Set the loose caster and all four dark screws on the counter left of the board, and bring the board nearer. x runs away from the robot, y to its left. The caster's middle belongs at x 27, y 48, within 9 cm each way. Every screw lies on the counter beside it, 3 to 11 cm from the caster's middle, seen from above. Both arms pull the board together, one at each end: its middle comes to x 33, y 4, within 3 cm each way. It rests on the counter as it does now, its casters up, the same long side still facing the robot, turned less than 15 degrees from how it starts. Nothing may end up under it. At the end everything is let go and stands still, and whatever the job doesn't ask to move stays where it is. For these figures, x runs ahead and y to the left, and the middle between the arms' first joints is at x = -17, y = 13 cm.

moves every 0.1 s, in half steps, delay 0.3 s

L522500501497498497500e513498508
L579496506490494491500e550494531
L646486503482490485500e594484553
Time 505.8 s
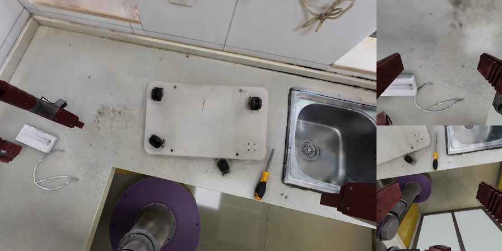C575 R573589236502600499593498465092e618554172 L390668302502600501593498464092e325651279

L698470490476488481500e631468567
L726452473473486484500e655448569
L730438455471482491500e667426561
L715432441473482497500e661414546
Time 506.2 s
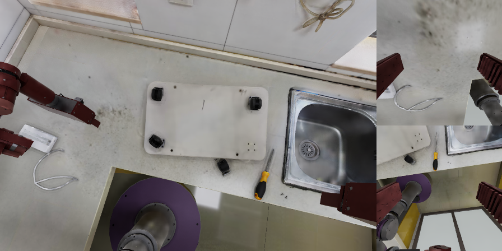C575 R573589236502600499593498465092e618554172 L411666301510599490595487471092e338648286

L684436438480484503500e644414527
L638448446487486505500e613426512
L581468466492492503500e565452504
L531488491e526480501
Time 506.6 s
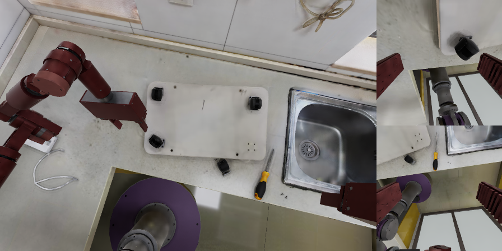C575 R573589236502600499593498465092e618554172 L457655290517594471597479488092e370635297

L509496501
L505498502
L503498503
L504498505
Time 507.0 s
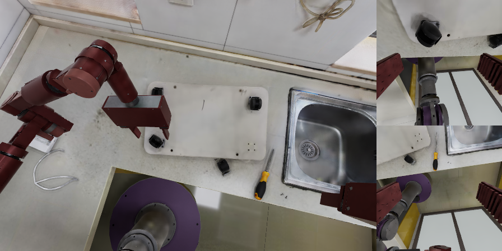C575 R573589236502600499593498465092e618554172 L472649283517593467598480493092e383626298

L504500505
hold
hold
hold
L520504491498496501500e512496498
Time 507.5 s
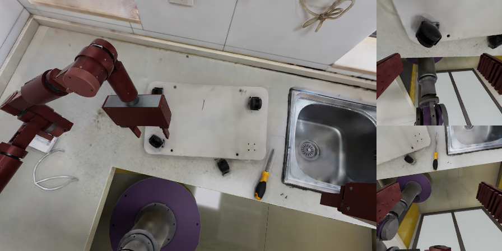C575 R573589236502600499593498465092e618554172 L472649284517593467598480494092e385625298

L571520468493488505500e548484491
L629538440489478510500e589468481
L667556420490468512500e619456465
L678568416494462513500e628450449
L671570427500460513500e628448437
L650564445505460509500e613452431
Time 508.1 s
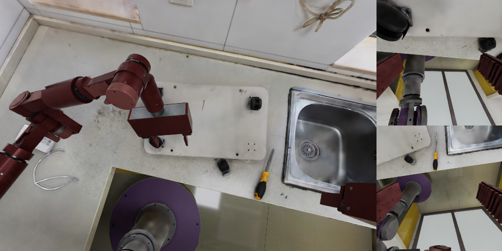C575 R573589236502600499593498465092e618554172 L492655275517592464599485509092e397620295

L617548466508468504500e583464440
L570526483506480500500e550478461
L525508493504492499500e516492486
hold
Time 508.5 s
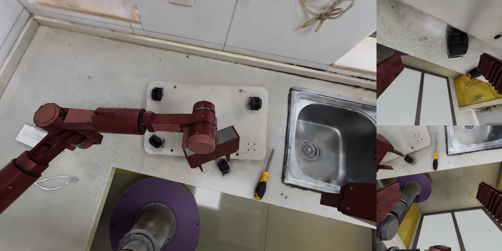C575 R573589236502600499593498465092e618554172 L527670261520593470592493538092e421611283

hold
hold
hold
L504512499500504500461
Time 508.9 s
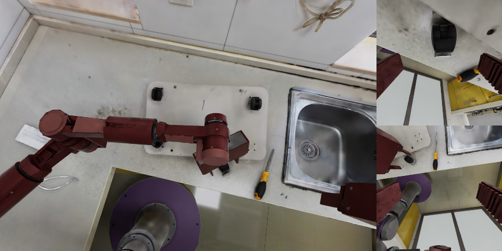C575 R573589236502600499593498465092e618554172 L533672259522594472589492544092e427609279

L506524500500506500461
L507528502498504501483
L504518499
L503518497e504492499
L503524497e504492499
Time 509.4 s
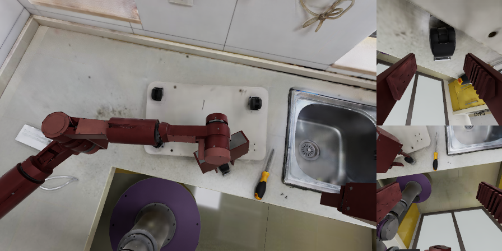C575 R573589236502600499593498465092e618554172 L534675260521594472591492542056e427609278

L503526497
L503528497
L502526495
L502524495
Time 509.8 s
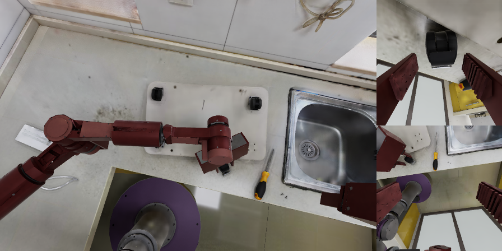C575 R573589236502600499593498465092e618554172 L535680260521594472591492542054e429610277

L501518497
L501514497e502492499
L502508499502502499460e502488499
L501502502502502499460
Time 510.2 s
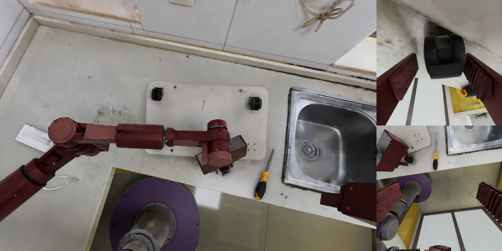C575 R573589236502600499593498465092e618554172 L535684258521593471591492542054e429612276

L500500500500500500466
L500500500500500500466
L500500500500500500466
L499488503
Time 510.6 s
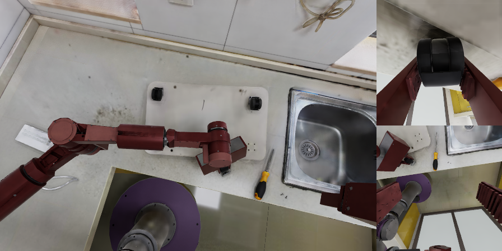C575 R573589236502600499593498465092e618554172 L535686258521593471591492541034e429611276

L497476503
L499484503
L501484502
L498476501
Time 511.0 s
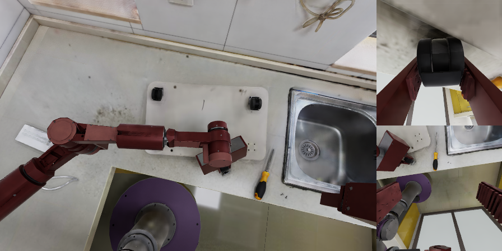C575 R573589236502600499593498465092e618554172 L535685259521594472591492541034e429611276

L498472501
L501472502e499470504
L501476502e501470504
L499486503
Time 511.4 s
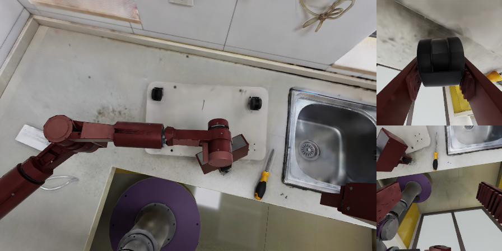C575 R573589236502600499593498465092e618554172 L535681259521594472591491541034e429608276

hold
hold
hold
L478490516501506502490e486494514
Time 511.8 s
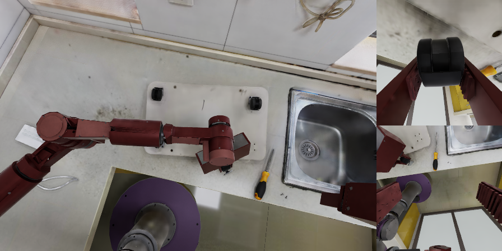C575 R573589236502600499593498465092e618554172 L535677259521594472591492541034e428604278

L414458557502522506490e446478549
L344414599503540508490e397460586
L297382620502550506490e360446595
L281372611504552505490e345442584
L305386583505546502490e362450559
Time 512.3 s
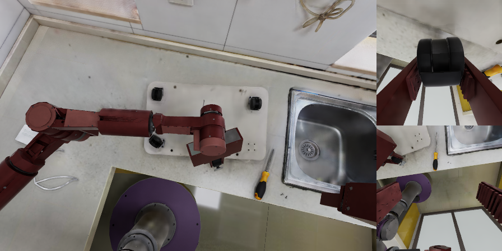C575 R573589236502600499593498465092e618554172 L521670266514594470596494528034e420601284

L375424549504528501490e407468532
L452470520502508499490e464488511
L492494503
hold
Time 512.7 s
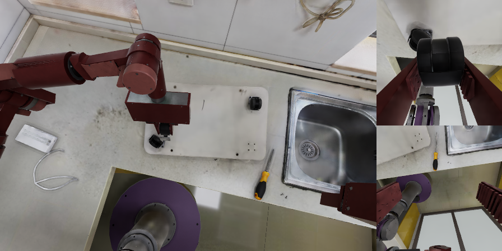C575 R573589236502600499593498465092e618554172 L480646288501596471600497492034e393591300

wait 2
L484512508501504502490e489506504
L439540526501514502490e454526514
L384574544501526502490e406548523
L337600549501536504490e371564521
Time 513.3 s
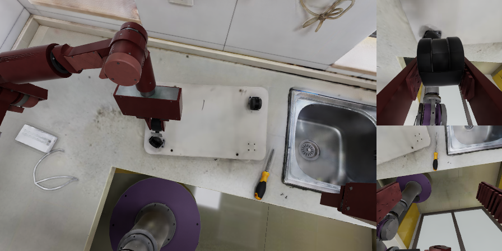C575 R573589236502600499593498465092e618554172 L476644289500596471599496489034e386590301

L311612537499540504490e352572509
L304610516496540506490e347570494
L316598497495536508490e362558482
L352574485494530506490e389542476
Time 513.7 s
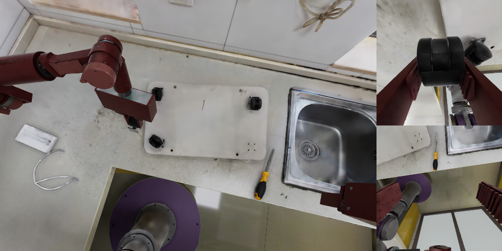C575 R573589236502600499593498465092e618554172 L449661297492596473594498465034e367600304

L410542486495518504490e432526482
L466516495e474510492
L494504500
hold
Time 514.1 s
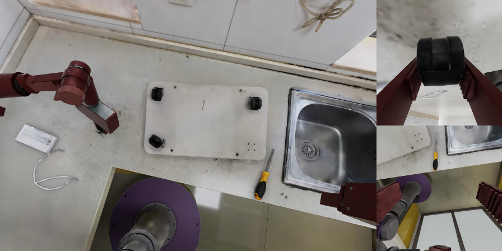C575 R573589236502600499593498465092e618554172 L414679296481594472582500443034e341611301

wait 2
L501512502
L499524504
L499526504
L501516502
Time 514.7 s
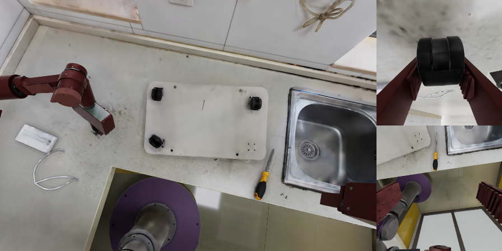C575 R573589236502600499593498465092e618554172 L411681296480594472581500442034e338612300

L500508500
L500508500
L500506500500500500521
L500502500500500500521
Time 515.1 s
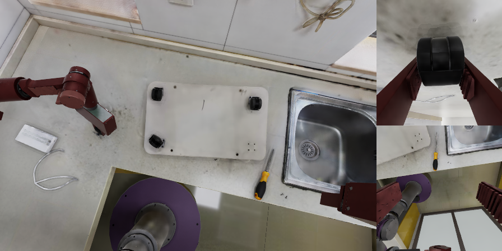C575 R573589236502600499593498465092e618554172 L411685297480594472581500441034e338614300

L500500500500500500512
hold
hold
hold
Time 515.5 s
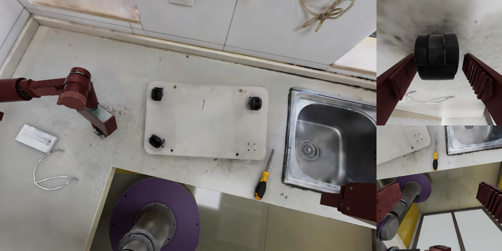C575 R573589236502600499593498465092e618554172 L411685297480594472581500441055e338614300

L501488502
L501476504
L504472505
L503472503
L503472503
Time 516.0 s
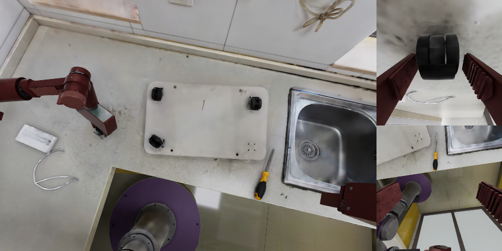C575 R573589236502600499593498465092e618554172 L411685297480594473581500442055e339614300

L504472505
L504472505
L501478504
L501490502
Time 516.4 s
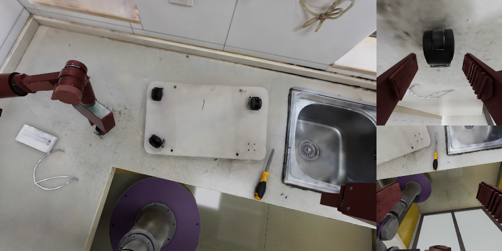C575 R573589236502600499593498465092e618554172 L412678298480594473581500441055e339611301

hold
hold
hold
L505498509495498491500e488508496
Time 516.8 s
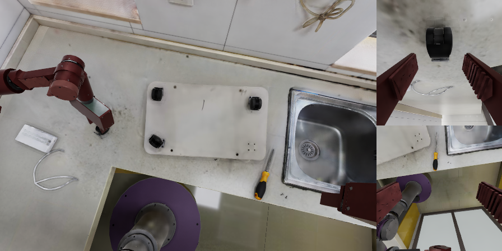C575 R573589236502600499593498465092e618554172 L413675298480594473581500441055e339610301

L516492539488490468500e458528483
L516482579485480446500e422548467
L495470615489472434500e404554452
L465464634497468433500e399550443
L444466627504470445500e414538446
L452478583505478466500e446524462
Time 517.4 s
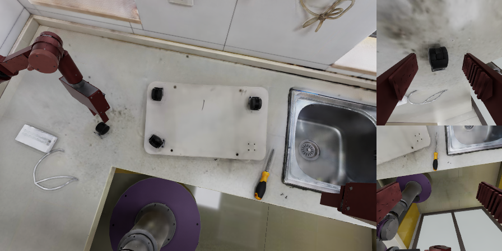C575 R573589236502600499593498465092e618554172 L416671311511593465581471450055e329616297

L477494530502490489500e479510484
L497500503
hold
hold
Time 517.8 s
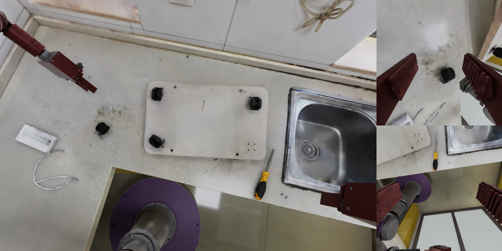C575 R573589236502600499593498465092e618554172 L406665333548583472575445464055e314623287

hold
R501504502e500502500
R504514505500494500500e504506501
R508526510501488502500e508514499
R512538515501484502500e510520498
R517552517499480503500e513526500
R519564518499476503500e516532498
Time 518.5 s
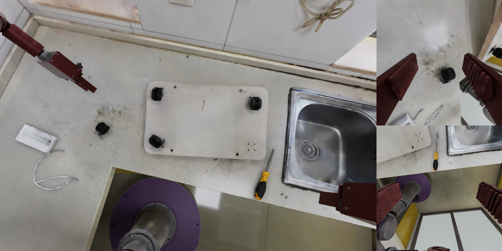C575 R574591237502600499595498468092e619555172 L406665333548583472575445464055e313623287

R521574518501474502500e518538496
R523582517501470502500e519540493
R524588515498466501500e518542491
R526594512498464501500e517544489
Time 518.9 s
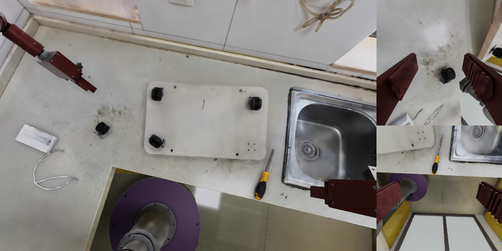C575 R577603241500600500599500485092e622561171 L406665333548583472575445464055e313623287

R524600508501462502500e520546484
R525602504501460502500e518548481
R525604497500458500500e516546479
R523604492500458500500e515544477
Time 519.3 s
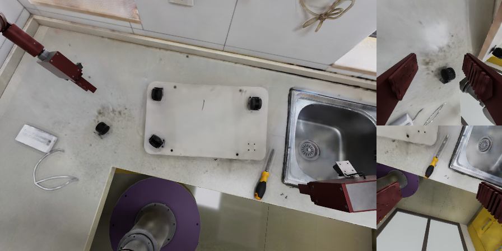C575 R583622245499600500599501513092e626570169 L406665333548583472575445464055e313623287

R519600487500458500500e513542476
R517598483500458500500e510538475
R516592479500460500500e510536475
R513586476499462498500e508532476
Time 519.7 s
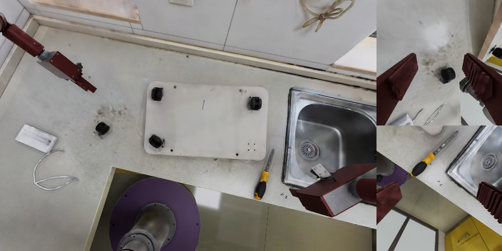C575 R588644244499600501589500546092e629580164 L406665333548583472575445464055e313623287

R510580475497464499500e506528476
R508570474498466501500e504524477
R506560475500470500500e504520475
R504550477500474500500e503516480
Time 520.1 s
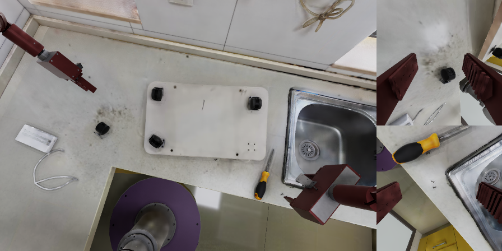C575 R591664240500600500570500571092e631587159 L406665333548583472575445464055e313623287

R503540480500480500500e503512484
R502528487500486500500e502510489
R501516491500492500500e501506496
R501506496e499502498
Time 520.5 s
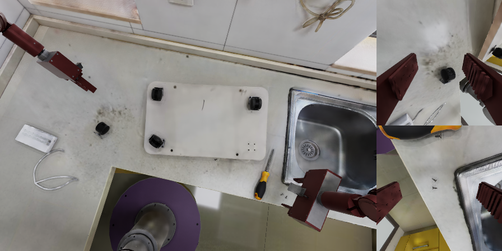C575 R593676235500600500553500585092e632591155 L406665333548583472575445464055e313623287

hold
hold
hold
hold
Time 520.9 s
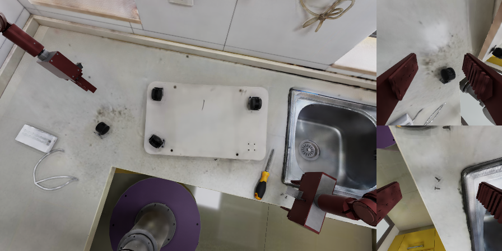C575 R593679234500600500548500588092e632592153 L406665333548583472575445464055e313623287

R497502499500500500460
R497506497500500500460
R497506499500500500460
R500504500500500500466
R500504500500500500484
R500504500500500500495
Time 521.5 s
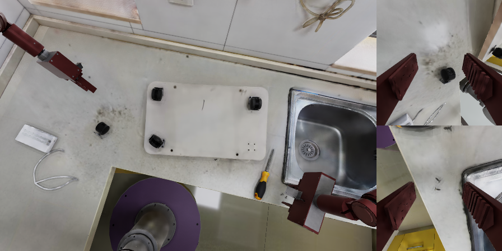C575 R592679234500600500548500588047e632593153 L406665333548583472575445464055e313623287

R500510500
R500516500
R500522500
R500526500
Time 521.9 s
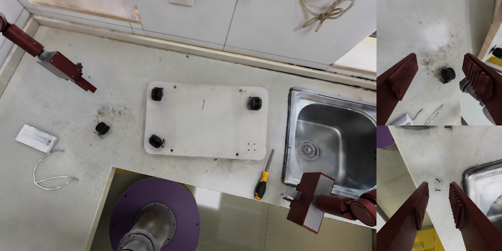C575 R592680233500600500548500588024e632593153 L406665333548583472575445464055e313623287

R500526500
R500524500
R500518500e498494507
R500514500e500492506
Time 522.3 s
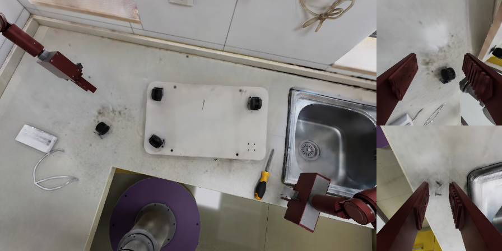C575 R592685233500600501548499588023e632594153 L406665333548583472575445464055e313623287

R501510502
R500508500
R500506500500500500493
R500506500500500500493
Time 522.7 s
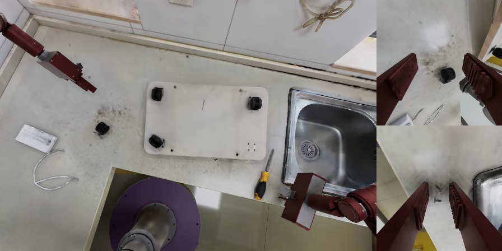C575 R593689233500600500548499588023e632594154 L406665333548583472575445464055e313623287

R500504500500500500491
R502504499500500500492
R502506499500502500486
R501504497499502498488
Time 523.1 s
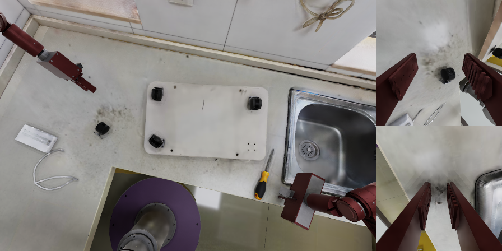C575 R592690233500600500548500588016e632594154 L406665333548583472575445464055e313623287

R500500500500500500491
R501500497499500498491
R500498500500500500491
R500488500
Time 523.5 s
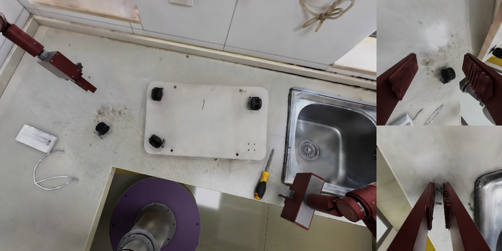C575 R592690233500600500548500588009e632594154 L406665333548583472575445464055e313623287

R502476499
R500472500
R500472500
R501472502
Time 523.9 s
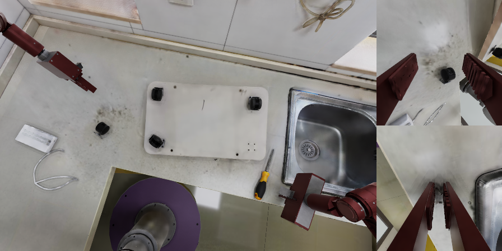C575 R592690233500600500548500588009e632594154 L406665333548583472575445464055e313623287

R500472500
R500472500
R501480502
R500492500e499488503
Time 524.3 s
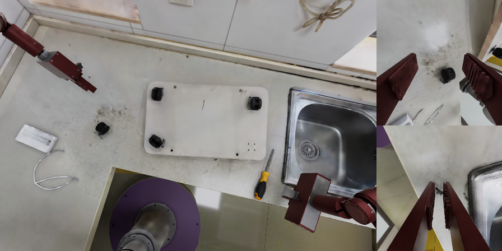C575 R593683233500600500548500588009e632592153 L406665333548583472575445464055e313623287

Re499490503
hold
hold
hold
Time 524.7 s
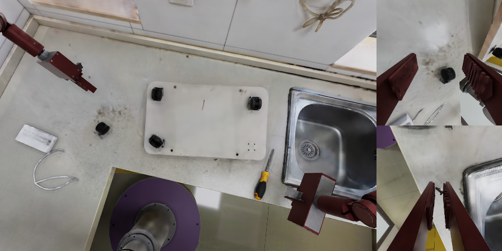C575 R593679233500600500548500588009e632590153 L406665333548583472575445464055e313623287

R496498508e500500511
R487494528502500499491e496500531
R469488556504500499491e494498560
R450480580506500498491e486496586
R429472598508498497491e477496606
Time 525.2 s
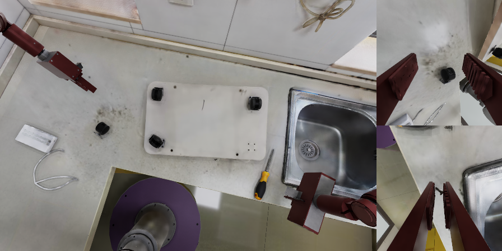C575 R592679234500600500548500588009e632590155 L406665333548583472575445464055e313623287

R408466610508498499491e464496624
R383462617509498501491e451494635
R358458618510498503491e432492642
R335454609508498505491e417492641
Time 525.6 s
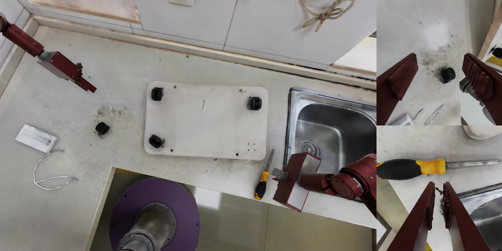C575 R580675252501600504549495587009e628589174 L406665333548583472575445464055e313623287

R317452594508498505491e400492636
R302454576507498508491e388492626
R295456555505496509491e377492613
R295458534503496509491e373492597
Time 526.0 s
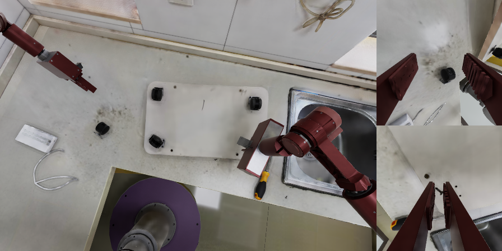C575 R548666276499599511549491587009e612588203 L406665333548583472575445464055e313623287

R303460514502498510491e374492580
R318466498501498508491e380494563
R342472487500498506491e392496548
R372478481498498507491e410498533
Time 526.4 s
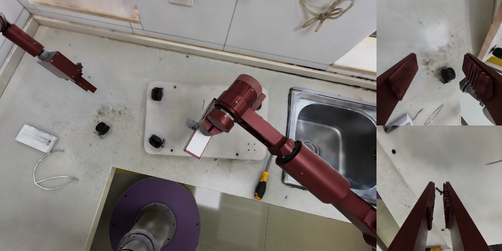C575 R510657287493599515549491587009e590586225 L406665333548583472575445464055e313623287

R407484483e435498519
R447492487e461498510
R482496496e488500502
hold
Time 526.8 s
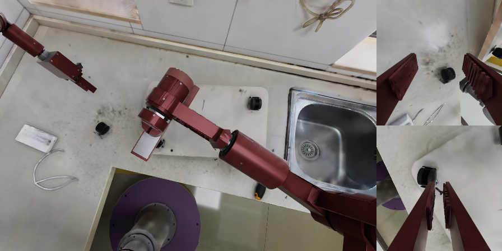C575 R476651285487598515549494587009e567585236 L406665333548583472575445464055e313623287

hold
hold
hold
R478522504499500503491e487516505
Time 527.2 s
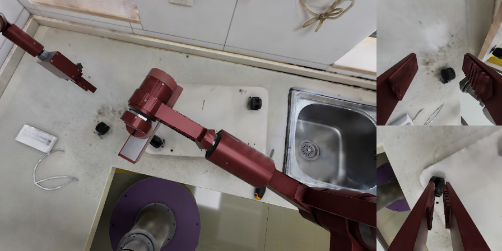C575 R469650284486598514549494587009e560586238 L406665333548583472575445464055e313623287

R423578511498500507492e444552516
R361632510498500511492e396586523
R330654494496500512492e369598515
R339634479498500511492e375586501
R392584477500498506492e417556494
R457530486e466522495
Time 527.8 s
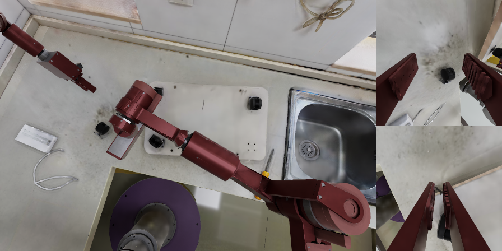C575 R449669287480597514550498587009e548597240 L406665333548583472575445464055e313623287

R492504496
hold
hold
hold
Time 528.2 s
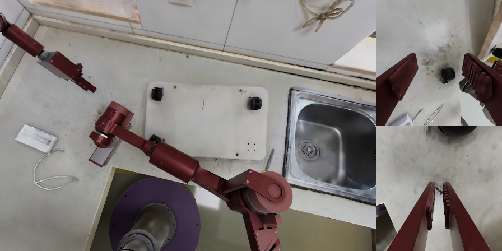C575 R430684283477596513549500587009e532608240 L406665333548583472575445464055e313623287

hold
R500508500
R500516500
R500516500
R500514500
R500510500
R500508500e501520497
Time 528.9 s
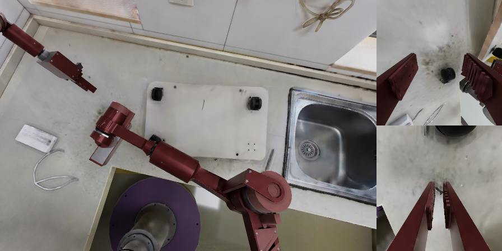C575 R430685284476596513549501587009e532608240 L406665333548583472575445464055e313623287

R500508500e501524497
R499506498500500500514
R499502498500500500507
hold
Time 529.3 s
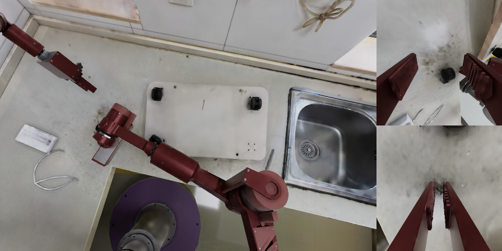C575 R430688284477596513549500587009e532611240 L406665333548583472575445464055e313623287

hold
hold
hold
hold
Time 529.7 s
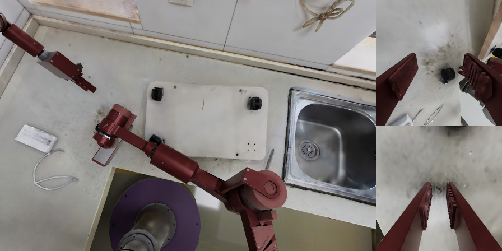C575 R430689284477596513549500587016e532612240 L406665333548583472575445464055e313623287

R500494500
R500488500
R504480499500500500507
R506474498500500500507
R506478498
R504490499e504506501
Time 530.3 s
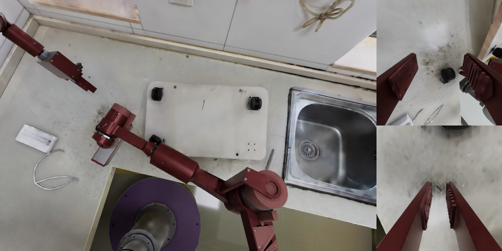C575 R430687284477596513549500587018e532612240 L406665333548583472575445464055e313623287

Re502510499
hold
hold
hold
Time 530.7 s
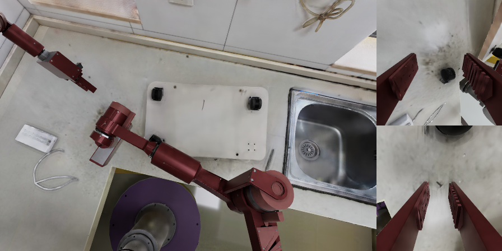C575 R431683283477596513549500587022e533610240 L406665333548583472575445464055e313623287

R536472528501506497500e517478505
R610402579501516491500e550420509
R655340605502524487500e570376505
R624354578504520492500e554394497
R551432530503508497500e526452497
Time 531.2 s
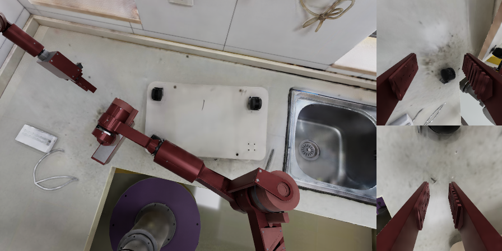C575 R438678287479597514552499585022e536607240 L406665333548583472575445464055e313623287

R510488505
hold
hold
hold
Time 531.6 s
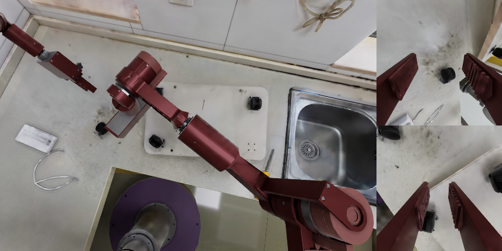C575 R458655301485597518562495579022e546590240 L406665333548583472575445464055e313623287

R512502504500502500500e510500498
R547504513501510497500e533492497
R596506525504520494500e562480490
R645510530505528492500e591468482
R685512524503536490500e612460470
R719512512502546489500e628452454
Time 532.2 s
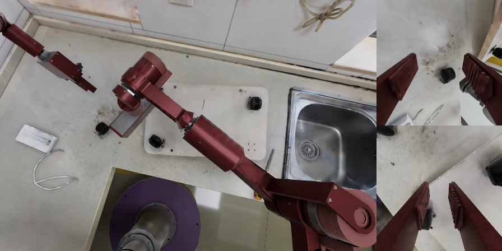C575 R464656302488597519565494576022e551588239 L406665333548583472575445464055e313623287

R744512492502552489500e638448435
R758512466501556491500e644446411
R762516435500560494500e645446390
R751522401497564499500e638452369
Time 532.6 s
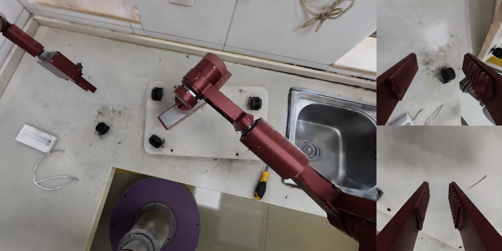C575 R506659305502597523584487552022e575580231 L406665333548583472575445464055e313623287

R729528370495566504500e626462354
R699532349494564506500e608472346
R660536336493562511500e590482342
R617540334493560515500e572494346
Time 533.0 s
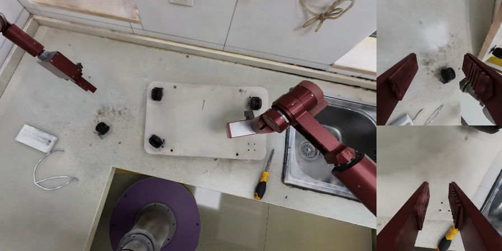C575 R560664288514598517599485508022e605569207 L406665333548583472575445464055e313623287

R579542344493556517500e553506358
R546538362493548517500e538512376
R522532386493538515500e525514398
R509524418496528512500e516512426
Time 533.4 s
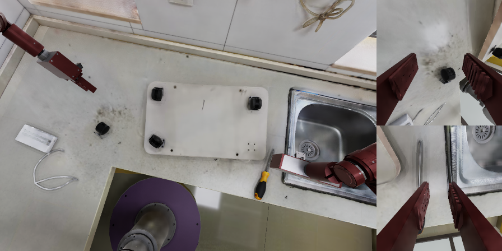C575 R591672253510599506592493462022e623566175 L406665333548583472575445464055e313623287

R501512455498516507500e508508457
R498504484e503504484
hold
hold
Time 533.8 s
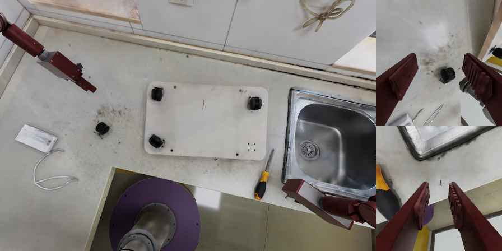C575 R595679232500600500580500440022e628569155 L406665333548583472575445464055e313623287

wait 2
R498512501
R497524503
R498518501
R500518500
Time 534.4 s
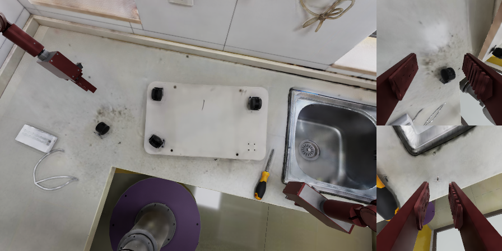C575 R595680230499600500579501438022e629569153 L406665333548583472575445464055e313623287

R500524500
R500528500
R500526500
R499520498
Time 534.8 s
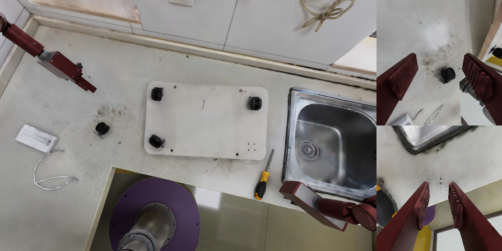C575 R594684231499600500579501439022e629570155 L406665333548583472575445464055e313623287

R500516500
R500512500
R500508500
R500506500500500500494
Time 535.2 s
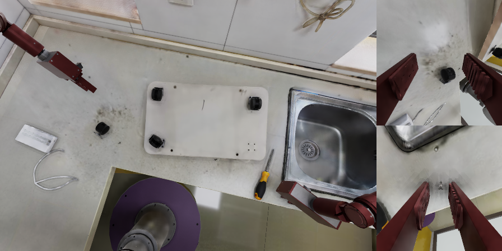C575 R594689231499600500579501439022e629572157 L406665333548583472575445464055e313623287

R502506499500500500494
R502504499500500500491
R498504501500500500492
R501506497500500500486
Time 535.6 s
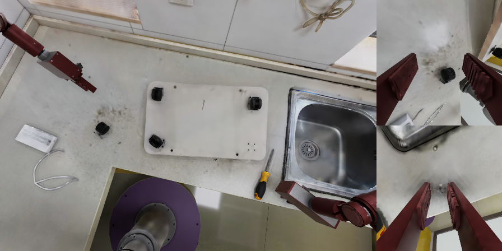C575 R594690230499600500579501439019e629572158 L406665333548583472575445464055e313623287

R501504497500500500488
hold
hold
hold
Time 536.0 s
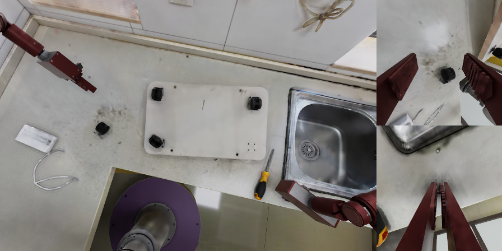C575 R594690231499600501579501439004e629572158 L406665333548583472575445464055e313623287

R501488497
R501476497
R500472500
R501474502
R501474502
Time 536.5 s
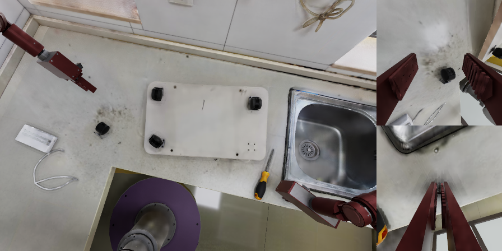C575 R594689231499600500579501439004e629572157 L406665333548583472575445464055e313623287

R500472500
R500472500
R500480500
R500492500
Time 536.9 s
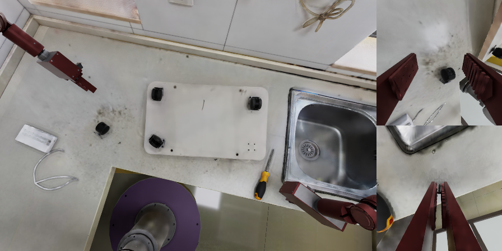C575 R595684230500600500579500439004e629570155 L406665333548583472575445464055e313623287

hold
hold
hold
R497496510499496498497e498498511
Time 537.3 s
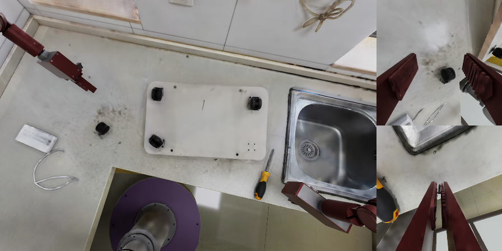C575 R595680230500600500579500439004e628569155 L406665333548583472575445464055e313623287

R488486536502486495497e493492539
R468474569503472490497e484486574
R443464601505458485497e472484610
R406460623507446485497e455486635
R367456631508438487497e439492654
R324458630507434489497e417502664
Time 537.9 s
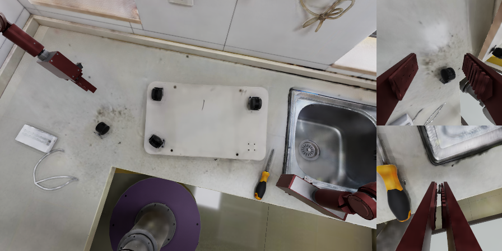C575 R590676241505600502588497452004e625568166 L406665333548583472575445464055e313623287

R283462617507430491497e396514665
R251464592507428495497e378524657
R233466561506430500497e366532640
R227466527506434506497e360540619
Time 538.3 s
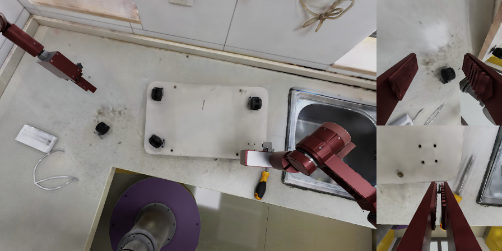C575 R558666269511599512599489497004e611567197 L406665333548583472575445464055e313623287

R239466497505442509497e362542595
R269468473503450509497e369540573
R307470461501458508497e389534551
R359476464500470506497e414526533
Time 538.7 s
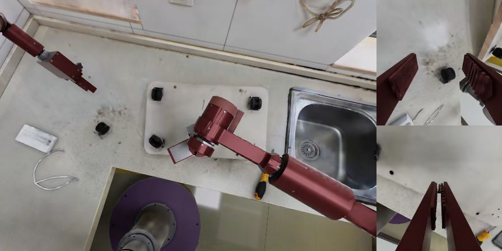C575 R502658280501598521588489546004e584573226 L406665333548583472575445464055e313623287

R419486476499482504497e451516518
R471496489499494503497e485506505
R495500498
hold
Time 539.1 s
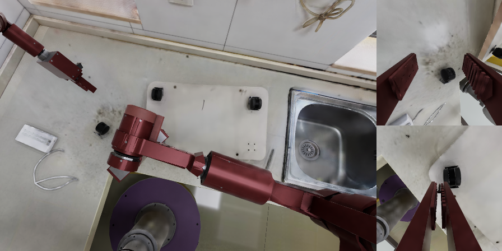C575 R466653273490597521572492569004e562580236 L406665333548583472575445464055e313623287

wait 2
R476518509501494502497e486520507
R416566526499482509497e445572520
R352616532499472515497e404624524
R324640519500468517497e381646511
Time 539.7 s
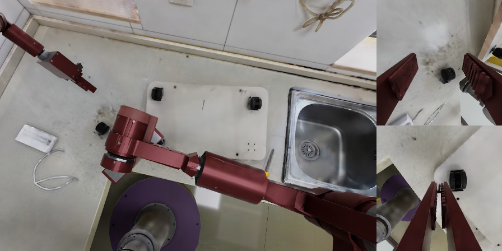C575 R463653273489597521571493570004e558583237 L406665333548583472575445464055e313623287

R336628500500470517497e385630495
R390584489500480511497e424582489
R456532490499492504497e468530493
R490504495
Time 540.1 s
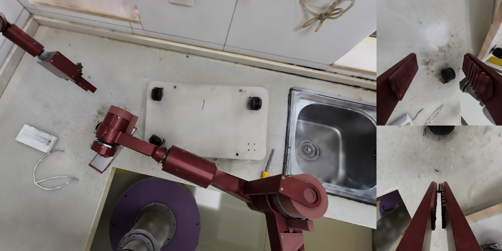C575 R433676280474595518555499584004e541604241 L406665333548583472575445464055e313623287

hold
hold
hold
R500508500
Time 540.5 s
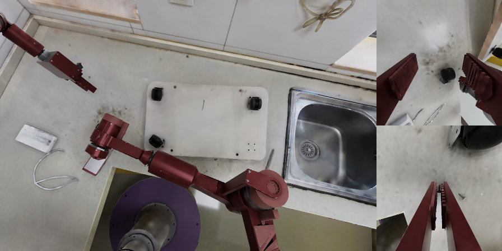C575 R423684278470594516549501587004e533613239 L406665333548583472575445464055e313623287

R500516500
R500516500
R500514500
R500508500
R500506500
R500508500e496518495
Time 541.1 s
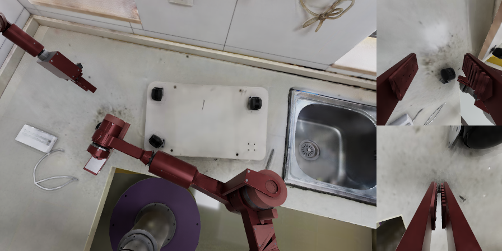C575 R423686278470594516549501587004e533615239 L406665333548583472575445464055e313623287

R500506500500500500514e497518497
R500502500500500500509
hold
hold
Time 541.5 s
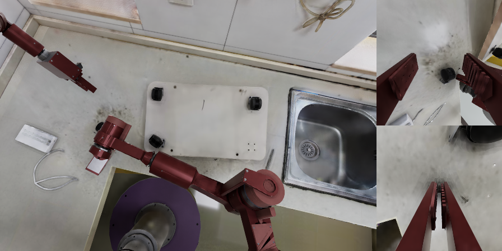C575 R423689278470594516549501587008e532617239 L406665333548583472575445464055e313623287

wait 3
R500494500
R499488498
R503482497500500500510
R508476497500500500510
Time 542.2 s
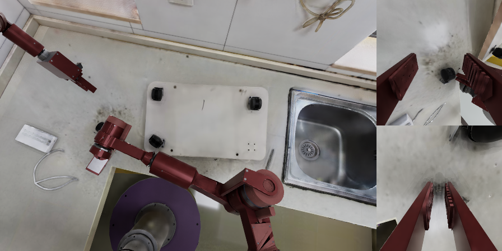C575 R423688278470594516549501587013e533617239 L406665333548583472575445464055e313623287

R508480497
R504490499
hold
Re497510497
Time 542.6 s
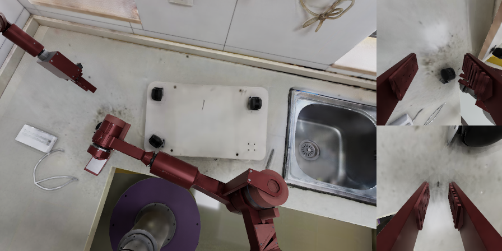C575 R424685278470594516549500587022e533616239 L406665333548583472575445464055e313623287

Re497510499
hold
hold
hold
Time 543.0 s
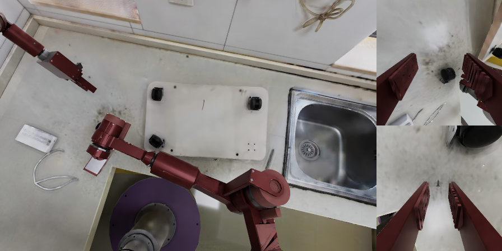C575 R424683278470594516549501587022e534616239 L406665333548583472575445464055e313623287

hold
R524488506501500496500e512486504
R582452521502496489500e553446511
R644404533506492481500e595398510
R681364530508490476500e618364498
R681348511509490478500e618352480
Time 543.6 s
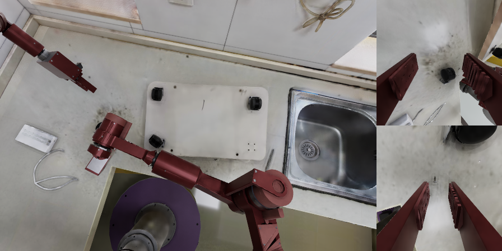C575 R429681279473595516548499588022e538612239 L406665333548583472575445464055e313623287

R651362494506492481500e598370466
R595410491504496488500e558416473
R535464496e523468487
R506492500
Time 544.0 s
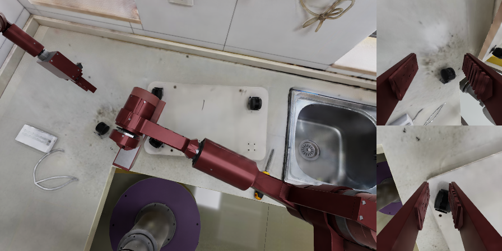C575 R465653282487597519540488591022e559587238 L406665333548583472575445464055e313623287

hold
hold
hold
R514504503499498498500e508498497
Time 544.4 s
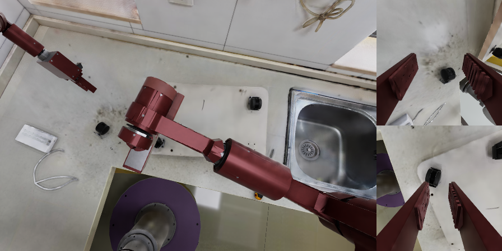C575 R473644281490597521539485591022e566578235 L406665333548583472575445464055e313623287

R553516511500498494500e532492488
R607530519500498489500e563484473
R657538522499498485500e592476456
R696546512498498484500e611472436
R722550492495498485500e624470415
R737554467491500486500e626470397
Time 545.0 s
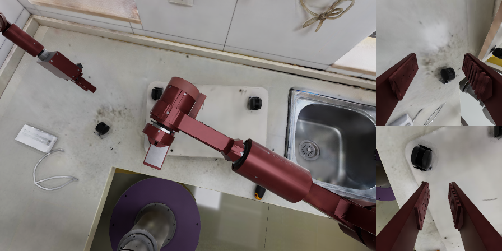C575 R489649284495598520535483592022e575575230 L406665333548583472575445464055e313623287

R738556439490500489500e620474380
R722556413487500494500e612480368
R696556395485504499500e597488363
R662554384485504505500e579496365
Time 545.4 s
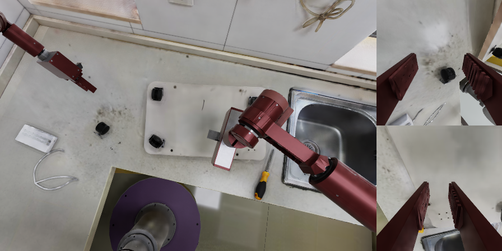C575 R537661279506599515530484594022e600569211 L406665333548583472575445464055e313623287

R624550385488504509500e563502373
R588542398493504509500e546506392
R558532419495502508500e529506417
R530520453496502506500e515504454
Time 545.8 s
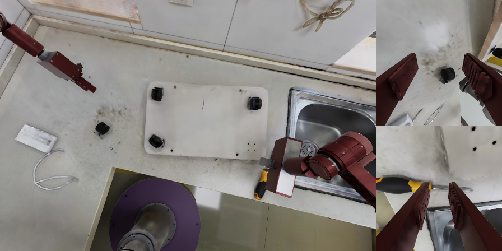C575 R576673256505600504531494595022e620567184 L406665333548583472575445464055e313623287

R509508484e505502483
R501500496
R500498500
hold
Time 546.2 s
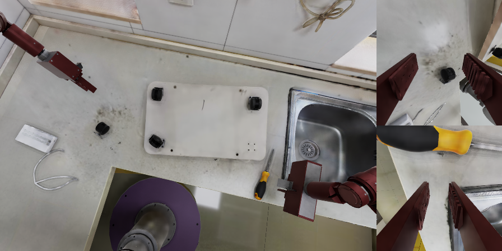C575 R588680241501600499533500595022e626568168 L406665333548583472575445464055e313623287

hold
R496508501
R492514503
R492516503500502500500
R492514503
R492512503
R493510505
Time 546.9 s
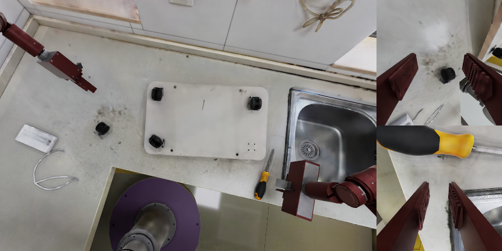C575 R586681242500600500533500594022e626569169 L406665333548583472575445464055e313623287

R494510502500502500500
R496508501
R496508501
R496508501
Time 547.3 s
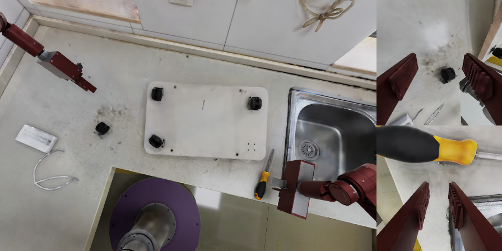C575 R585684242500600500533500594022e625569171 L406665333548583472575445464055e313623287

R496506501
R496506501
R496506501
hold
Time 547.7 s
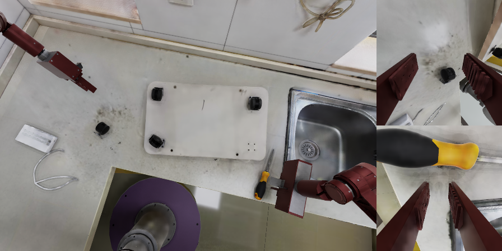C575 R584685243500600500534500594022e625570172 L406665333548583472575445464055e313623287

R499502503
R499504503
R500504500
R500504500
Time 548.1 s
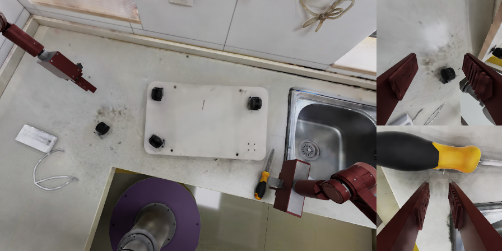C575 R583686243500600500534500594022e625570173 L406665333548583472575445464055e313623287

R500506500
R498506501
R498504501
R500504500
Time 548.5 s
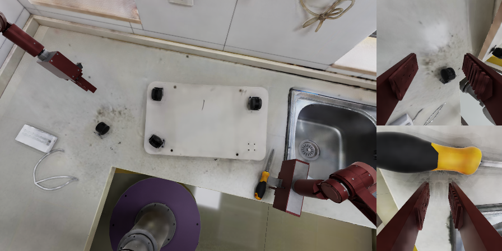C575 R583687243500600500534500594022e625570174 L406665333548583472575445464055e313623287

R501504502
R499504503
R498504501
hold
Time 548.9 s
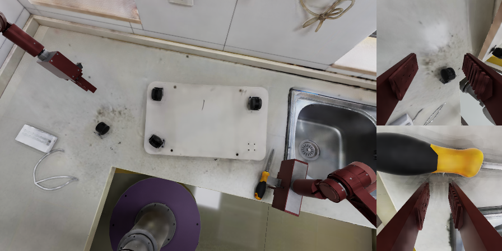C575 R582688243500600500534500594022e625571174 L406665333548583472575445464055e313623287

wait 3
R494504502
R488508502
R490506502500502500494
R492504501500502500494
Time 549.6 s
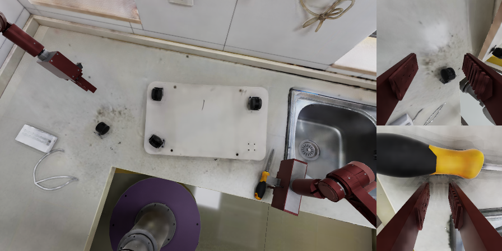C575 R582688244500600500534500594022e625571175 L406665333548583472575445464055e313623287

R494502502
R494502502
R496502501
R498502501
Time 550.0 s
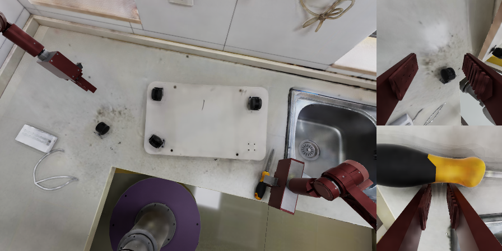C575 R580690244500600500535500594018e624571177 L406665333548583472575445464055e313623287

R498502501
R498504501
R500504500500500500493
R500504500500500500493
R500504500500500500486
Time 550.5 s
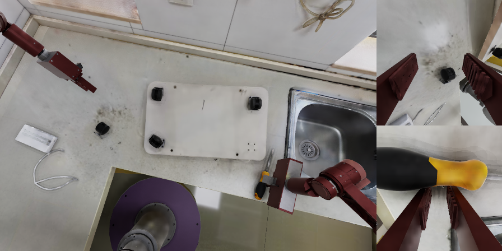C575 R580690244500600500535500594018e624571178 L406665333548583472575445464055e313623287

R500500500500500500487
R499498503502500499490
R500500500502500499490
R501500502500500500490
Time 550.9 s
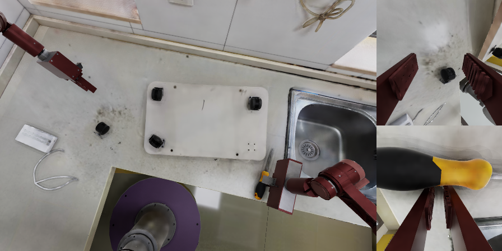C575 R579690243500600499535501594010e624572178 L406665333548583472575445464055e313623287

R506492500
R511484496
R508478497
R504474499
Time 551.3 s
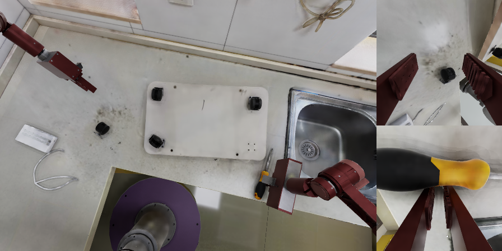C575 R579690244500600500535500594010e624571178 L406665333548583472575445464055e313623287

R504474499
R502472499
R502472499
R503472501
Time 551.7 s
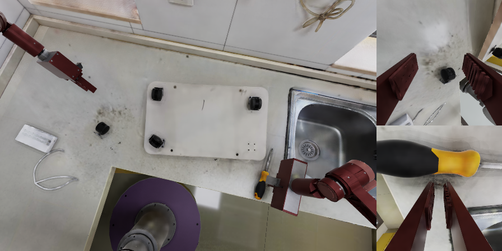C575 R581686243501600499535500594010e624570175 L406665333548583472575445464055e313623287

R502474499
R502486499
hold
hold
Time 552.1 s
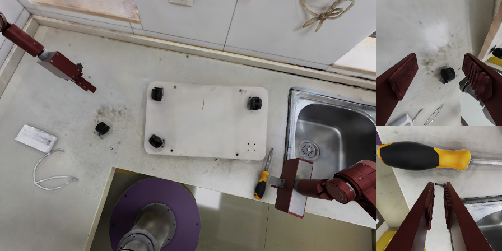C575 R582680243501600499535500594010e624568173 L406665333548583472575445464055e313623287

hold
R495496510e498500507
R482486538503500497490e488496532
R461472576508500493490e474492565
R432460606510500492490e458492594
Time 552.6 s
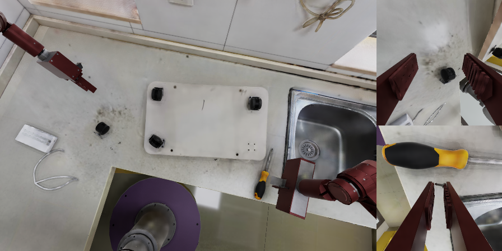C575 R582679243501600500535500594010e624567174 L406665333548583472575445464055e313623287

R398452624512500493490e438496616
R360448631514498497490e419500629
R322446624515500499490e400506634
R290446608514502503490e384514631
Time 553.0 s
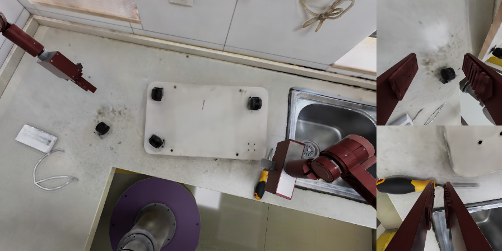C575 R571671261505600506536493593010e617566188 L406665333548583472575445464055e313623287

R268448582510500511490e373522618
R262452552507500514490e367526602
R268458524504502516490e367528584
R290464502500502517490e376528564
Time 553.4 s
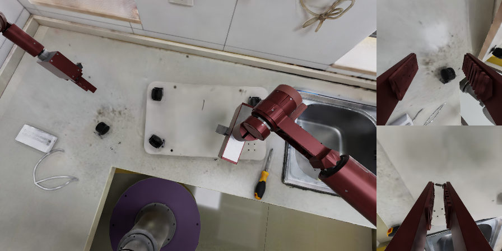C575 R531659287504599516538483591010e595568215 L406665333548583472575445464055e313623287

R323470487498500513490e394524547
R368476482497502510490e417520530
R424486485498502507490e454512514
R473496495e485504505
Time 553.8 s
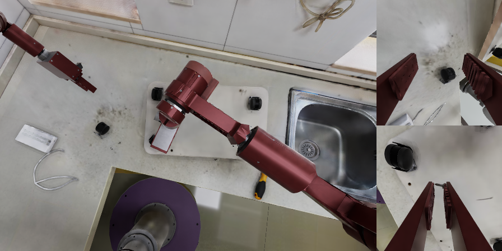C575 R485650292493598519542486590010e570573232 L406665333548583472575445464055e313623287

R496500501
hold
hold
hold
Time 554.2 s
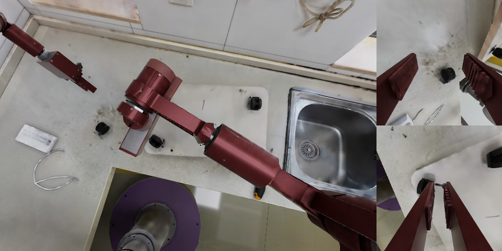C575 R470647290489598518543489589010e559576236 L406665333548583472575445464055e313623287

R481522505499500503490e486518507
R431578516496502508490e451564522
R376636517493506515490e413612529
R348660502492508518490e392632520
R356644484493506515490e396618506
R401594479495502510490e428576496
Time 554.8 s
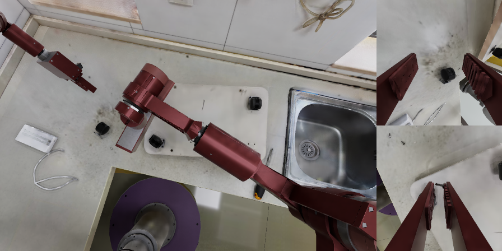C575 R460659293485597517546492589010e552585239 L406665333548583472575445464055e313623287

R459536487e471530498
R492506496
hold
hold
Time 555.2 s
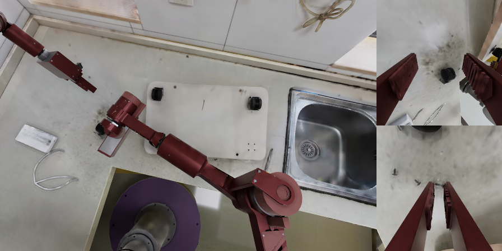C575 R436684290477596513548500587010e535605241 L406665333548583472575445464055e313623287

hold
R500508500
R500514500
R500514500
R500514500
R500510500
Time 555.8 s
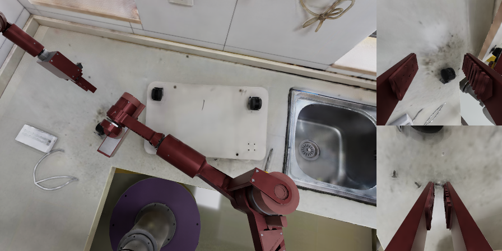C575 R435685290476596513549500587010e534606240 L406665333548583472575445464055e313623287

R500508500e499520498
R500508500e499524496
R499506498498500501514
R499502498500500500507
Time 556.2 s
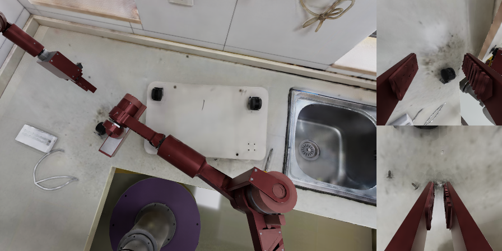C575 R435687291476596513549500587010e534608240 L406665333548583472575445464055e313623287

hold
hold
hold
hold
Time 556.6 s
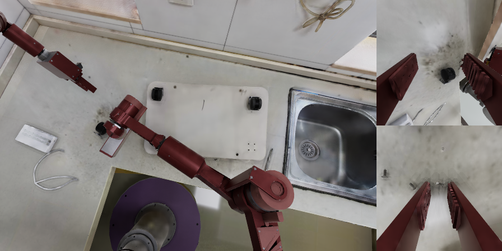C575 R435689291476596513549500587019e534610240 L406665333548583472575445464055e313623287

hold
R500494500
R500488500
R504480499500500500505
R506474498500500500505
R506480498
R504492499
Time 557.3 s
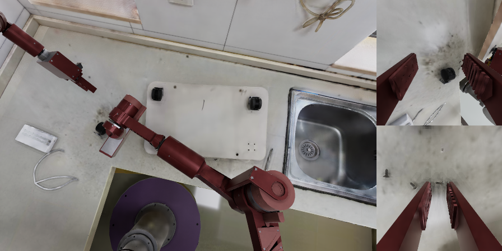C575 R435687291477596514549500587019e534610240 L406665333548583472575445464055e313623287

Re500510500
Re499510498
hold
hold
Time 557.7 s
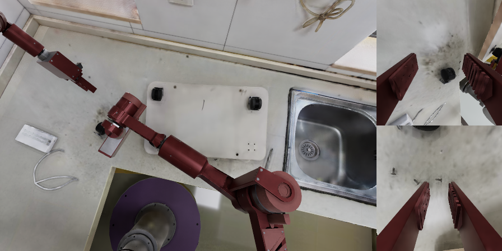C575 R436684290477596514549500587022e536608240 L406665333548583472575445464055e313623287

hold
R513482502500504500500e511484502
R551436501497516499500e544440505
R595388491498528494500e579386501
R622360473497534492500e600350487
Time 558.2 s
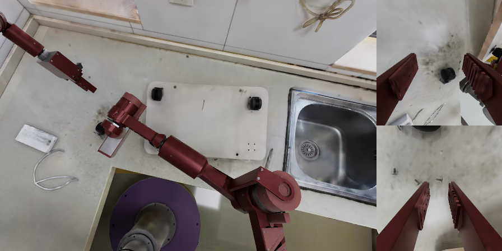C575 R437683290476596514550500587022e537606240 L406665333548583472575445464055e313623287

R628358454497534491500e599342468
R612382446498530490500e580362456
R571426461500520494500e549412465
R529472485499508498500e518466485
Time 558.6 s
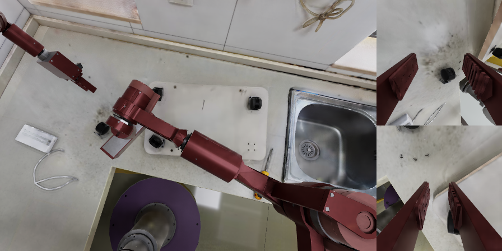C575 R456658285482597515567501574022e552585239 L406665333548583472575445464055e313623287

R506496498
hold
hold
hold
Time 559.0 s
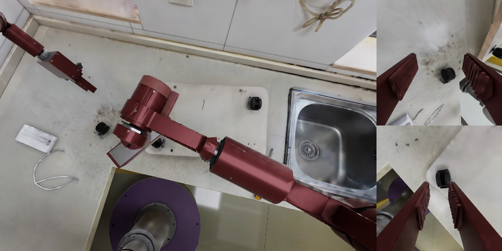C575 R469645279488598516576499564022e563568233 L406665333548583472575445464055e313623287

R517510500499506498500e508496497
R559538498497520497500e533488486
R610570488492536496500e562480471
R656594473487550494500e582472457
R679602454485560495500e591470446
R682598434483564495500e591470439
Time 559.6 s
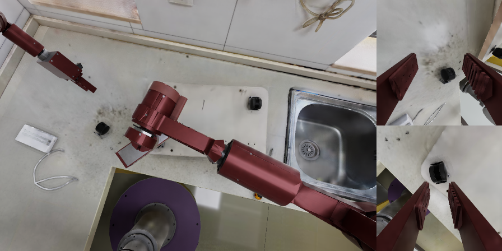C575 R478652277491599515583499556022e567566231 L406665333548583472575445464055e313623287

R666586423484562497500e580474439
R629564428487550498500e562480448
R576536451491530499500e537488467
R527514482497512499500e512496487
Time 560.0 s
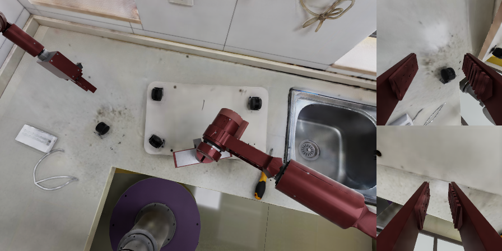C575 R514673266499600505599501513022e585560220 L406665333548583472575445464055e313623287

R504502499
hold
hold
hold
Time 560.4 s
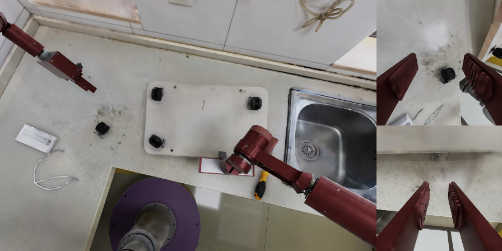C575 R529680257500600500600500493022e593558213 L406665333548583472575445464055e313623287

R500506506
R500512511503500501500
R500512511504500501500
R500510511
R499510509504500501500
R499510509
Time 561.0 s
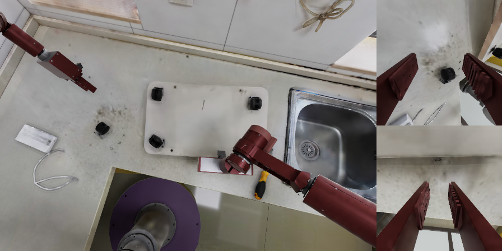C575 R528681259500600501600500493022e593559214 L406665333548583472575445464055e313623287

R500508506
R499508504502500499500
R500508506
R500506506502498499500
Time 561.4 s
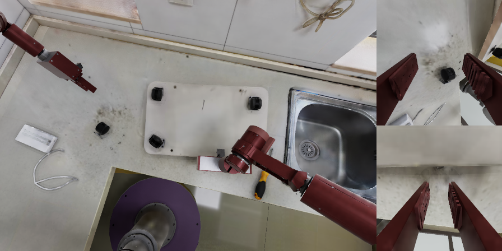C575 R528683261499600504600501493022e592559215 L406665333548583472575445464055e313623287

R499506504
R499504504
R499504503
R501506502
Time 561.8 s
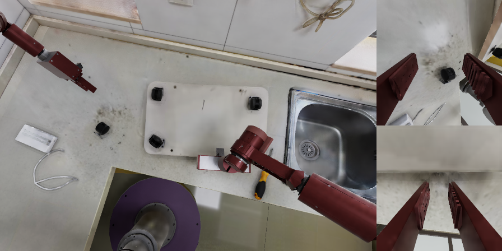C575 R528685262500600505600501493022e592560216 L406665333548583472575445464055e313623287

R501506502
R500504500
R500504500
R500504500
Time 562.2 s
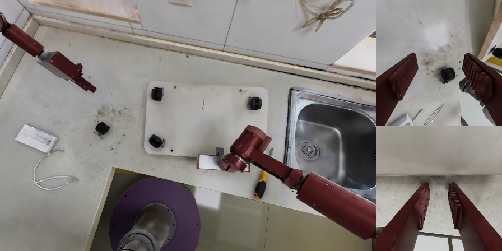C575 R528686262500600505600501493022e591561216 L406665333548583472575445464055e313623287

R499504503
R499506503
R500506500
R500504500
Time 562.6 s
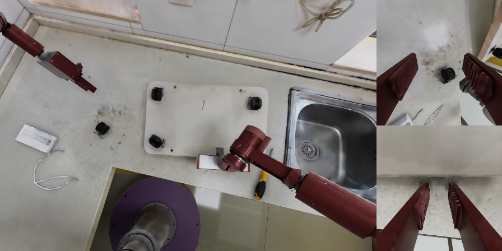C575 R528687263500600505600501494022e591561216 L406665333548583472575445464055e313623287

R501504502
R501504502
hold
hold
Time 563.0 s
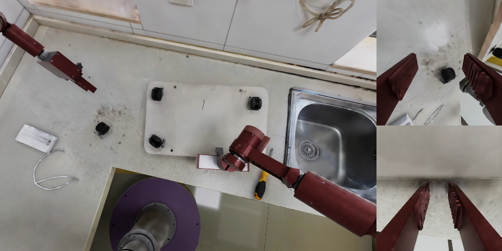C575 R528688263500600505600501494022e591562217 L406665333548583472575445464055e313623287

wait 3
R504506505
R506510511
R503508509
R500504506
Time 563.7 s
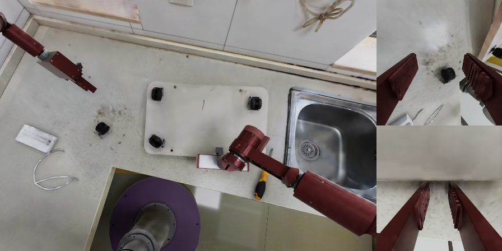C575 R528688263500600505600501494022e591562217 L406665333548583472575445464055e313623287

R501502504
R501502504
R499502504502500499494
R501502502502500499494
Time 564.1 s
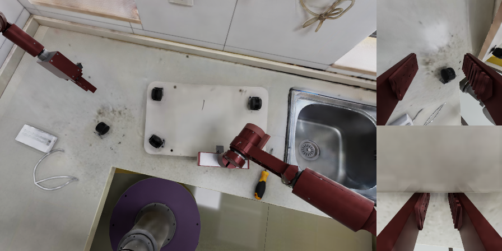C575 R529690265500600505600501494022e591564218 L406665333548583472575445464055e313623287

R501502502
R501504502
R500504500500500500493
R501502502500500500493
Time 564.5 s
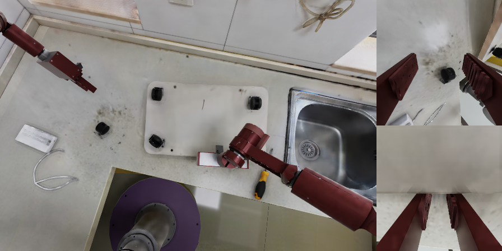C575 R528690265500600505600501494017e591564218 L406665333548583472575445464055e313623287

R504502501500502500486
R504502501500502500488
R502500499500500500491
R500500500500500500491
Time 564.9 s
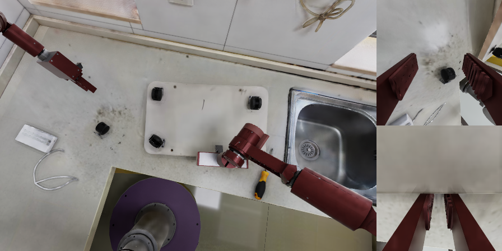C575 R528690265499600505600501494011e591564218 L406665333548583472575445464055e313623287

R500500500500500500491
R501494491
R500488483
R500480487
R500474494
R501472496
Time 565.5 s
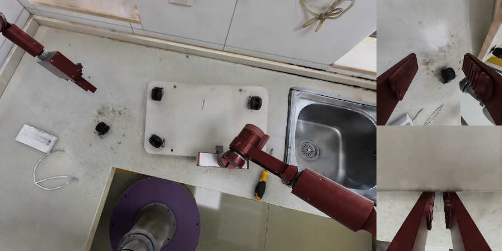C575 R528689264499600506600501494010e591563218 L406665333548583472575445464055e313623287

R501472496
R501472496
R500472494
R499472496
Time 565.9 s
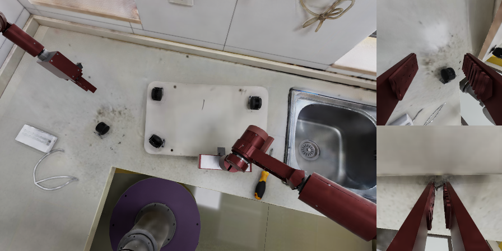C575 R529685263500600505600500493009e592560215 L406665333548583472575445464055e313623287

R499476496
R499488498
hold
hold
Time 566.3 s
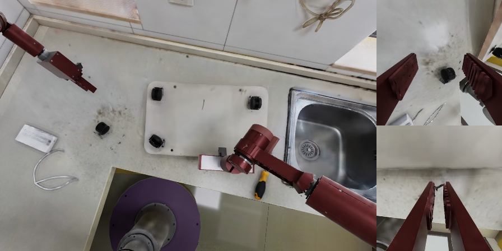C575 R529679262500600505600500493009e593557213 L406665333548583472575445464055e313623287

hold
R469490507504490501491e483496511
R385468524511464502491e443496538
R293446528519438506491e400498564
R246438505522428509491e376500568
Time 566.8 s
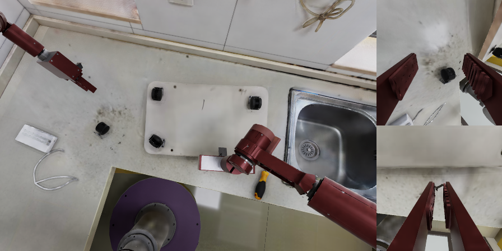C575 R528677262500600506600500494009e590556214 L406665333548583472575445464055e313623287

R263444480518434508491e379504554
R341462472511456507491e416504533
R440486486505484502491e468502512
R491498499
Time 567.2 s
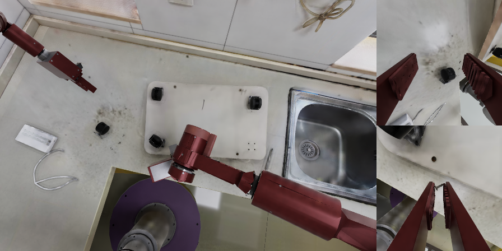C575 R485666264490598518592503539009e573555224 L406665333548583472575445464055e313623287

hold
hold
hold
R486508507501494502492e495512508
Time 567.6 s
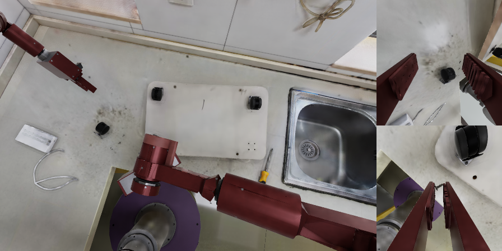C575 R470662262485597520586503551009e564556227 L406665333548583472575445464054e313623287

R446524526504482505492e473538527
R397544544507472508492e444570544
R358560549510462511492e420596550
R335566543514458514492e408610546
R330564530514460516492e403612533
R344554516514464514492e409602518
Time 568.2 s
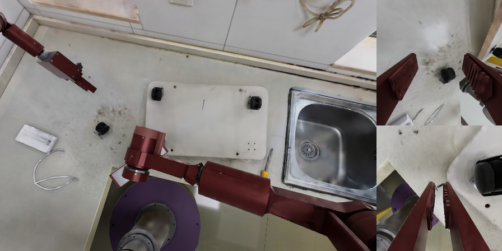C575 R456670270478595521576503565009e555567234 L406665333548583472575445464054e313623287

R375540507512472510492e424580508
R423524500506484506492e451548501
R471510498501494502492e481518500
R495502498
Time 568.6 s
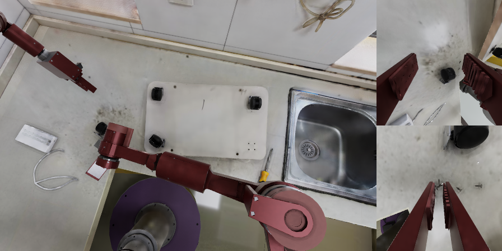C575 R423682277462590523554501584009e537588240 L406665333548583472575445464054e313623287

hold
hold
hold
R500508500
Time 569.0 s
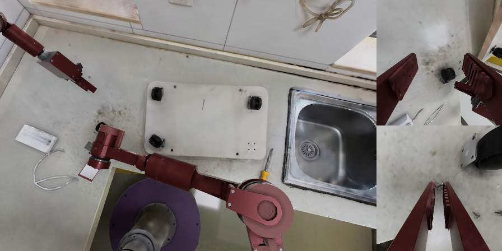C575 R415684276459589522549501587009e532593241 L406665333548583472575445464054e313623287

R498514501
R500516500
R500516500e506536500
R500508500e506538500
R499508498
R499510498
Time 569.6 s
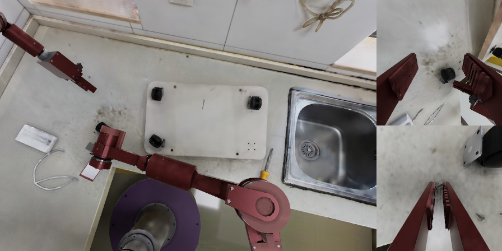C575 R415687276459589522549501587009e532596241 L406665333548583472575445464054e313623287

R500506500500500500514
R500500500500500500507e504514499
Re504514499
hold
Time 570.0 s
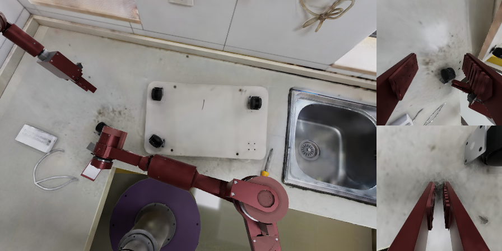C575 R415688276459589522549501587013e533601241 L406665333548583472575445464054e313623287

hold
hold
hold
R500494500
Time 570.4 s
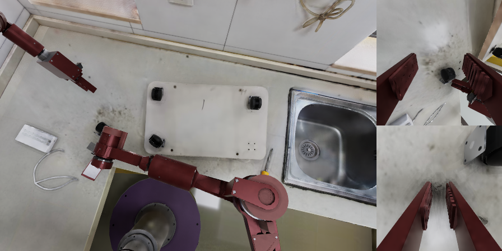C575 R415688276459589522549501587016e533602241 L406665333548583472575445464054e313623287

R500488500
R506482498500500500507
R511478494500500500507e517510500
R511482496e517518500
R506492498
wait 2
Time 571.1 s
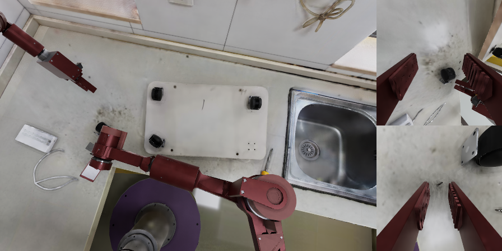C575 R416684276459589522549500587022e535602241 L406665333548583472575445464054e313623287

hold
R506496506498502501500e506502500
R523488517491510505500e525510499
R548476534483518511500e554518497
R577462549474526516500e579526495
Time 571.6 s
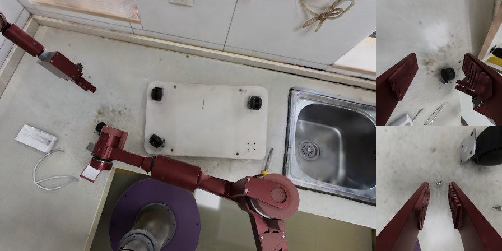C575 R417683276459589522549501587022e537603241 L406665333548583472575445464054e313623287

R603450562469532520500e600534487
R631438574466534525500e615540477
R658428577464538530500e628542464
R684420578465540534500e635540451
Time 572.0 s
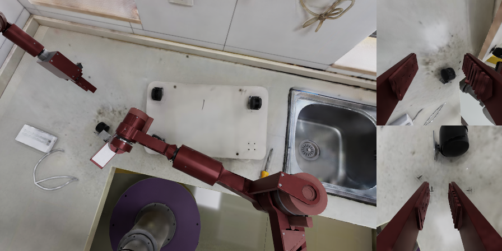C575 R429677284454587515561519577022e550608239 L406665333548583472575445464054e313623287

R707412572471538538500e638538435
R728406560476536539500e635534421
R741404542481534537500e626526412
R745404524489532534500e616518405
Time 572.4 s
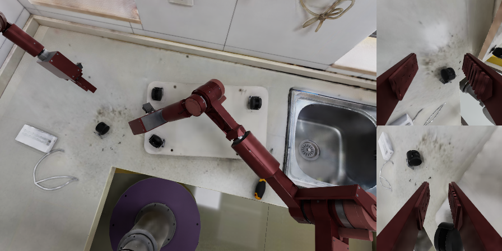C575 R465660300437577509570552549022e576616231 L406665333548583472575445464054e313623287

R737406503496528529500e604512401
R718410485501524525500e589504404
R690418472503522520500e572498412
R654432468505518513500e556496425
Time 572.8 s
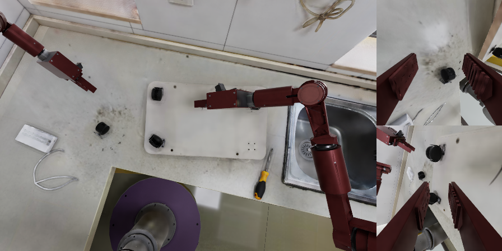C575 R515638307421559518562574525022e602621212 L406665333548583472575445464054e313623287

R611450471505510509500e538494446
R563472479504506505500e521496469
R523490492e508500487
R504498499
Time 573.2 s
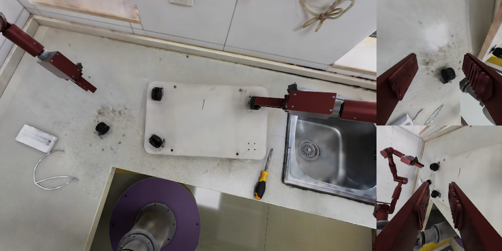C575 R550623302418548530555581519022e616621196 L406665333548583472575445464054e313623287

hold
hold
hold
R508512504e498504501
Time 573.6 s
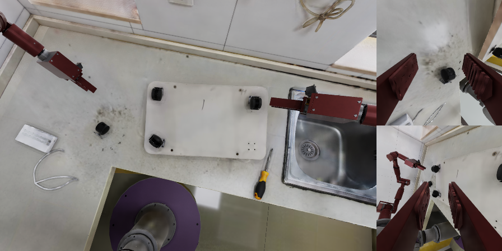C575 R559618300418546534554582519022e619621192 L406665333548583472575445464054e313623287

R527544516501502502500e495520498
R549586525502504506500e491538493
R566624525502506506500e489550487
R573648518502508506500e488558483
R573658508501510504500e484558480
R564652496501508502500e486552479
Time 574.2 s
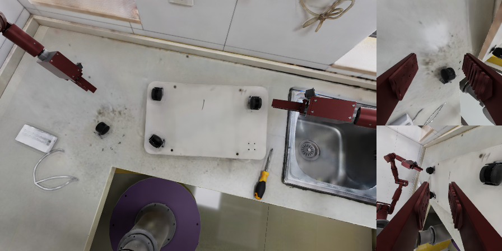C575 R564627302417544535552583521022e618624191 L406665333548583472575445464054e313623287

R549626489501506502500e488540483
R528578490e491526488
R511530494e498510494
R502504499
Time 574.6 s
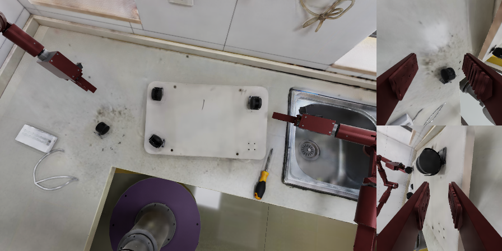C575 R581664304419541541552583519022e615636188 L406665333548583472575445464054e313623287

hold
hold
hold
hold
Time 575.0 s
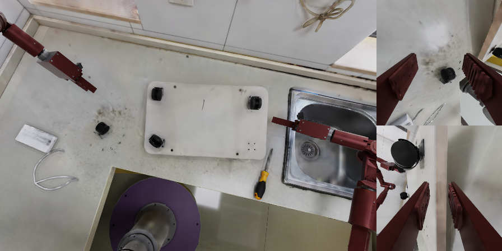C575 R583671303419541542552584518022e614639187 L406665333548583472575445464054e313623287

L513508495499500496500e502508499
L554524485500498489500e507528495
L599538468502494482500e513554489
L630542449501490472500e516574479
L644534435498488465500e516586469
L640516428495488462500e516586462
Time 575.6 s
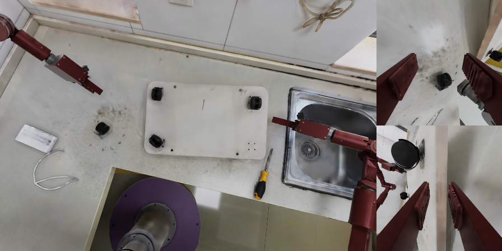C575 R583671303419541542552584518022e614639187 L415668331553580473572440465054e315628286

L620498431493486464500e513578459
L588488443494488470500e509562461
L549490465495494481500e503538473
L517496488497498492500e500514489
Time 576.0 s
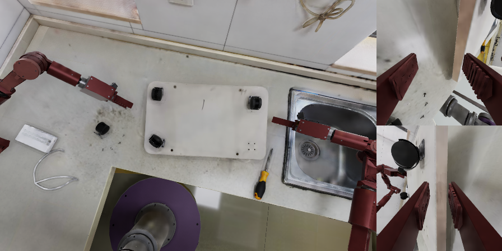C575 R583671303419541542552584518022e614639187 L445673318575563479557423473054e318643280

hold
hold
hold
hold
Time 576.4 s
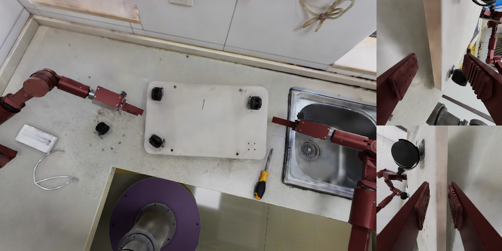C575 R583671303419541542552584518022e614639187 L454671311582553480549416477054e319651275

R494498500500502500530 L504502505
R488498502500502500530 L510502509
R485504501500500500508 L513506506
R484508504 L516508503
R481512505 L520512501
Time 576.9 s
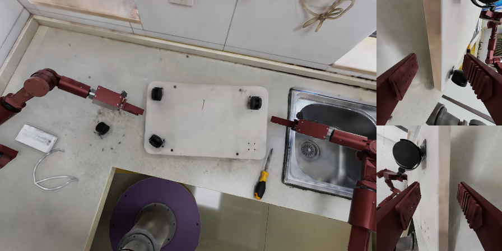C575 R582670303419541542552584518048e614640186 L455671312583553480548416477054e320651276

R478514504 L524512502
R476514504 L524512502
R476514504 L524514502
R486508503 L515508499
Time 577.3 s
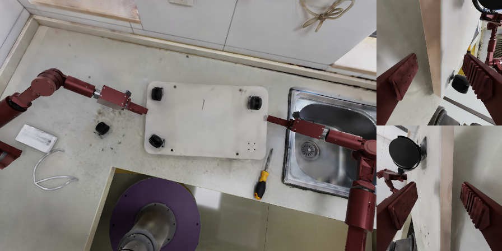C575 R579671304419541543552584518052e614641186 L458673313583553480548415477054e323652277

R492504501 L508502499
R492504503 L507504502
R496502501500500500494 L504502501500500500494
R500500500500500500494 L500500500500500500494
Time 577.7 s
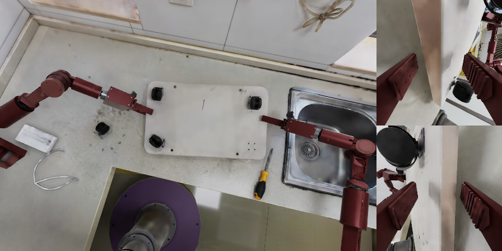C575 R575673305419540543552584519052e613643186 L462675313583553480548415477054e326653278

R500502500500500500489 L500500500500500500489
R500500500500500500489 L500500500500500500489
R500500500500500500489 L500500500500500500489
R500500500500500500489 L500500500500500500489
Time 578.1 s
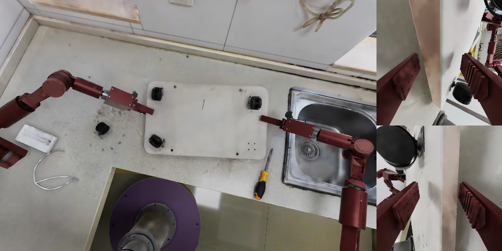C575 R574674305419541543552584518044e612643186 L463675313583553480548415477047e327653278

R500500500500500500489 L500502500502500499489
R500498500500500500489 L500500500500500500489
R500500500500500500494 L500500500500500500494
R498500501500500500494 L500500500500500500494
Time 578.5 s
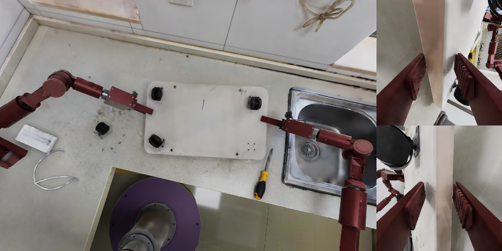C575 R575675305420541543552583518033e612643186 L463676313582553481549416477034e327653278

R499498496500500500494 L499500496500500500494
R498500494500500500504 L498500494500500500504
R493500488 L493500488
R491500482 L491500482
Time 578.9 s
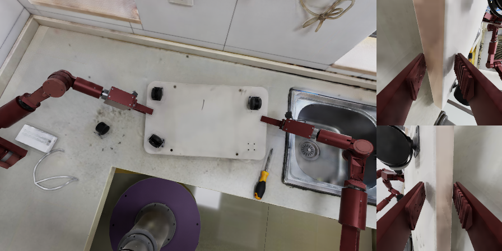C575 R575675305420541543552583518033e613643185 L463676313583553481549416477034e327653278

R493502479 L491500480
R491502480 L491500480
R491500482 L492500484
R494502483 L495500485
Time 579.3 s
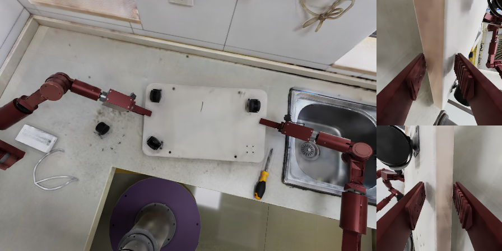C575 R573675302420541543552583517033e614644182 L461676311582553481549416476034e324653277

R495502485 L495500485
R495500487 L493500486
R496500489 L493500488
R496500489 L496500489
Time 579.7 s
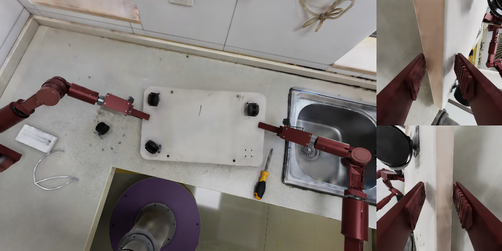C575 R572675299420541543552583517033e615644177 L460676308582553481549416476034e322654275

R494502489 L497500491
R494502489 L497500491
R497500491 L497500491
R497500492 L497500492
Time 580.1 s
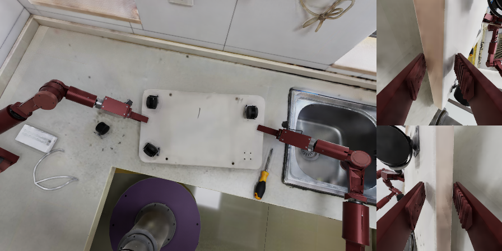C575 R570675296420541543552583517033e616644175 L458676305582553481549416476034e320654273

R497500492 L497500492
R498500494 L498500494
R496500495 L498500494
R496500495 L498500494
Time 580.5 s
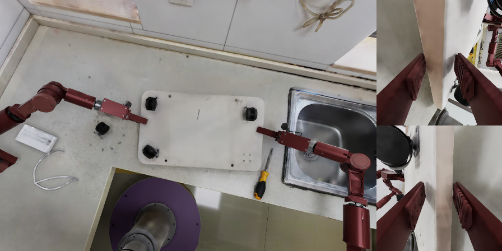C575 R570675294420541543552583517033e617644173 L458676303582553481549416476034e319654272

R499500496 L499500496
R499500496 L499498496
R498500494 L498500494
R498500494 L498500494
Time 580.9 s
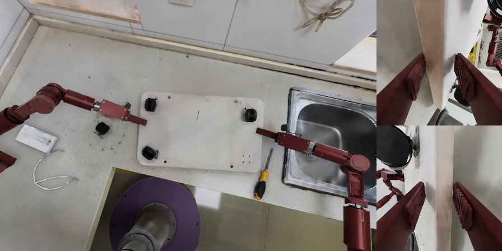C575 R569675293420541543552583517033e618644171 L457676302583553481549416476034e318654272

R499502496 L498500494
R497502497 L499500496
R496500495 L499500496
R498500494 L498500494
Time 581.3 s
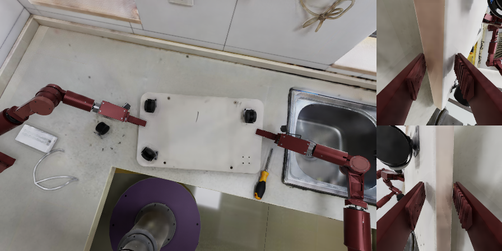C575 R569675292420541543552583517033e618644170 L457676301583553481549416476034e317654271

R499500496 L498500494
R499500496 L499500496
L499500496
hold
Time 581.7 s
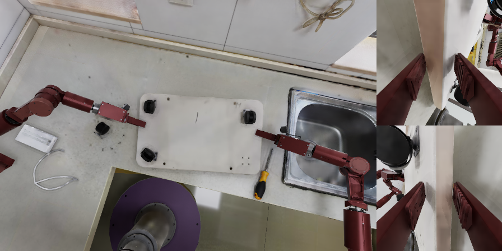C575 R568675291420541543552583517033e618644169 L456676301583553481549416476034e316654271

hold
hold
hold
R500500500500500500520 L500500500500500500519
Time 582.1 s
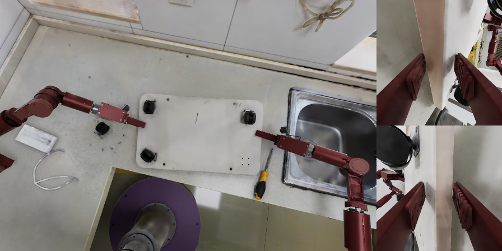C575 R568675291420541543552583517033e618644169 L456676300583553481549416477034e316654271

R500500500500500500520 L500500500500500500519
R500500500500500500506 L500500500500500500506
hold
hold
hold
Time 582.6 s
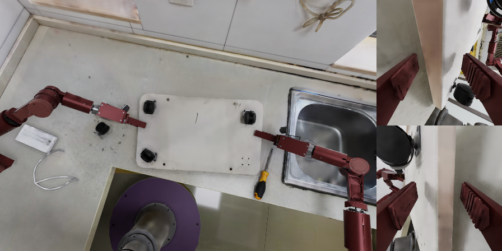C575 R568675291419541543552584518052e618644169 L456676300583553481549416477052e316654271

R510494498 L491494499
R519490495 L480488499
R523486494 L475488501
R524486496 L475488501
R524488496 L476488498
R522488496 L478488499
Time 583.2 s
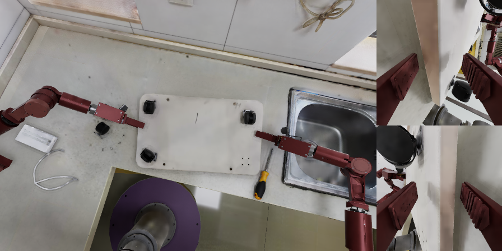C575 R569674290419541542551584518052e619644169 L454674299583553481548416477052e314653270

R518484498 L481484500
R516480496 L483480500
R514480497 L487480498
R510476498 L491478499
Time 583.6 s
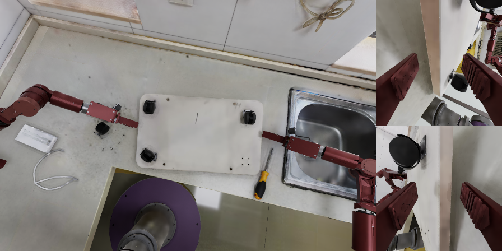C575 R574671289419541542551584518052e620642169 L450671299583553481548416477052e311651268

R506474498 L494474500
R506474498 L496472501
R504472501 L496472501
R504472501 L496474499
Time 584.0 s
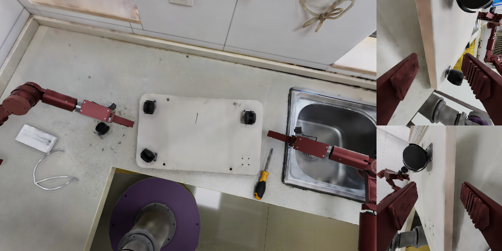C575 R576666289419541542552584518052e621639168 L447667298583553481548416477052e309649268

R502484499 L498486501
R502496499 L498496501
hold
hold
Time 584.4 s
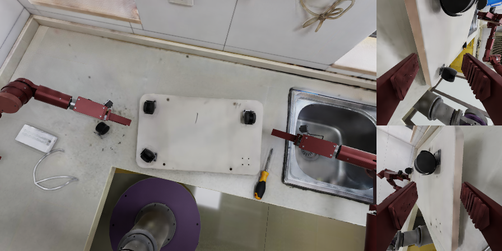C575 R577661288419541542552584518052e622637168 L446661298583553481548416477052e308648270

hold
hold
hold
hold
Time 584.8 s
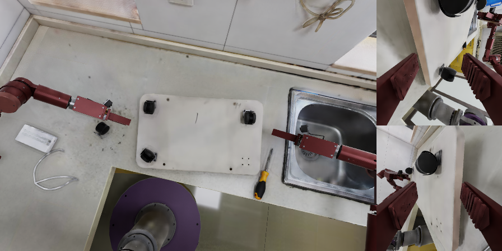C575 R577660288419541542552584518052e622637168 L446661299583553481548416477052e308648270

hold
hold
hold
hold
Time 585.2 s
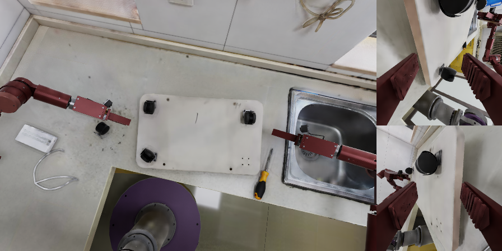C575 R577660288419541542552584518052e622637168 L446661299583553481548416477052e308648270

hold
hold
hold
hold
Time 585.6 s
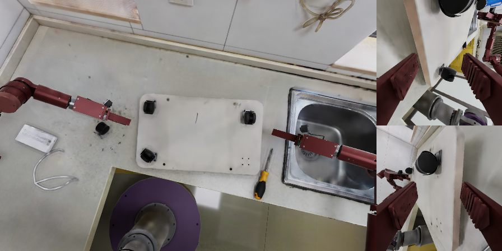C575 R577660288419541542552584518052e622637168 L446661299583553481548416477052e308647270

done
